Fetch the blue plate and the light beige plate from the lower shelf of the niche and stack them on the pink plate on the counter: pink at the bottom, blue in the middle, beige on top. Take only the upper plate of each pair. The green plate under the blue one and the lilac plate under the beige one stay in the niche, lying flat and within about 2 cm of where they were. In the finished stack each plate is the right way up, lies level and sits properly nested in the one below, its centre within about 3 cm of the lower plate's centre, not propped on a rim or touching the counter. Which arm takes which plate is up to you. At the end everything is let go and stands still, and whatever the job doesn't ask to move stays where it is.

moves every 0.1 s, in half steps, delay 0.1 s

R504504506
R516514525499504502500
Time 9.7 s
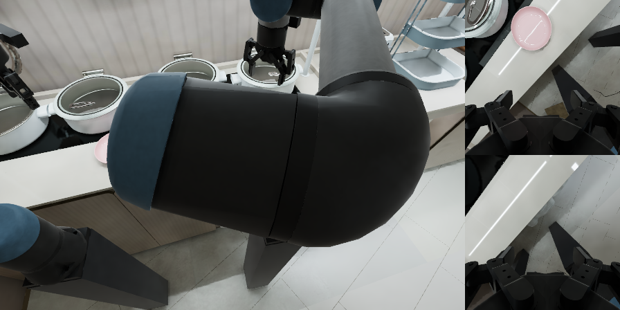C553 R523602398500600497585499447085 L358600372498600498585501447085

R537532552501506504500
R560552580502510507500
R585574599503514510500
R611596611502518511500
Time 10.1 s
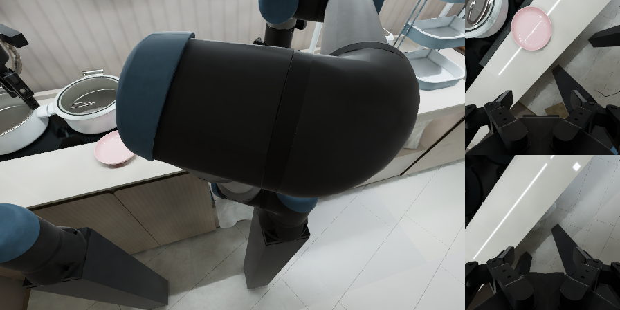C553 R532609411497600499582502442085 L358600372498600498585501447085

R638620612502520511500
R662642604504522512500
R682662590506524513500
R697682566507526515500
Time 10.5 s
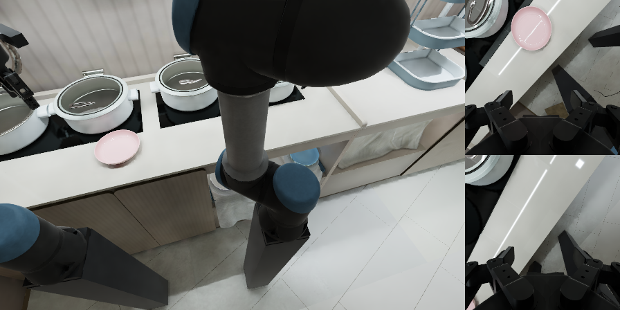C553 R556629429491600503574508434085 L358600372498600498585501447085

R707698539510526514500
R708712508510526514500
R700720477512528513500
R684724446513528511500
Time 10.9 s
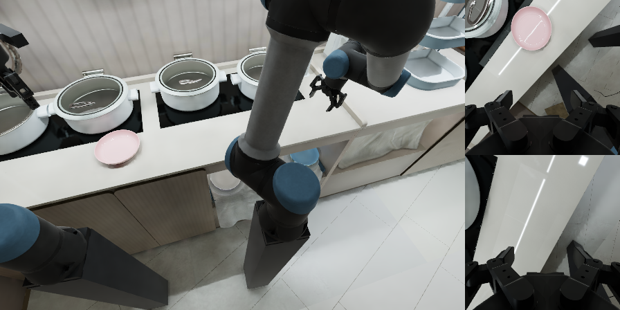C553 R598668436483598512560520422085 L358600372498600498585501447085

R665722422516528510500
R637714403514526507500
R610702391514526507500
R582684385513524505500
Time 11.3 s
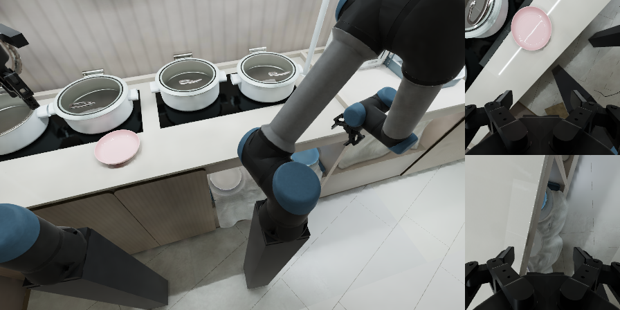C553 R623702423482596523547529416085 L358600372498600498585501447085

R558666387514522503500
R533644397512520502500
R516622410512518502500
R503596427509514503500
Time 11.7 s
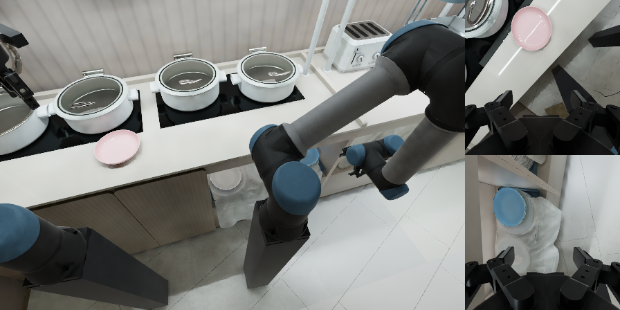C553 R635730404486593534535537414085 L358600372498600498585501447085

R496570445508510503500
R493542466504506501500
R493520485
R493506495
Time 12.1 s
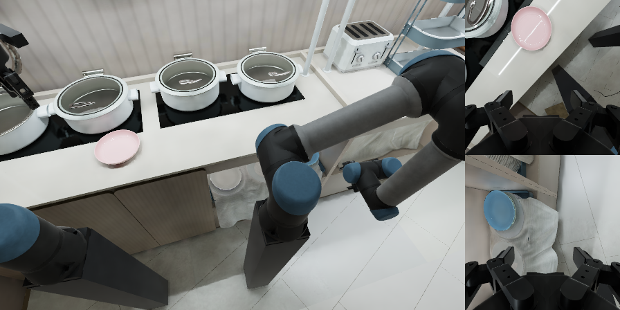C553 R636742395488592538529540413085 L358600372498600498585501447085

R492504499
R492502499
R492502499
R494502500
R496502499
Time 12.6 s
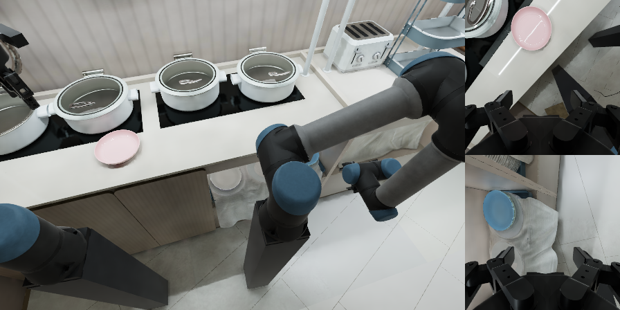C553 R635742395488592538529540413085 L358600372498600498585501447085

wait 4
R503508510
R513532535500504500500
R523566572500506500500
R528600610501510498500
R521624642501510498500
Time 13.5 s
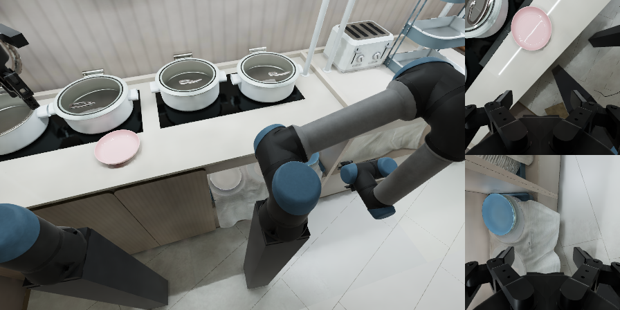C553 R638752405489591539526540412085 L358600372498600498585501447085

R500642664503512499500
R477650675506512500500
R451650669508512501500
R432640656508512503500
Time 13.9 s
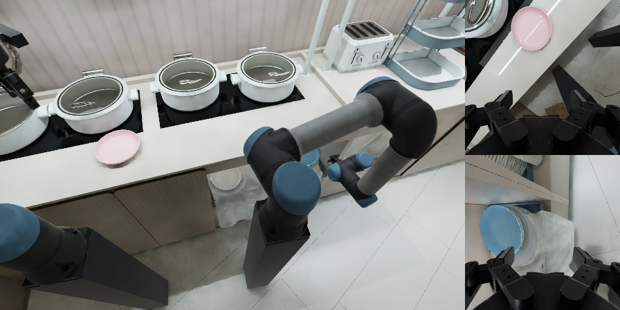C553 R637775431492591541520542412085 L358600372498600498585501447085

R425620630508510503500
R429592600506508502500
R452558561504504501500
R477526528
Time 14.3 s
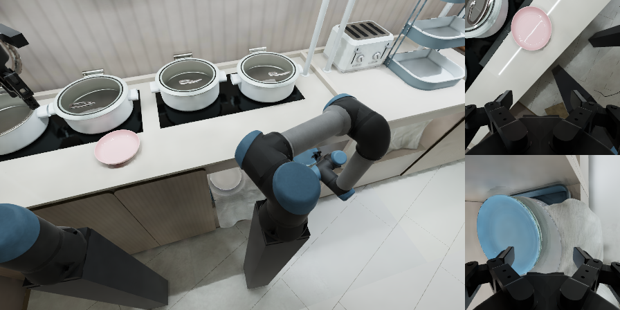C553 R623796454493589546514546413085 L358600372498600498585501447085

R497506508
hold
hold
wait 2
R501504504500500500460
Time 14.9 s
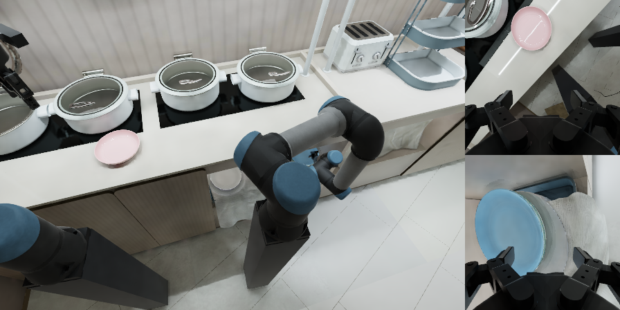C553 R623797455492588546514547413085 L358600372498600498585501447085

R500508506500500500460
R500510506500500500460
R499510504498500499460
R499510504498500499460
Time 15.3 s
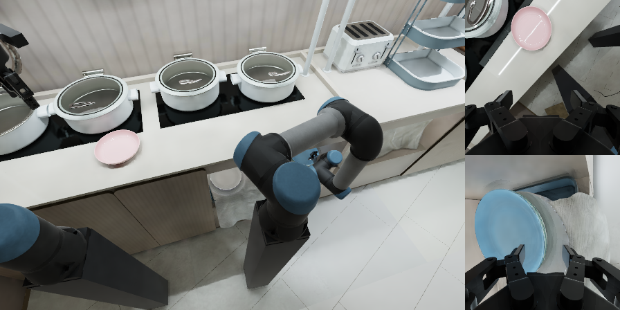C553 R623798456493588546514547413045 L358600372498600498585501447085

R499510504498500499469
R499508504500500500478
R499508504500500500493
R499508502
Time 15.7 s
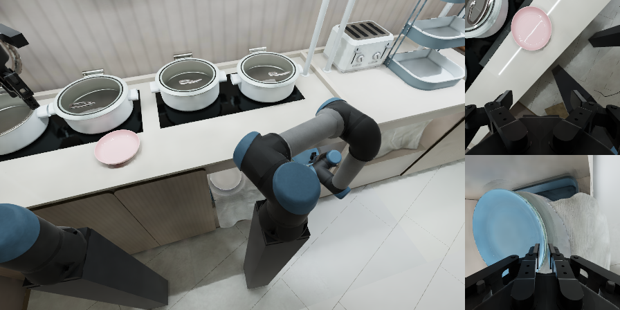C553 R623799456493589546514546412014 L358600372498600498585501447085

R499508502
R497506501
R497506501
R497506501
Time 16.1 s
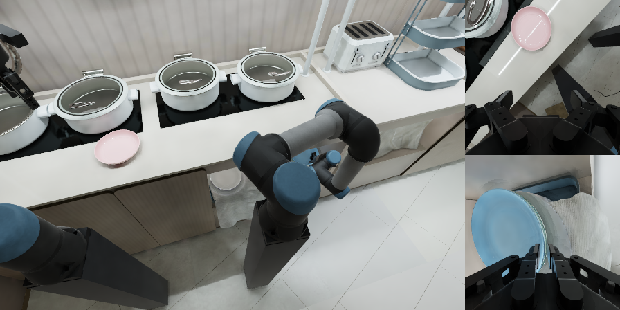C553 R623800457493589546514546413014 L358600372498600498585501447085

R499508502
R499506502
R499506502498500499500
R497506501
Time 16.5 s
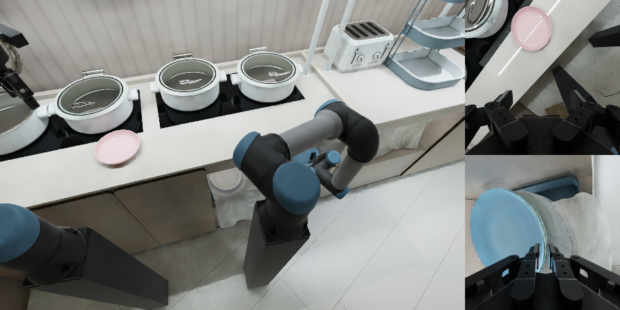C553 R623801457493589546514546413014 L358600372498600498585501447085

R499508504
R497506501
R499504502
hold
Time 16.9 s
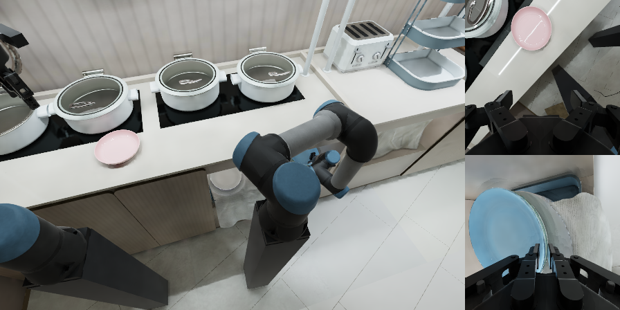C553 R623802458493589545515546412014 L358600372498600498585501447085

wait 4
R499502497498500499493
R499502497500500500493
R498500499500500500493
hold
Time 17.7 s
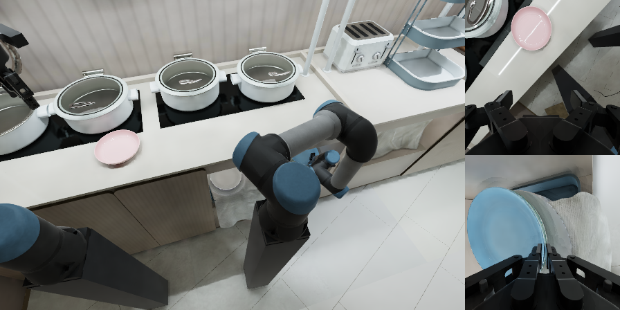C553 R623802458493589545515545412007 L358600372498600498585501447085

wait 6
R502500501
R503502503
R503504503
R501506503
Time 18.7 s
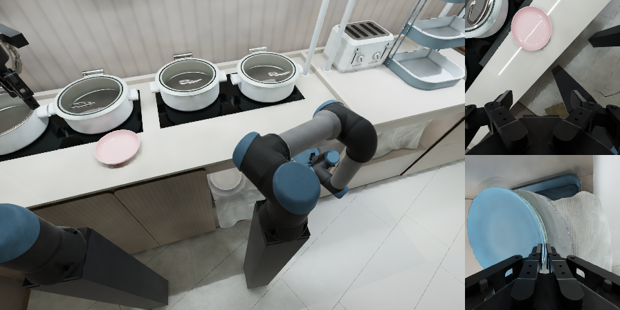C553 R623802458494589545515546412007 L358600372498600498585501447085

R497508501
R496510501
R496508501
R494508498
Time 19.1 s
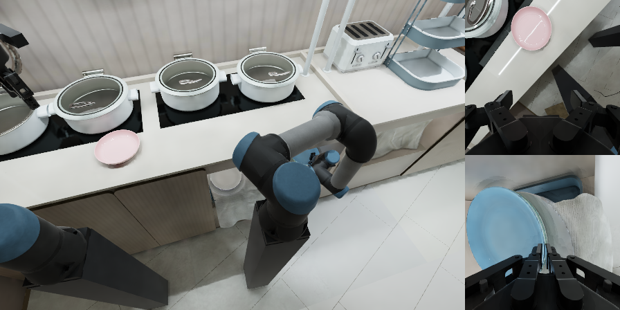C553 R623803459494589545515546412007 L358600372498600498585501447085

R494506498
R494506498
R496506499
R496504499
R496502499
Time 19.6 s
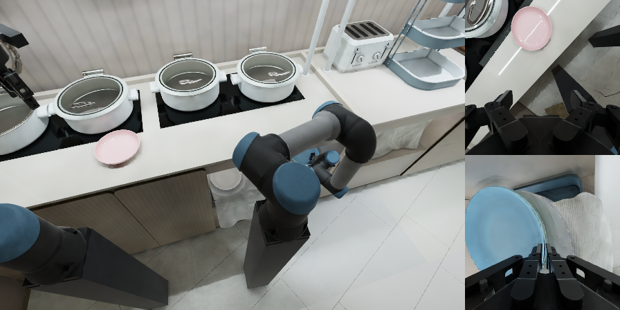C553 R623803459494589545515546412007 L358600372498600498585501447085

hold
hold
hold
R500502500500500500494
R500502500500500500494
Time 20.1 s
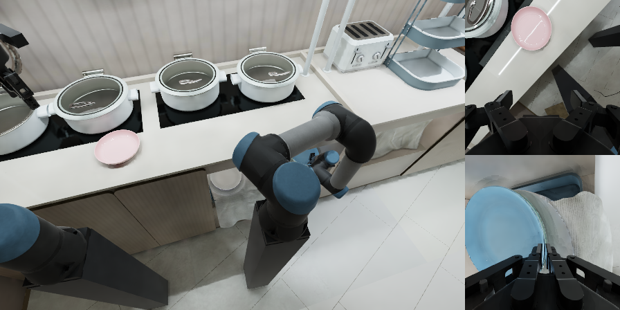C553 R623803459494589545515545412007 L358600372498600498585501447085

R500502500500500500494
R498500499500500500495
R498500499500500500495
R500500500500500500495
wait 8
R499488496
R501478492
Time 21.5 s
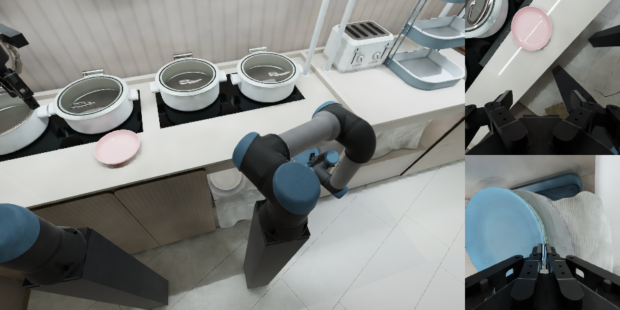C553 R623804459494589545515546412005 L358600372498600498585501447085

R503466491
R508464495
R510460495
R510460495
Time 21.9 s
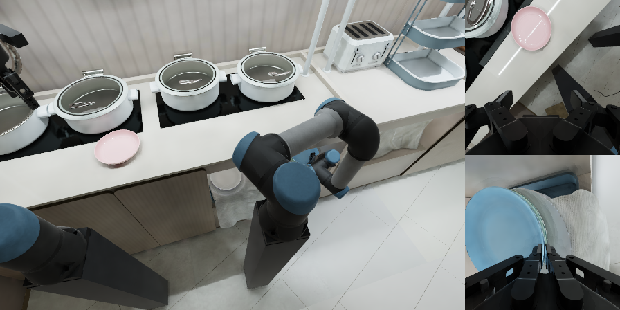C553 R622799456493589544514545412005 L358600372498600498585501447085

R512460496
R511472500
R511482504
R511490506
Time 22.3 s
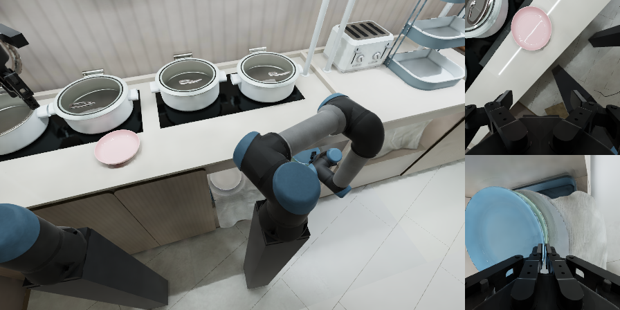C553 R622795455493589544514545412005 L358600372498600498585501447085

R511490506
R511490506
R511490506
R507492505
R505496504
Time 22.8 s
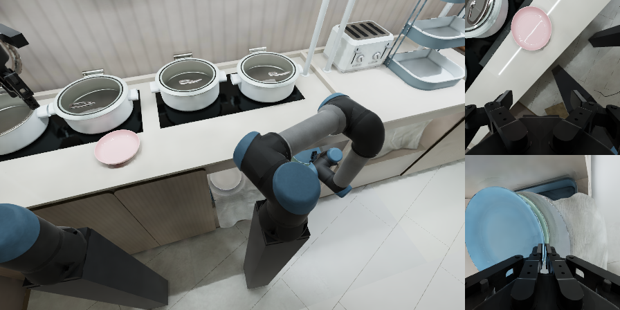C553 R623794455493589545515545412005 L358600372498600498585501447085

R504498501
hold
hold
hold
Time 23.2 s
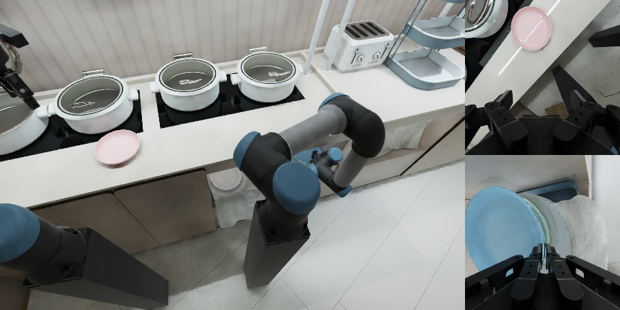C553 R623794456494589545515546412005 L358600372498600498585501447085

hold
R501498498
R504492489498496499495
R511484474494492498495
R518476457492488497495
R521468444493484495495
R522460429491480495495
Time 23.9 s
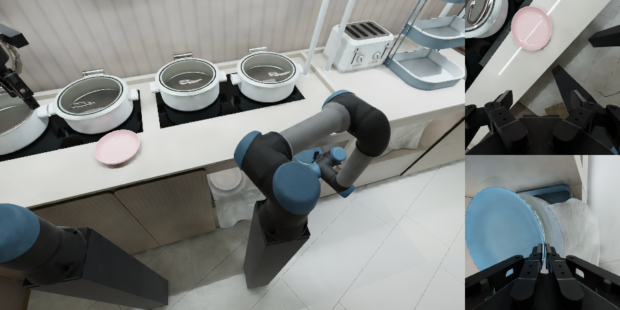C553 R625791451492590542520543412005 L358600372498600498585501447085

R521454418491476495495
R519446407489472496495
R514440399490470498495
R506432391490466498495
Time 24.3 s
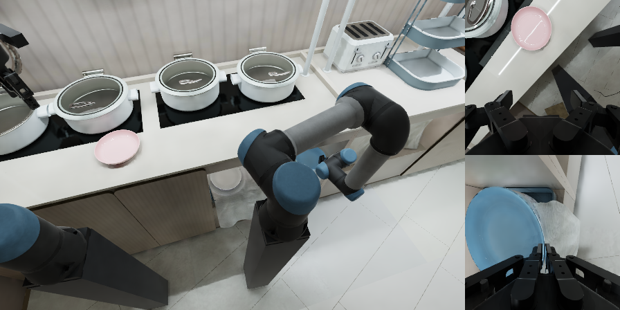C553 R629781434488593535537536414005 L358600372498600498585501447085

R495430385491466501495
R484424381493462502495
R474422380495462502495
R464418383499462504495
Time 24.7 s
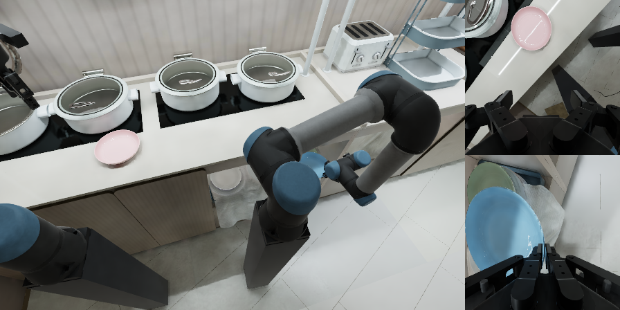C553 R627768413480594527555533423005 L358600372498600498585501447085

R455418385500462506495
R444418390501462509495
R435420398503462510495
R432422407505466508495
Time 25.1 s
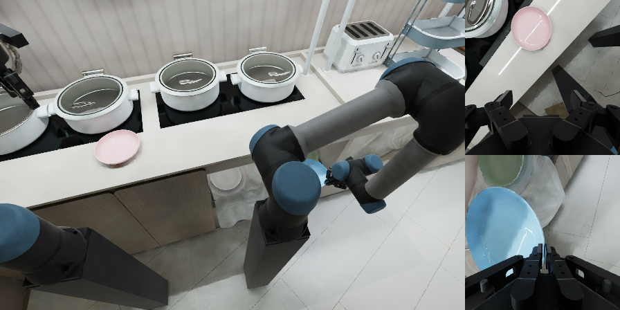C553 R619755396472593523568536437005 L358600372498600498585501447085

R432426418505468508495
R431432428505472508495
R433440437507474509495
R440448448508478507495
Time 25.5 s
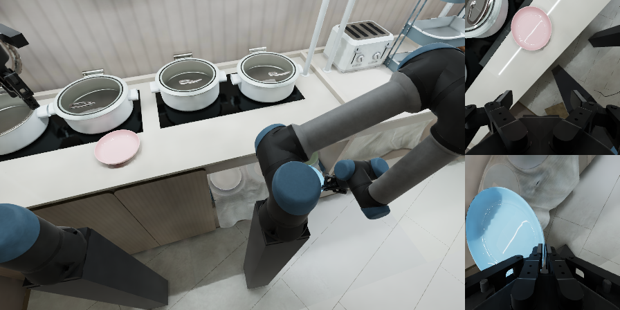C553 R607742381463591520577542452005 L358600372498600498585501447085

R450458461507482505495
R461470473505486504495
R475482482503492503495
R486492491
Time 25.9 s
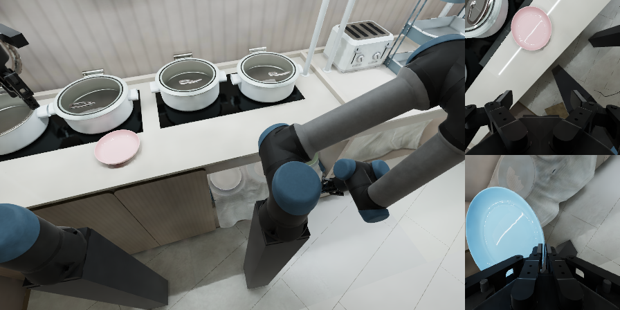C553 R598734375458588520581547463005 L358600372498600498585501447085

R495498496
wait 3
R495492502500496500495
R483464511500484500495
R463428525500466500495
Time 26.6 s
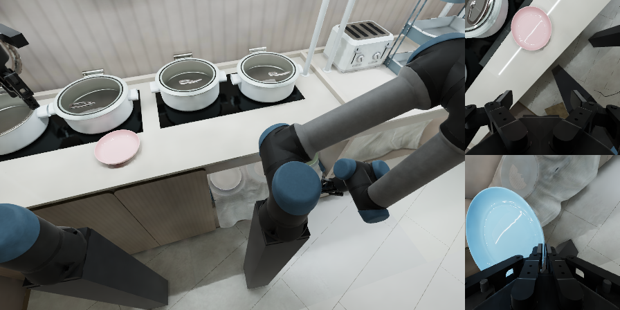C553 R597732375457588519581547466005 L358600372498600498585501447085

R443394534498450499495
R421374537498442499495
R405366532500438500495
R394370521500438500495
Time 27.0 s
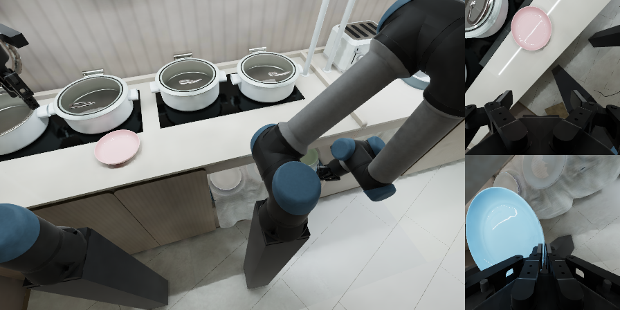C553 R587714380454588505588547489005 L358600372498600498585501447085

R398388510500442500495
R410412501500452500495
R439446497500470500495
R471474498500486500495
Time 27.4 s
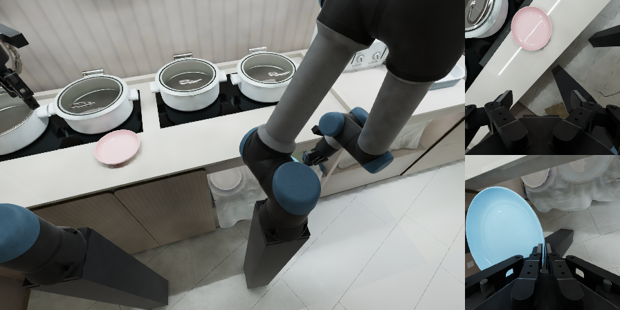C553 R570695382454588490586547519005 L358600372498600498585501447085

R492494497
hold
hold
hold
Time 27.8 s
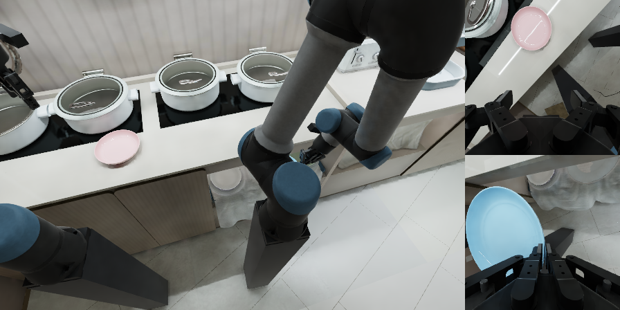C553 R567693382455589488586547522005 L358600372498600498585501447085

hold
R494500506
R477496522
R454490545499500497495
R427482567500500494495
R400474581501500492495
R375468586502500494495
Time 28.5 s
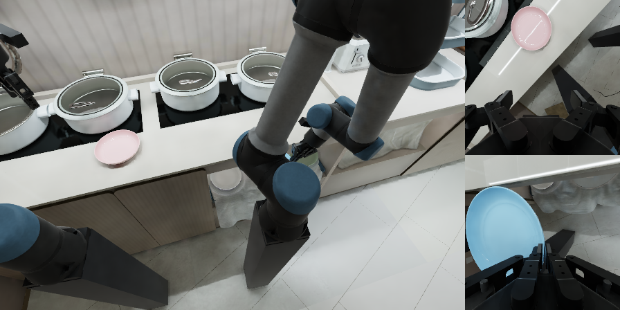C553 R558691390457589488587545522005 L358600372498600498585501447085

R349462581
R329458572503498499495
R314454554
R310452535501498503495
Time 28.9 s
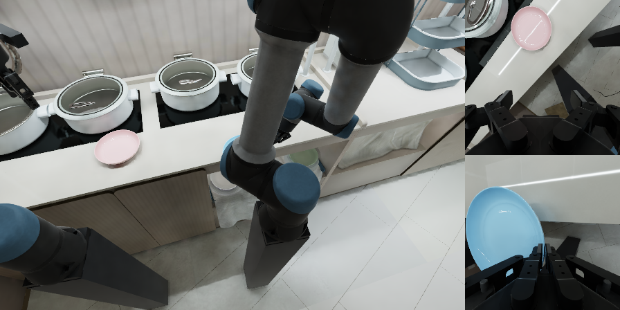C553 R527684404459590488587543523005 L358600372498600498585501447085

R314452515501498504495
R330454500500498506495
R353460489500496506495
R388468485
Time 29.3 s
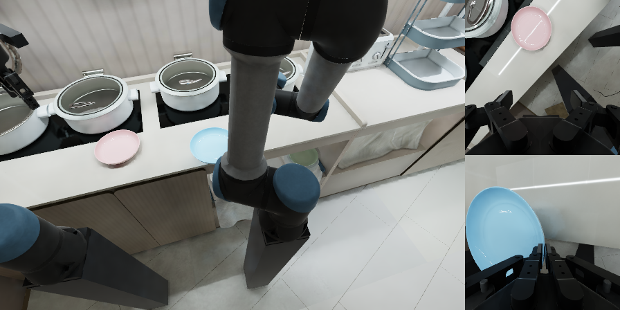C553 R496676405456589487586546524005 L358600372498600498585501447085

R429480489
R468490495
R489496500
R497498501
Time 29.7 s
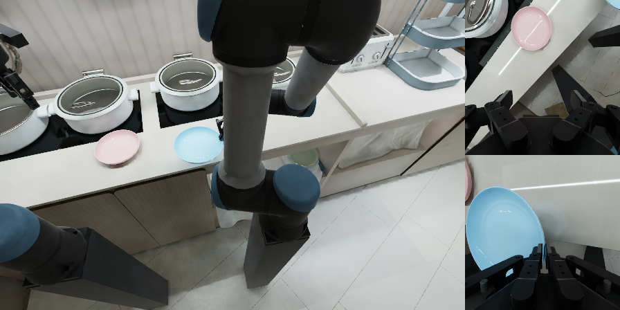C553 R487673403456589487585546525005 L358600372498600498585501447085

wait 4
R491498512
R468500535499498497495
R428502569499496496495
R378508594500496494495
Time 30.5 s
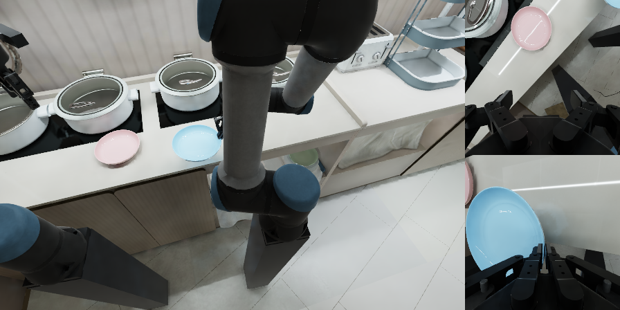C553 R483673407456589487585546525005 L358600372498600498585501447085

R326518603500496494495
R277528593500496494495
R237540568502494494495
R216550531501494496495
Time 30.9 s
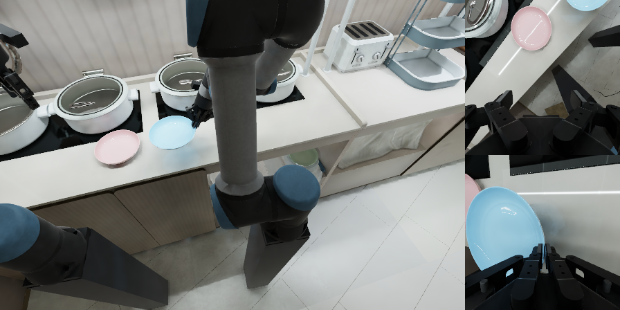C553 R451676424460591486586542528005 L358600372498600498585501447085

R217556493
R245556462500496500495
R294548451
R370534459499496502495
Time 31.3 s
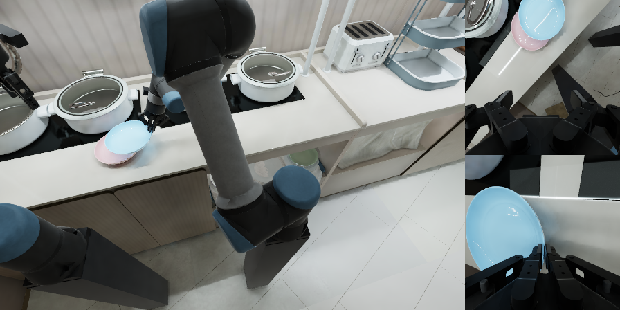C553 R398685422461591486585542532005 L358600372498600498585501447085

R442518479
R488510493
R501506498
R501506498
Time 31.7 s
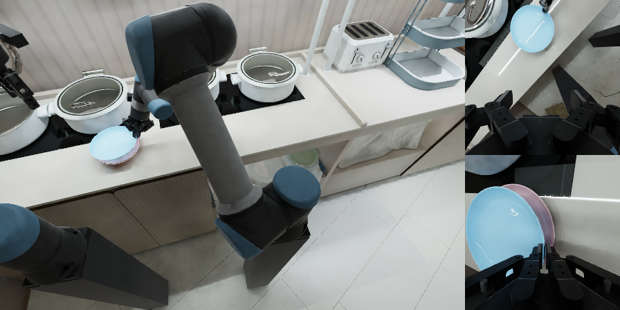C553 R391687419460590485585543532005 L358600372498600498585501447085

R501506498
R501506498
R501504498
R500502500
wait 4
R501506504502500501495
R499510508
R498514510504500501495
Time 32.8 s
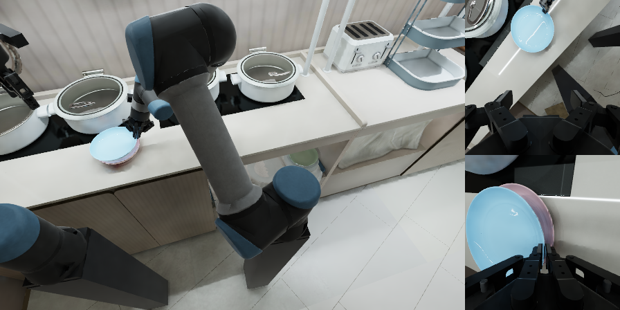C553 R391688420460591486585542532005 L358600372498600498585501447085

R498512510
R500512511504500501495
R500510511504500501495
R500510511
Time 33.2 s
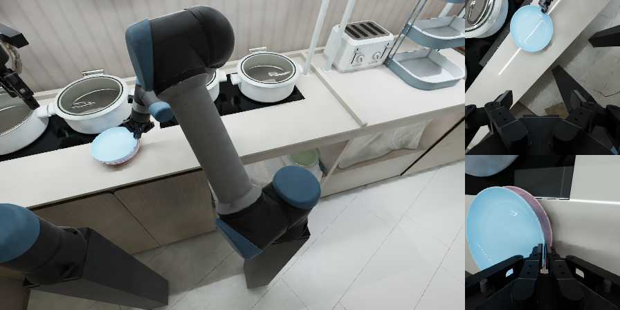C553 R390690421459591487584542533005 L358600372498600498585501447085

R501506509
R501508504
R501506504
R501508503
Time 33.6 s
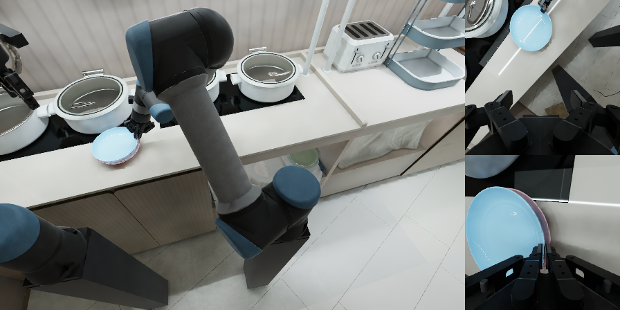C553 R390692422459591488584542533005 L358600372498600498585501447085

R501506503
R501506503
R501506503
R501506503
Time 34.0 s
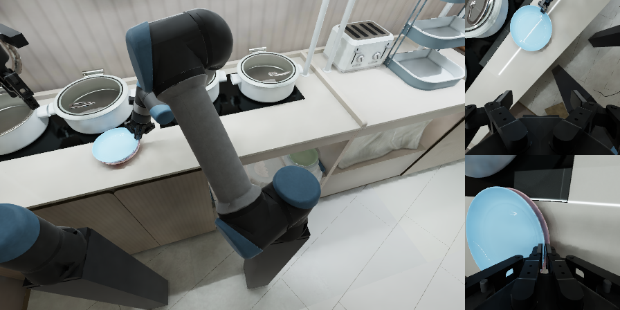C553 R390693422459591488584542533005 L358600372498600498585501447085

R501506503
R501506503
R501506504
R501506504
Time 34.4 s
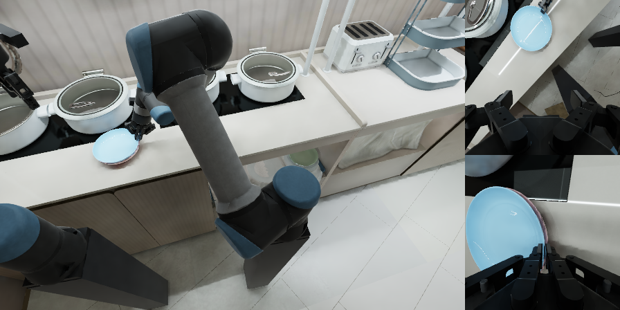C553 R390694422459591488584542533005 L358600372498600498585501447085

R501506503
R501504503
R501504503
R501506503
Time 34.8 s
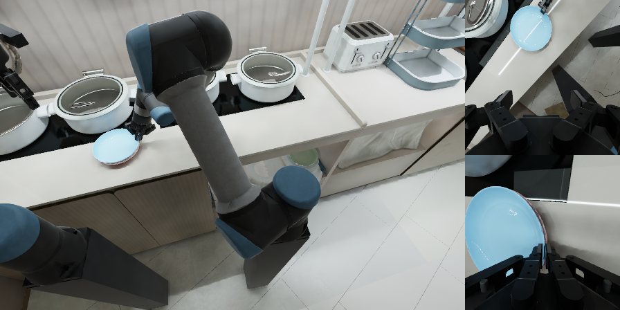C553 R390695422459590488584542533005 L358600372498600498585501447085

R504506501
R504504501
R504504501
R504504501
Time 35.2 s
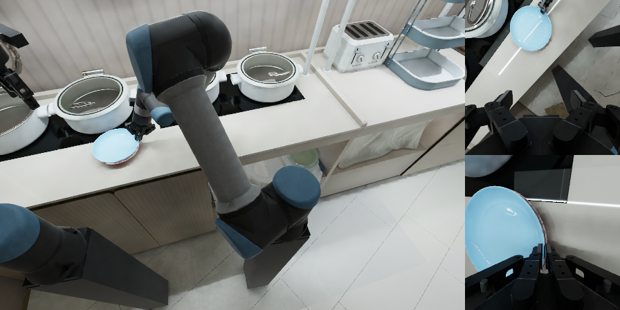C553 R390695422459590488584543534005 L358600372498600498585501447085

R504504501
R502504501
R502504501
R504504499
R504502499
R504502499
R503502499
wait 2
R503502499501500498514
R503502499501500498513
R502502501501500498513
hold
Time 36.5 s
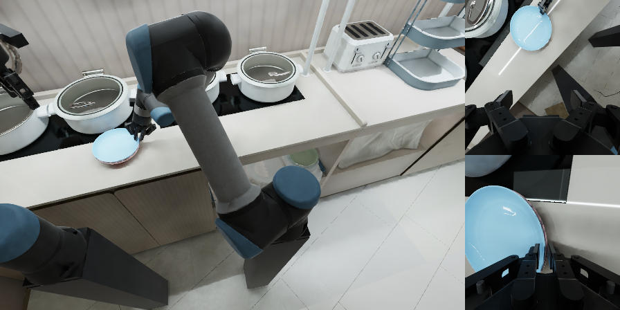C553 R390695422459591489584542534018 L358600372498600498585501447085

hold
hold
hold
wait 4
R504488501500500500540
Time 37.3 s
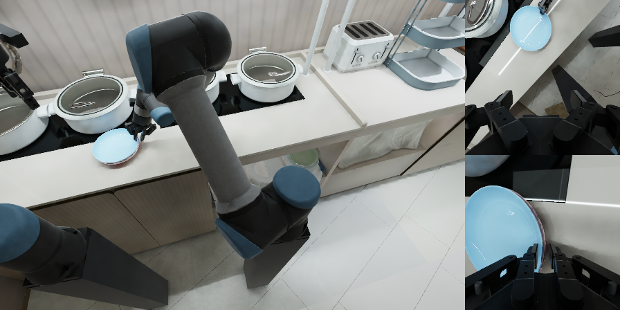C553 R390695422460591489584542534018 L358600372498600498585501447085

R508478503500500500540
R511468504499500502540
R511466504501500503540
R511464506502500501540
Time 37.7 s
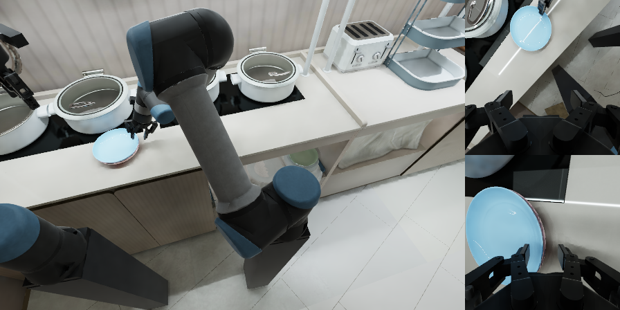C553 R391692422460591488584542534048 L358600372498600498585501447085

R507474505500500500531
R503484503500500500518
R499492502499500502506
R499492502
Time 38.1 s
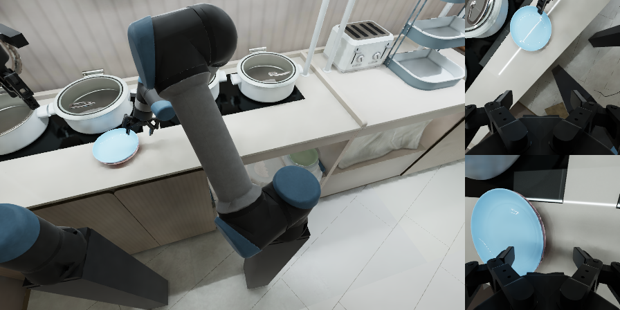C553 R393689423460591488584542534085 L358600372498600498585501447085

R499494502
R499494502
R499496502
hold
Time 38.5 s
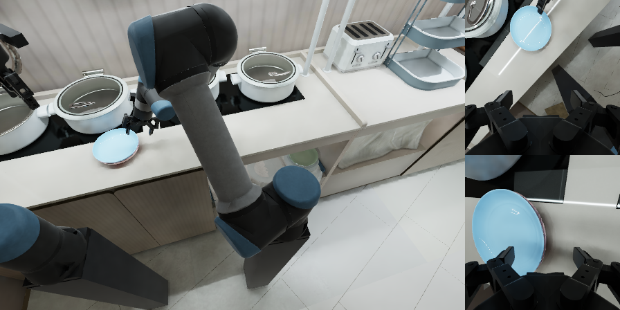C553 R393688423459591488584542534085 L358600372498600498585501447085

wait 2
R518488509500504500500
R573462529500514500500
R646428549497528501500
R714404555497540503500
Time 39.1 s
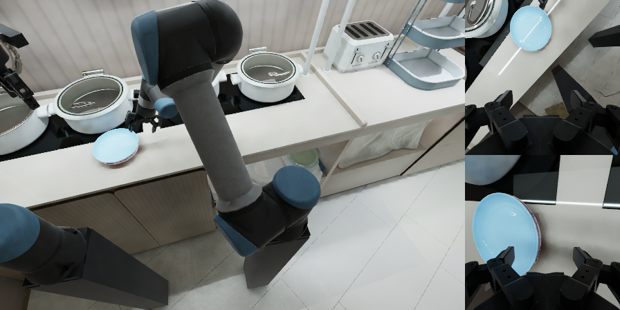C553 R400684426459590490586542529085 L358600372498600498585501447085

R753394537496548505500
R764400507496552505500
R747416475496552505500
R711438453496548505500
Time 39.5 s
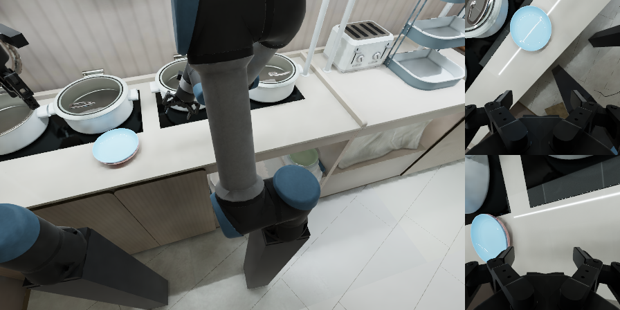C553 R444667431455589501589545502085 L358600372498600498585501447085

R658460447497538503500
R594480458499524502500
R540492478500510500500
R509500493
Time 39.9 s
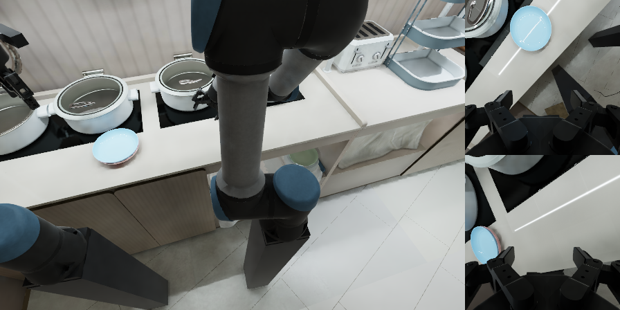C553 R470659423454588510587547483085 L358600372498600498585501447085

hold
hold
hold
R509500503498502499500
R537496516498510499500
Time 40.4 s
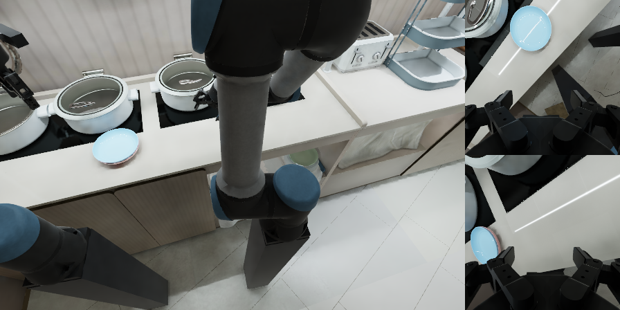C553 R471659422454588510587547482085 L358600372498600498585501447085

R576488532496520499500
R620480546497532497500
R657472547495540496500
R689466543495548496500
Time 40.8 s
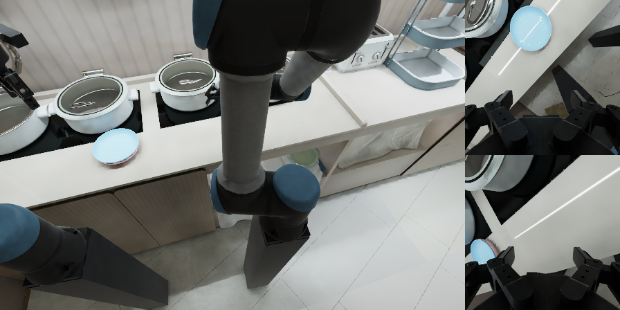C553 R485657428457589514584545470085 L358600372498600498585501447085

R713464529493554495500
R726462510493558495500
R734460488491560495500
R733460464491562497500
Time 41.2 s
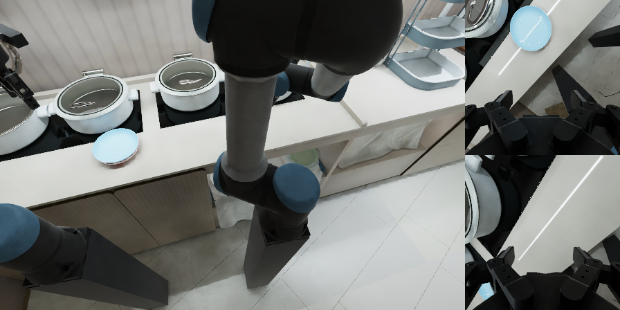C553 R523651433466591524570542442085 L358600372498600498585501447085

R724462441490562498500
R708462425492560499500
R683466412492556499500
R656470406494552500500
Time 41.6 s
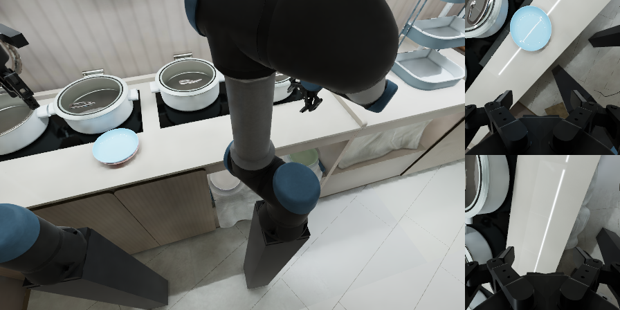C553 R562644422477593529544537418085 L358600372498600498585501447085

R627474408493546502500
R598478419495538502500
R570484436495528502500
R542490460498518499500
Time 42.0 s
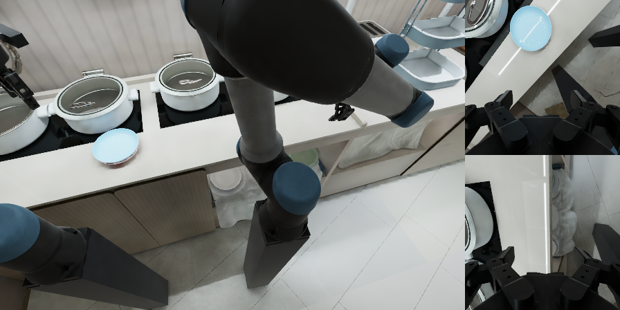C553 R584639407484594531519534408085 L358600372498600498585501447085

R518496481498508499500
R505498493
hold
hold
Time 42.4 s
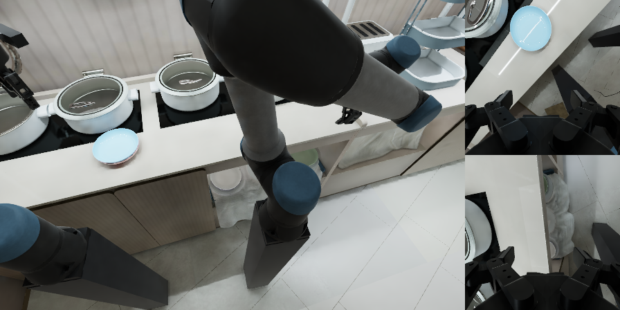C553 R588638403486594531514533407085 L358600372498600498585501447085

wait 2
L504504506
L520516527501504503500
L544536554500508506500
L572560582501514509500
L600584598500516511500
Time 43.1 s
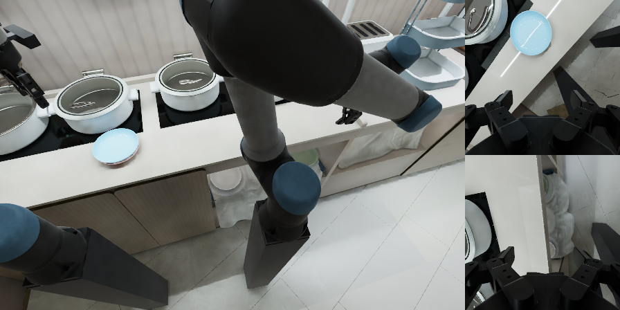C553 R588638403486594531514533407085 L363604378496600499583503444085

L631606607503520514500
L660628603505522517500
L689648590508526518500
L708668567510528519500
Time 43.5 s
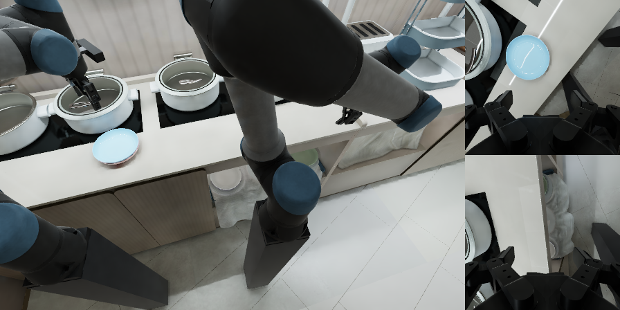C553 R588638403486594531514533407085 L387623397488599502575511435085

L722682539513530517500
L726696506513532516500
L722702470516532514500
L705704439519532513500
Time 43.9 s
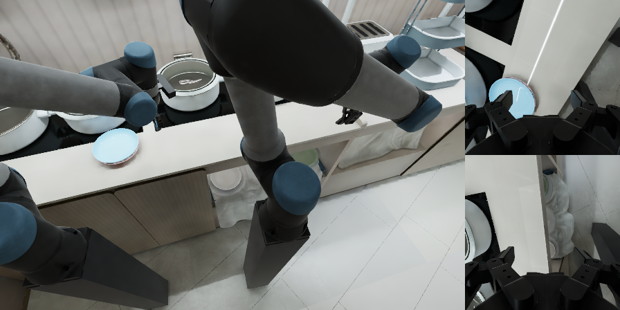C553 R588638403486594531514533407085 L432660402479596516558525422085

L685700412519530511500
L658692394521530508500
L630678383519530505500
L599660381520528503500
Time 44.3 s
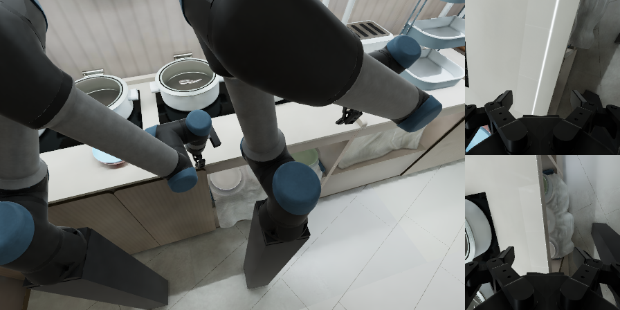C553 R588638403486594531514533407085 L463694385479592532541538417085

L572640386516526502500
L550618399515522501500
L531592415513518500500
L518568439511514500500
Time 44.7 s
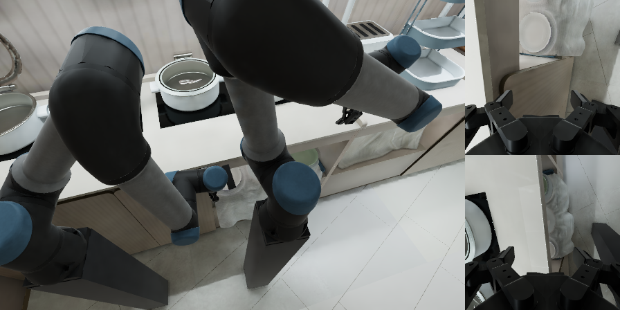C553 R588638403486594531514533407085 L473714368483589542530546416085

L508542460506508500500
L502520484
L498506495
hold
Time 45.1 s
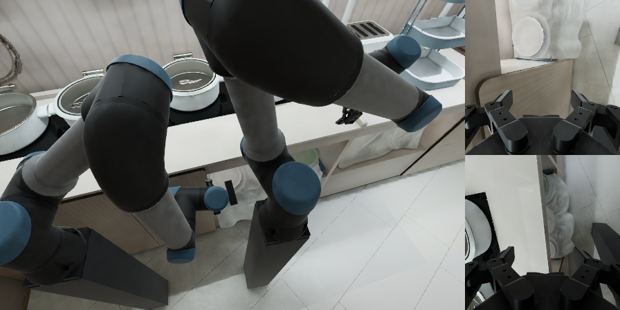C553 R588638403486594531514533407085 L475721362486587546526549417085

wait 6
L505506504
L520522514
L544548531
L563576549498500499500
L573602567
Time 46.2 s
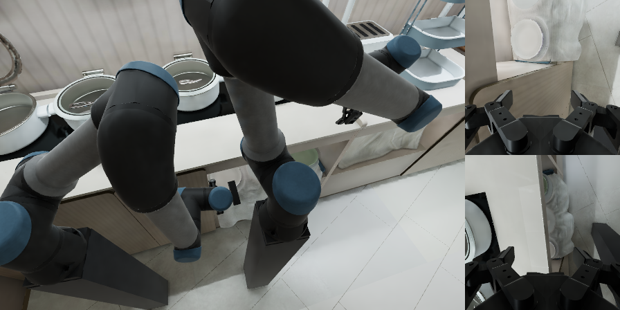C553 R588638403486594531514533407085 L481729366486587546526548416085

L576622583
L574640595498502499500
L562652605
L547660611
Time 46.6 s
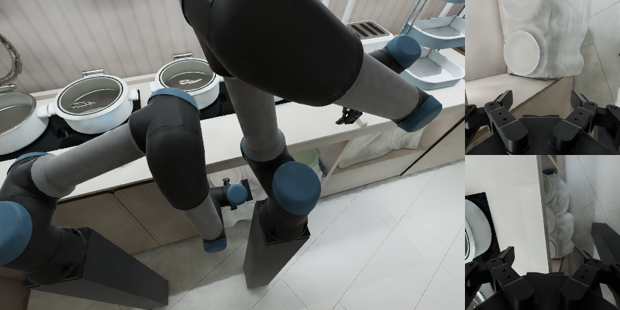C553 R588638403486594531514533407085 L495752382487588545525547416085

L529660613
L511656609
L495646600
L483630587
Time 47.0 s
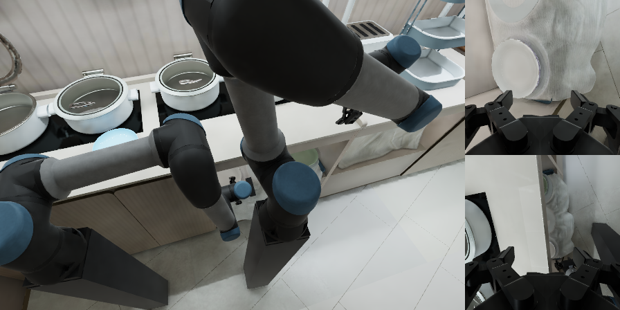C553 R588638403486594531514533407085 L499777399487588545525547415085

L478608573
L476582555
L483550534
L490522516
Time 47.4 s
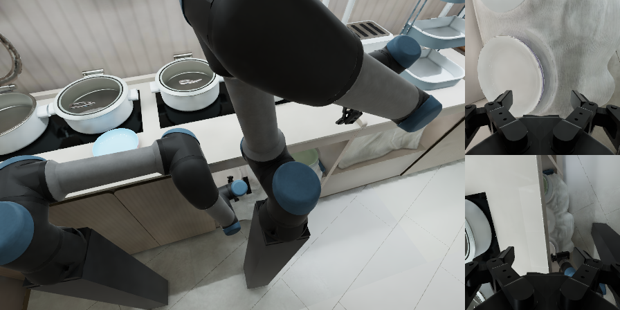C553 R588638403486594531514533407085 L496795411487588545525547416085

L496506505
hold
hold
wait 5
L501506504500502500460
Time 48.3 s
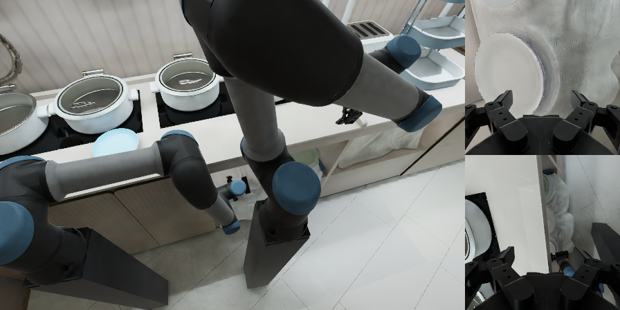C553 R588638403486594531514533407085 L495797412486588545525547415085

L500510506500502500460
L500514506499500502460
L498512506501500503460
L498512506501500503464
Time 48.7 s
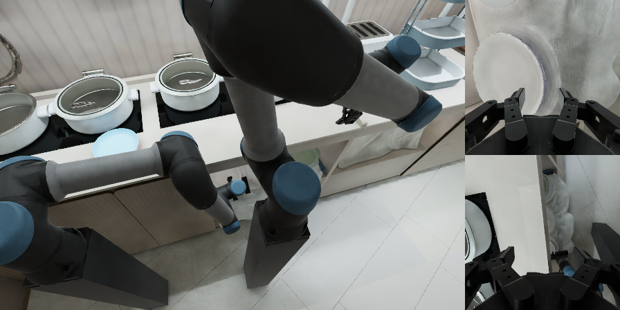C553 R588638403486594531514533407085 L495799413486588545524547415045

L498512506502500501474
L499510504500500500490
L499510504
L497508503
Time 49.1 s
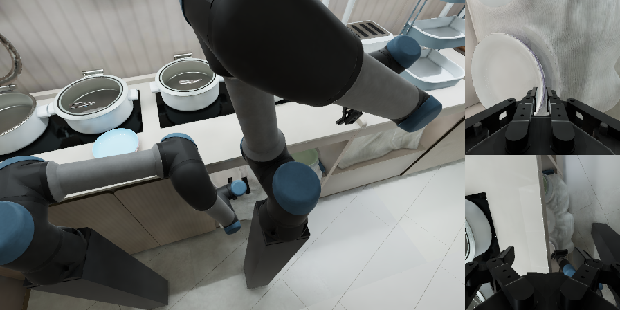C553 R588638403486594531514533407085 L495800414486588546524548415014

L499508504
L497508503
L499508504501500503500
L497508501
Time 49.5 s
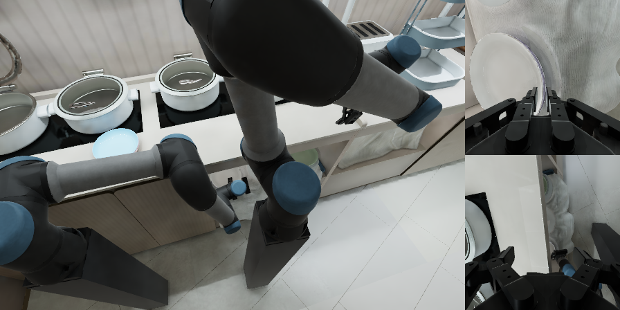C553 R588638403486594531514533407085 L495802414486588546524548415014

L499506502
L498506499
L499506502
L497506501
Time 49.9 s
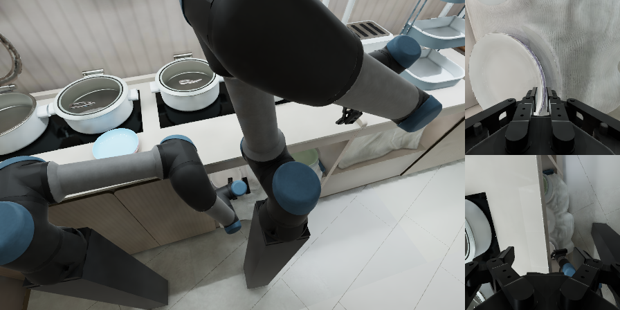C553 R588638403486594531514533407085 L495802415485588546523548416014

L499506502
L497506501
L499506502
L497506503
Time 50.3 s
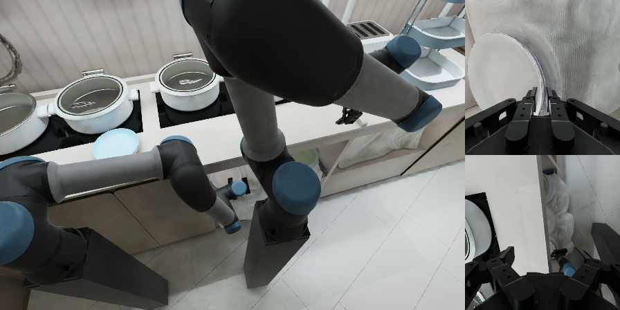C553 R588638403486594531514533407085 L495803415485588546523548416014

L499504502
L497504501
hold
hold
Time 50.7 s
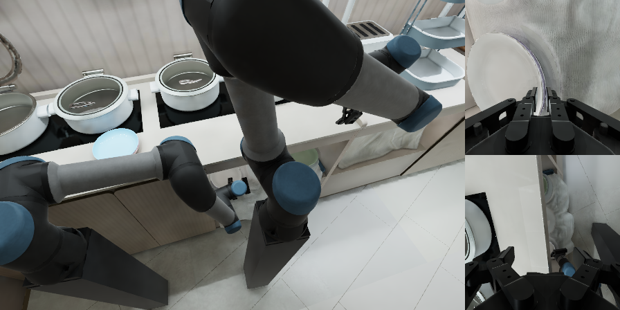C553 R588638403486594531514533407085 L495804415485588546523548416014

hold
L498502499502500501492
L498500499502500501492
L500500500502500501494
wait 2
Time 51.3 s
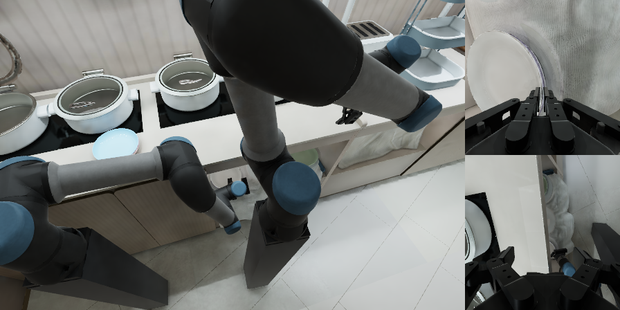C553 R588638403486594531514533407085 L495804416485587547523549416007

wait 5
L500502500
L500504500
L499504502
L497506501
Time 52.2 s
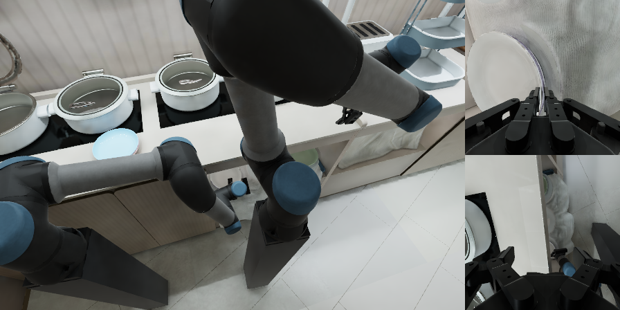C553 R588638403486594531514533407085 L495804415485587547523549416007

L497506503
L497506503
L497504503
L497504503
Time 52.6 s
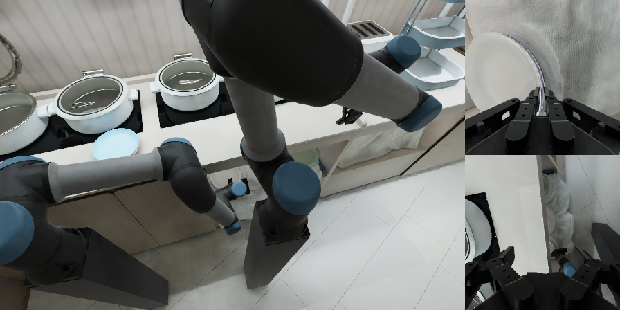C553 R588638403486594531514533407085 L495805416485587547523549416007

L495504502
L495504502
L496502501
hold
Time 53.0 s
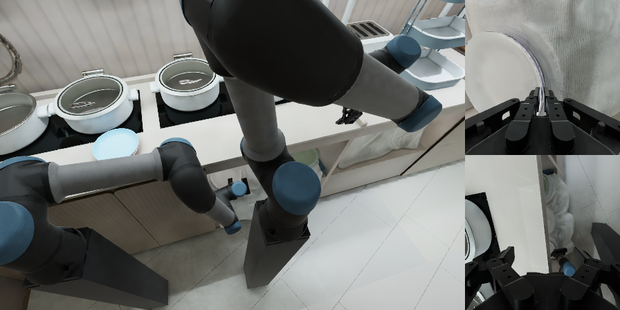C553 R588638403486594531514533407085 L495805416485587547523549416007

hold
L498500499500500500493
L498500499500500500493
L500500500500500500494
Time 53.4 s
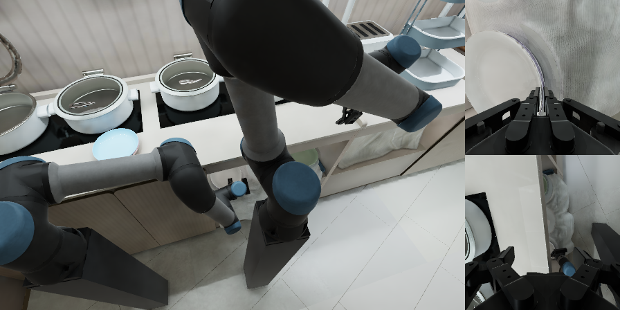C553 R588638403486594531514533407085 L494805416485587547523549416005

hold
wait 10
L499490496
L500478494
L503468491
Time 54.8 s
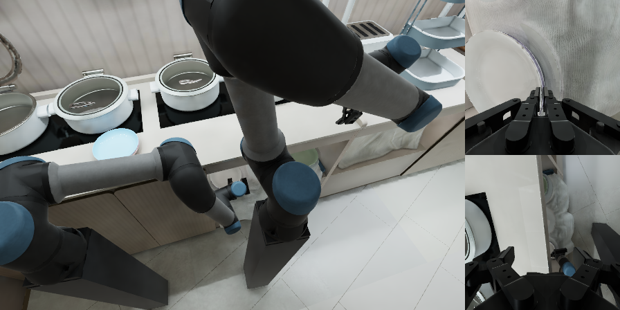C553 R588638403486594531514533407085 L494805416484587547523549416004

L512462491
L516460491
L518456492
L517460494
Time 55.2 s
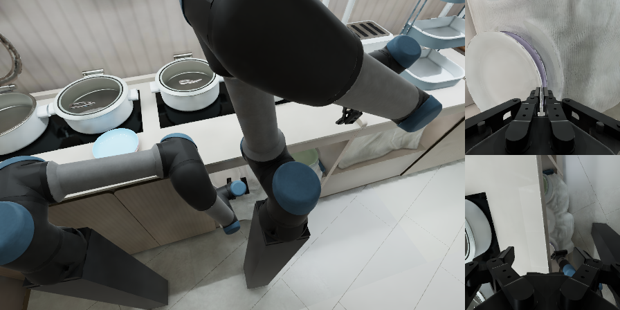C553 R588638403486594531514533407085 L493799414484587546523549416004

L518470498
L517482500
L516488502
L516488502
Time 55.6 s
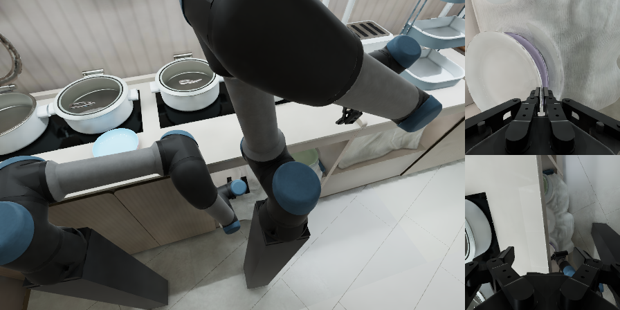C553 R588638403486594531514533407085 L493797413484587546523549416004

L516488502
L516488502
L513490500
L506494500
L504496499
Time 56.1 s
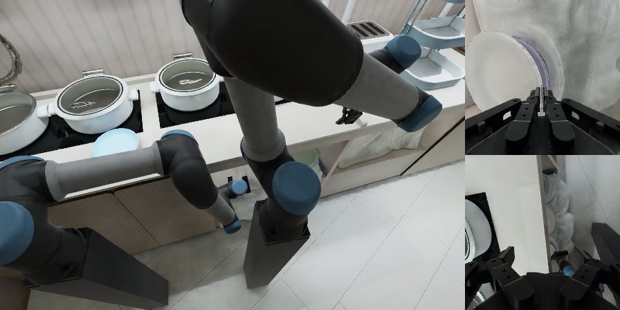C553 R588638403486594531514533407085 L495796413484587547523549416004

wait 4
L502498494497502501496
L506486479497508501496
L514470456496520501496
L519452430496532499496
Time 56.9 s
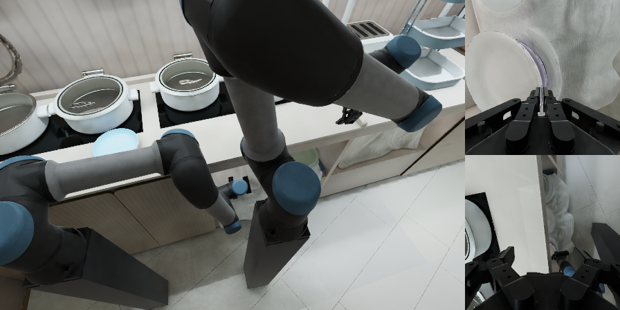C553 R588638403486594531514533407085 L496794411486588546520548415004

L522434410496542499496
L518418392496548499496
L512402381496554499496
L502390373496558499496
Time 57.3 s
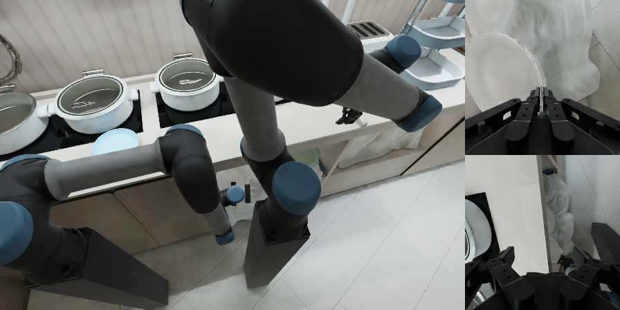C553 R588638403486594531514533407085 L499782395498589546498546411004

L492378369496562499496
L481374372499562497496
L474372378501560498496
L468376390501554496496
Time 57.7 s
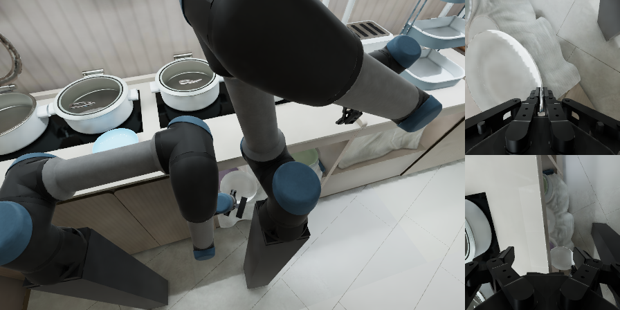C553 R588638403486594531514533407085 L497761371516589542466545417004

L465384404503548499496
L464400423503542499496
L471424440503532499496
L481452465501520498496
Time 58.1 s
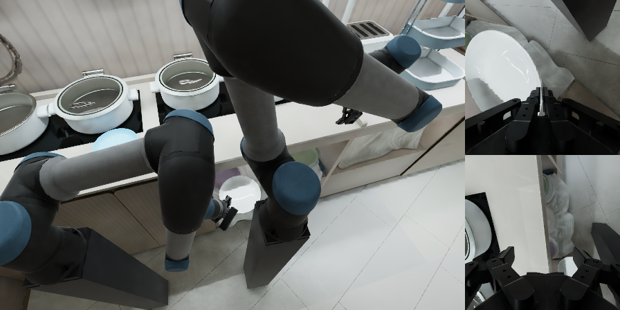C553 R588638403486594531514533407085 L491739354530588536442547433004

L491480484501508498496
L497496497
hold
L496502501
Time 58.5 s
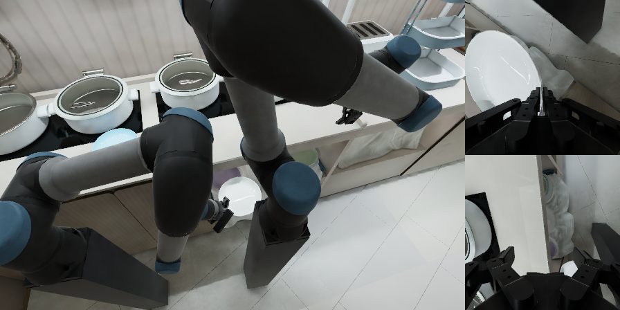C553 R588638403486594531514533407085 L490736352532588535441547435004

L496504501
L496504501
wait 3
L501494498
L505472493497494501496
L509442486497488503496
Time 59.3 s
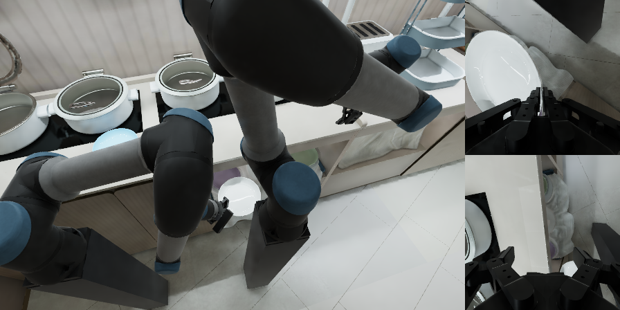C553 R588638403486594531514533407085 L489736351532588535441547435004

L510408478495480502496
L505382470497474503496
L491364465497470501496
L477354464497466501496
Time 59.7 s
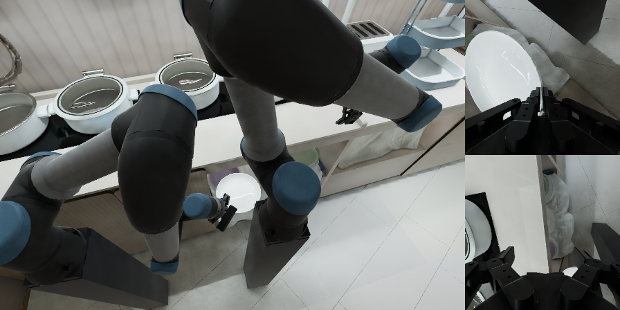C553 R588638403486594531514533407085 L490720347525590536448544427004

L459352466498466499496
L441356468500464500496
L429370474503468499496
L422384480505468498496
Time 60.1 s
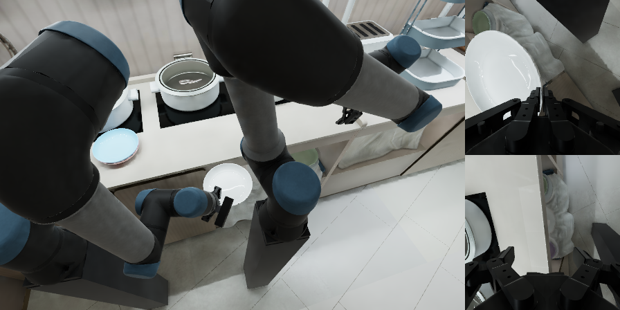C553 R588638403486594531514533407085 L480692341515590541467543416004

L422404486506472496496
L429424491506476496496
L442446496503484497496
L462468499501490498496
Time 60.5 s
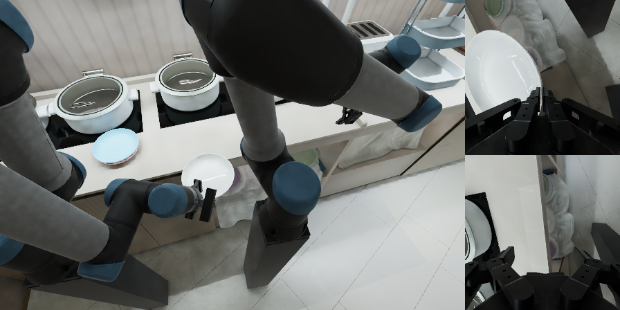C553 R588638403486594531514533407085 L468679339510589545479547414004

L483484500
L496494499
hold
hold
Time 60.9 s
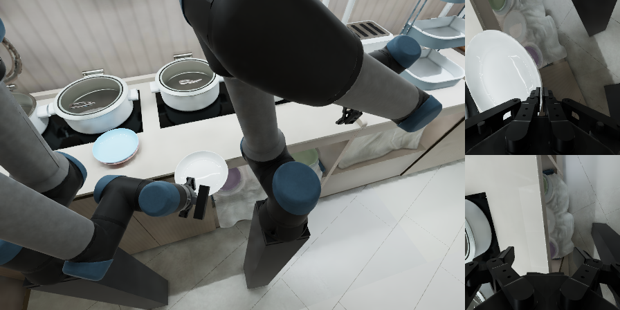C553 R588638403486594531514533407085 L464676339509588546482547413004

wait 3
L497500508500496500496
L489504530500484500496
L477508564498466499496
L460512598496450499496
L441516626496434499496
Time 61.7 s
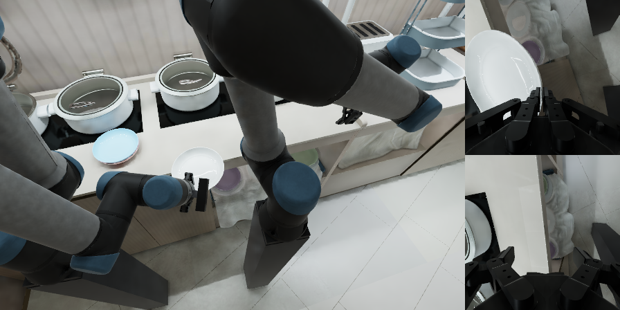C553 R588638403486594531514533407085 L462676346504589546494546412004

L417518644496424501496
L396520656496414501496
L373520660496410499496
L354522655496404499496
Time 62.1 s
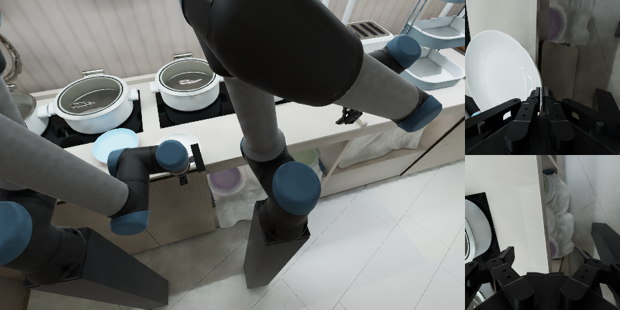C553 R588638403486594531514533407085 L447679371483590541535544417004

L337522643498406499496
L328522627498408499496
L327520607498416499496
L337518585498424499496
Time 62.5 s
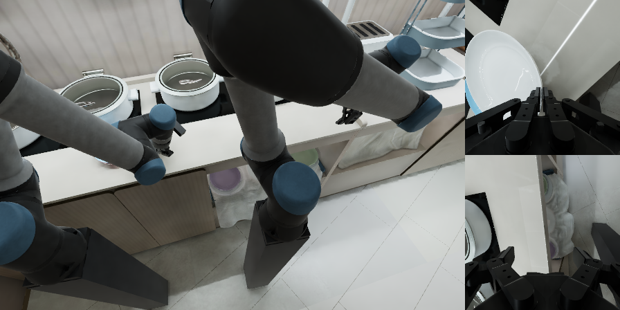C553 R588638403486594531514533407085 L418682396465590524575543450004

L356516562498436499496
L387514542499450502496
L427510525499468502496
L469506510499486502496
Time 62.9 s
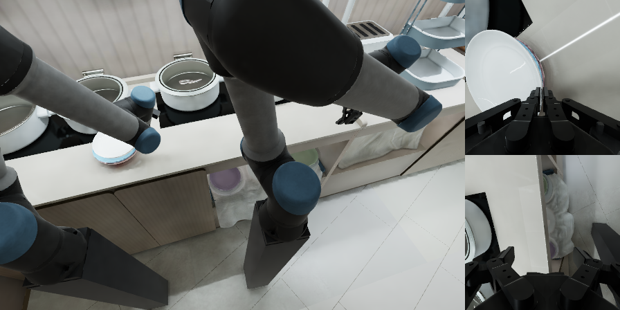C553 R588638403486594531514533407085 L393685408458591508589543483004

L490504503
L498504499
L498504499
hold
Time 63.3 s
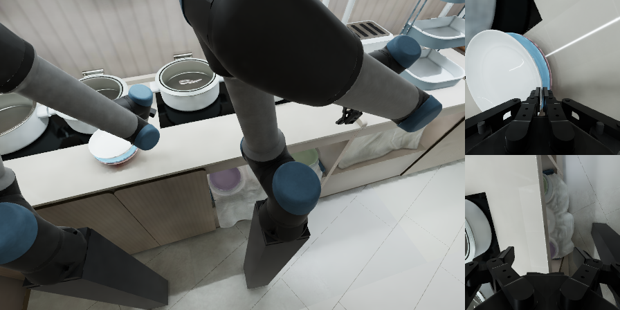C553 R588638403486594531514533407085 L392685408458590507589543484004

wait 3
L499506502
L499510504496500499496
L498514506
L498512506496500501496
L497512503
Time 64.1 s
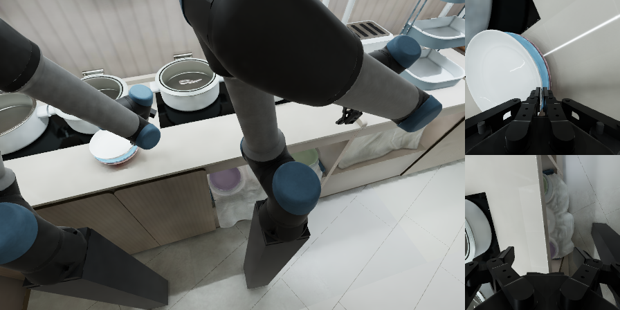C553 R588638403486594531514533407085 L392687408458591506589542484004

L497510503496500501496
L497508501
L500506500
L500506500
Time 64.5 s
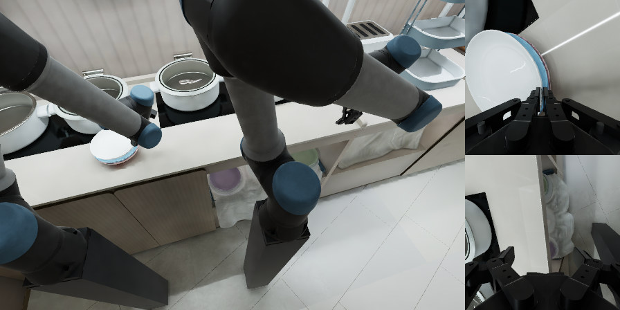C553 R588638403486594531514533407085 L391689409458591504589542483004

L500508500
L500508500
L500508500
L501506498
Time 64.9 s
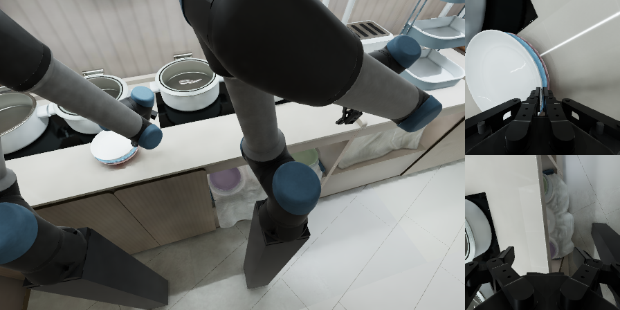C553 R588638403486594531514533407085 L391690409458591504589542483004

L501506498
L501506498
L500506500
L500506500
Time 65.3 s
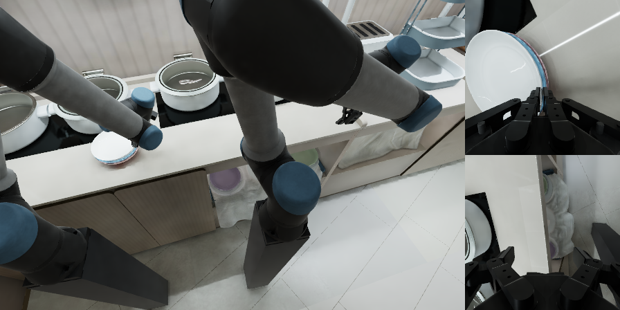C553 R588638403486594531514533407085 L391691409458591504589542483004

L500506500
L501506498
L501506498
L501506498
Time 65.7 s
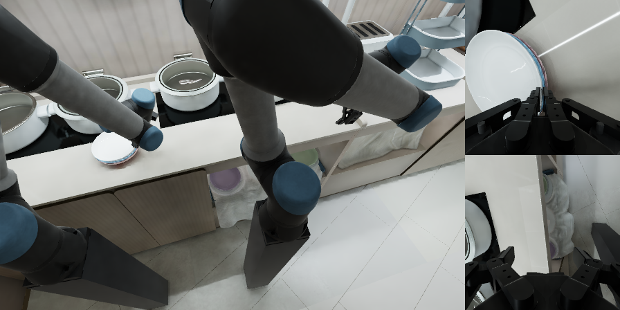C553 R588638403486594531514533407085 L391692409458591504589542483004

L500504500
L500502500
L501502498
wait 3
L500500500500500500514
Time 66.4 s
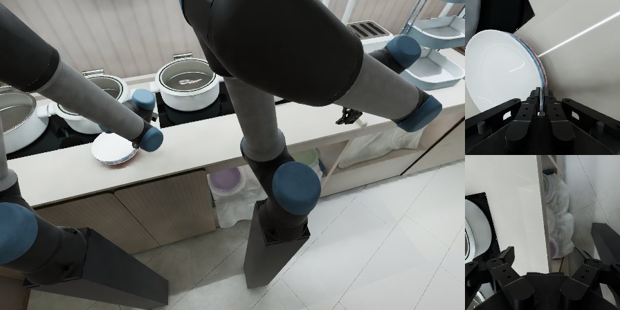C553 R588638403486594531514533407085 L391693409458591504589542483004

L500500500500500500514
L500500500500500500514
hold
hold
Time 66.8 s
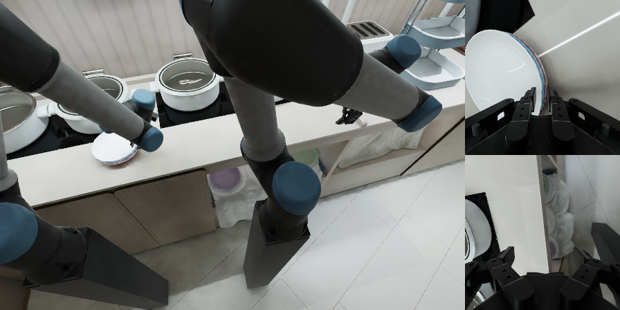C553 R588638403486594531514533407085 L391693409458591504589542483018

hold
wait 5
L503488499500500500540
L507478498500500500540
L511468498500500500540
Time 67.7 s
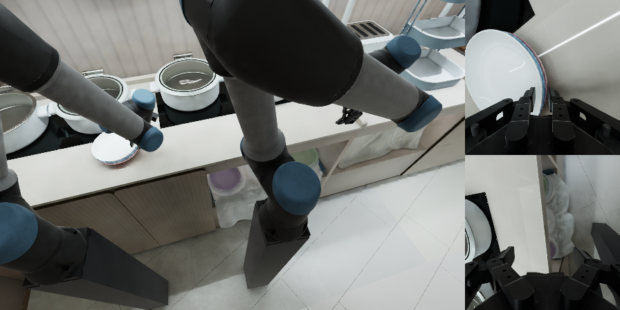C553 R588638403486594531514533407085 L391692409458591504589542483027

L513466498502500501540
L515464501502500501538
L510474502502500501525
L506486502501500498512
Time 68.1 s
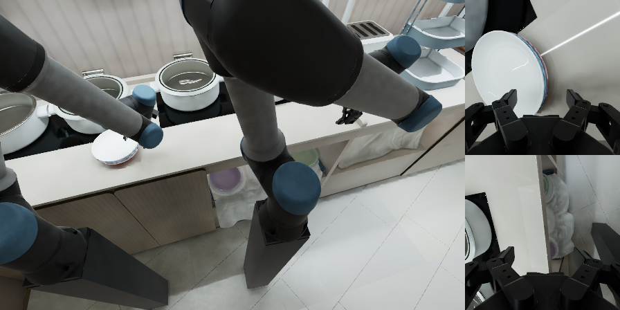C553 R588638403486594531514533407085 L393687408457590504589543483079

L503494503
L503494503
L501494503
L501494503
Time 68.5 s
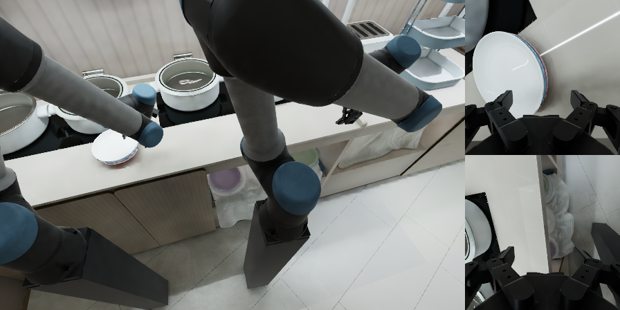C553 R588638403486594531514533407085 L394686408458591504589542483085

L499496502
hold
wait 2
L506482502
L516440504
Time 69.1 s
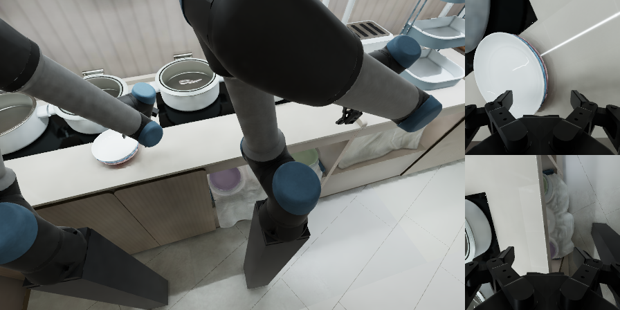C553 R588638403486594531514533407085 L394685408458591504589542483085

L526386505
L528350500
L524350494
L516390491
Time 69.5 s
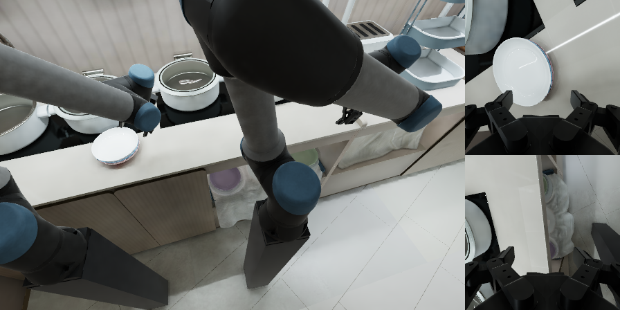C553 R588638403486594531514533407085 L397666409458591504589542483085

L508446495
L505486498
hold
hold
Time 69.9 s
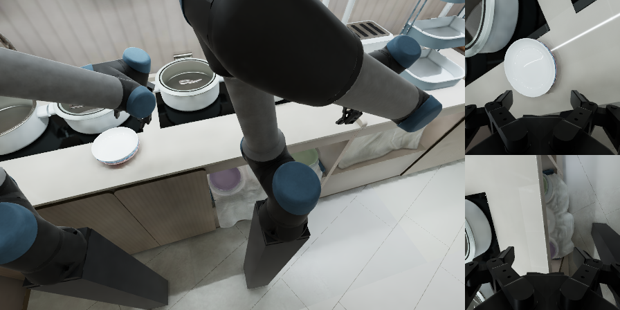C553 R588638403486594531514533407085 L398656408458591504589542483085

hold
hold
hold
hold
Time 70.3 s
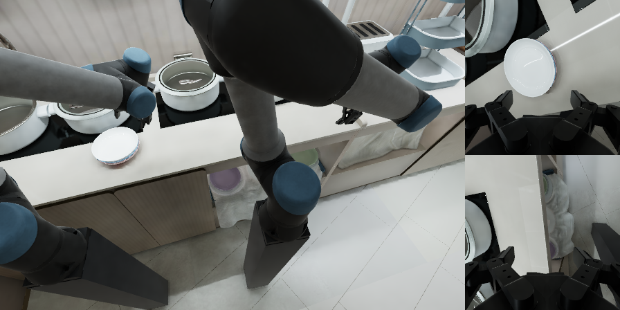C553 R588638403486594531514533407085 L398656408458591504589542483085

hold
hold
hold
hold
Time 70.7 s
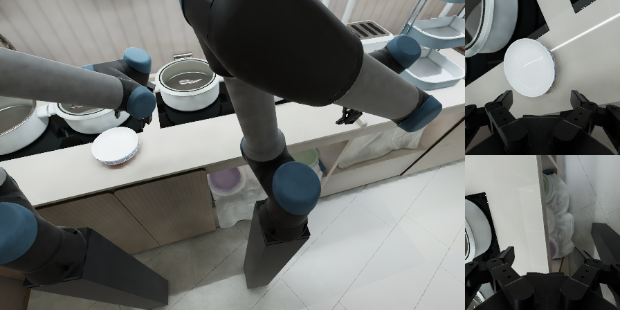C553 R588638403486594531514533407085 L399655408458591504589542483085

hold
hold
hold
hold
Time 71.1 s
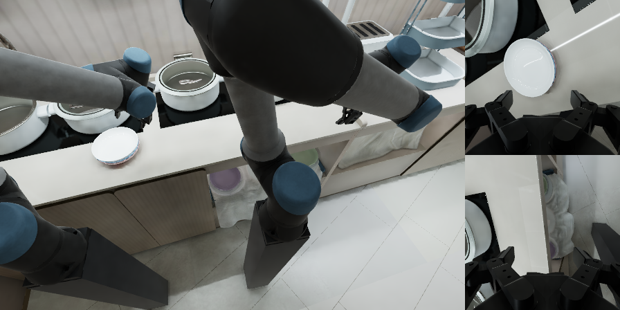C553 R588638403486594531514533407085 L399655408458591504589542483085

done
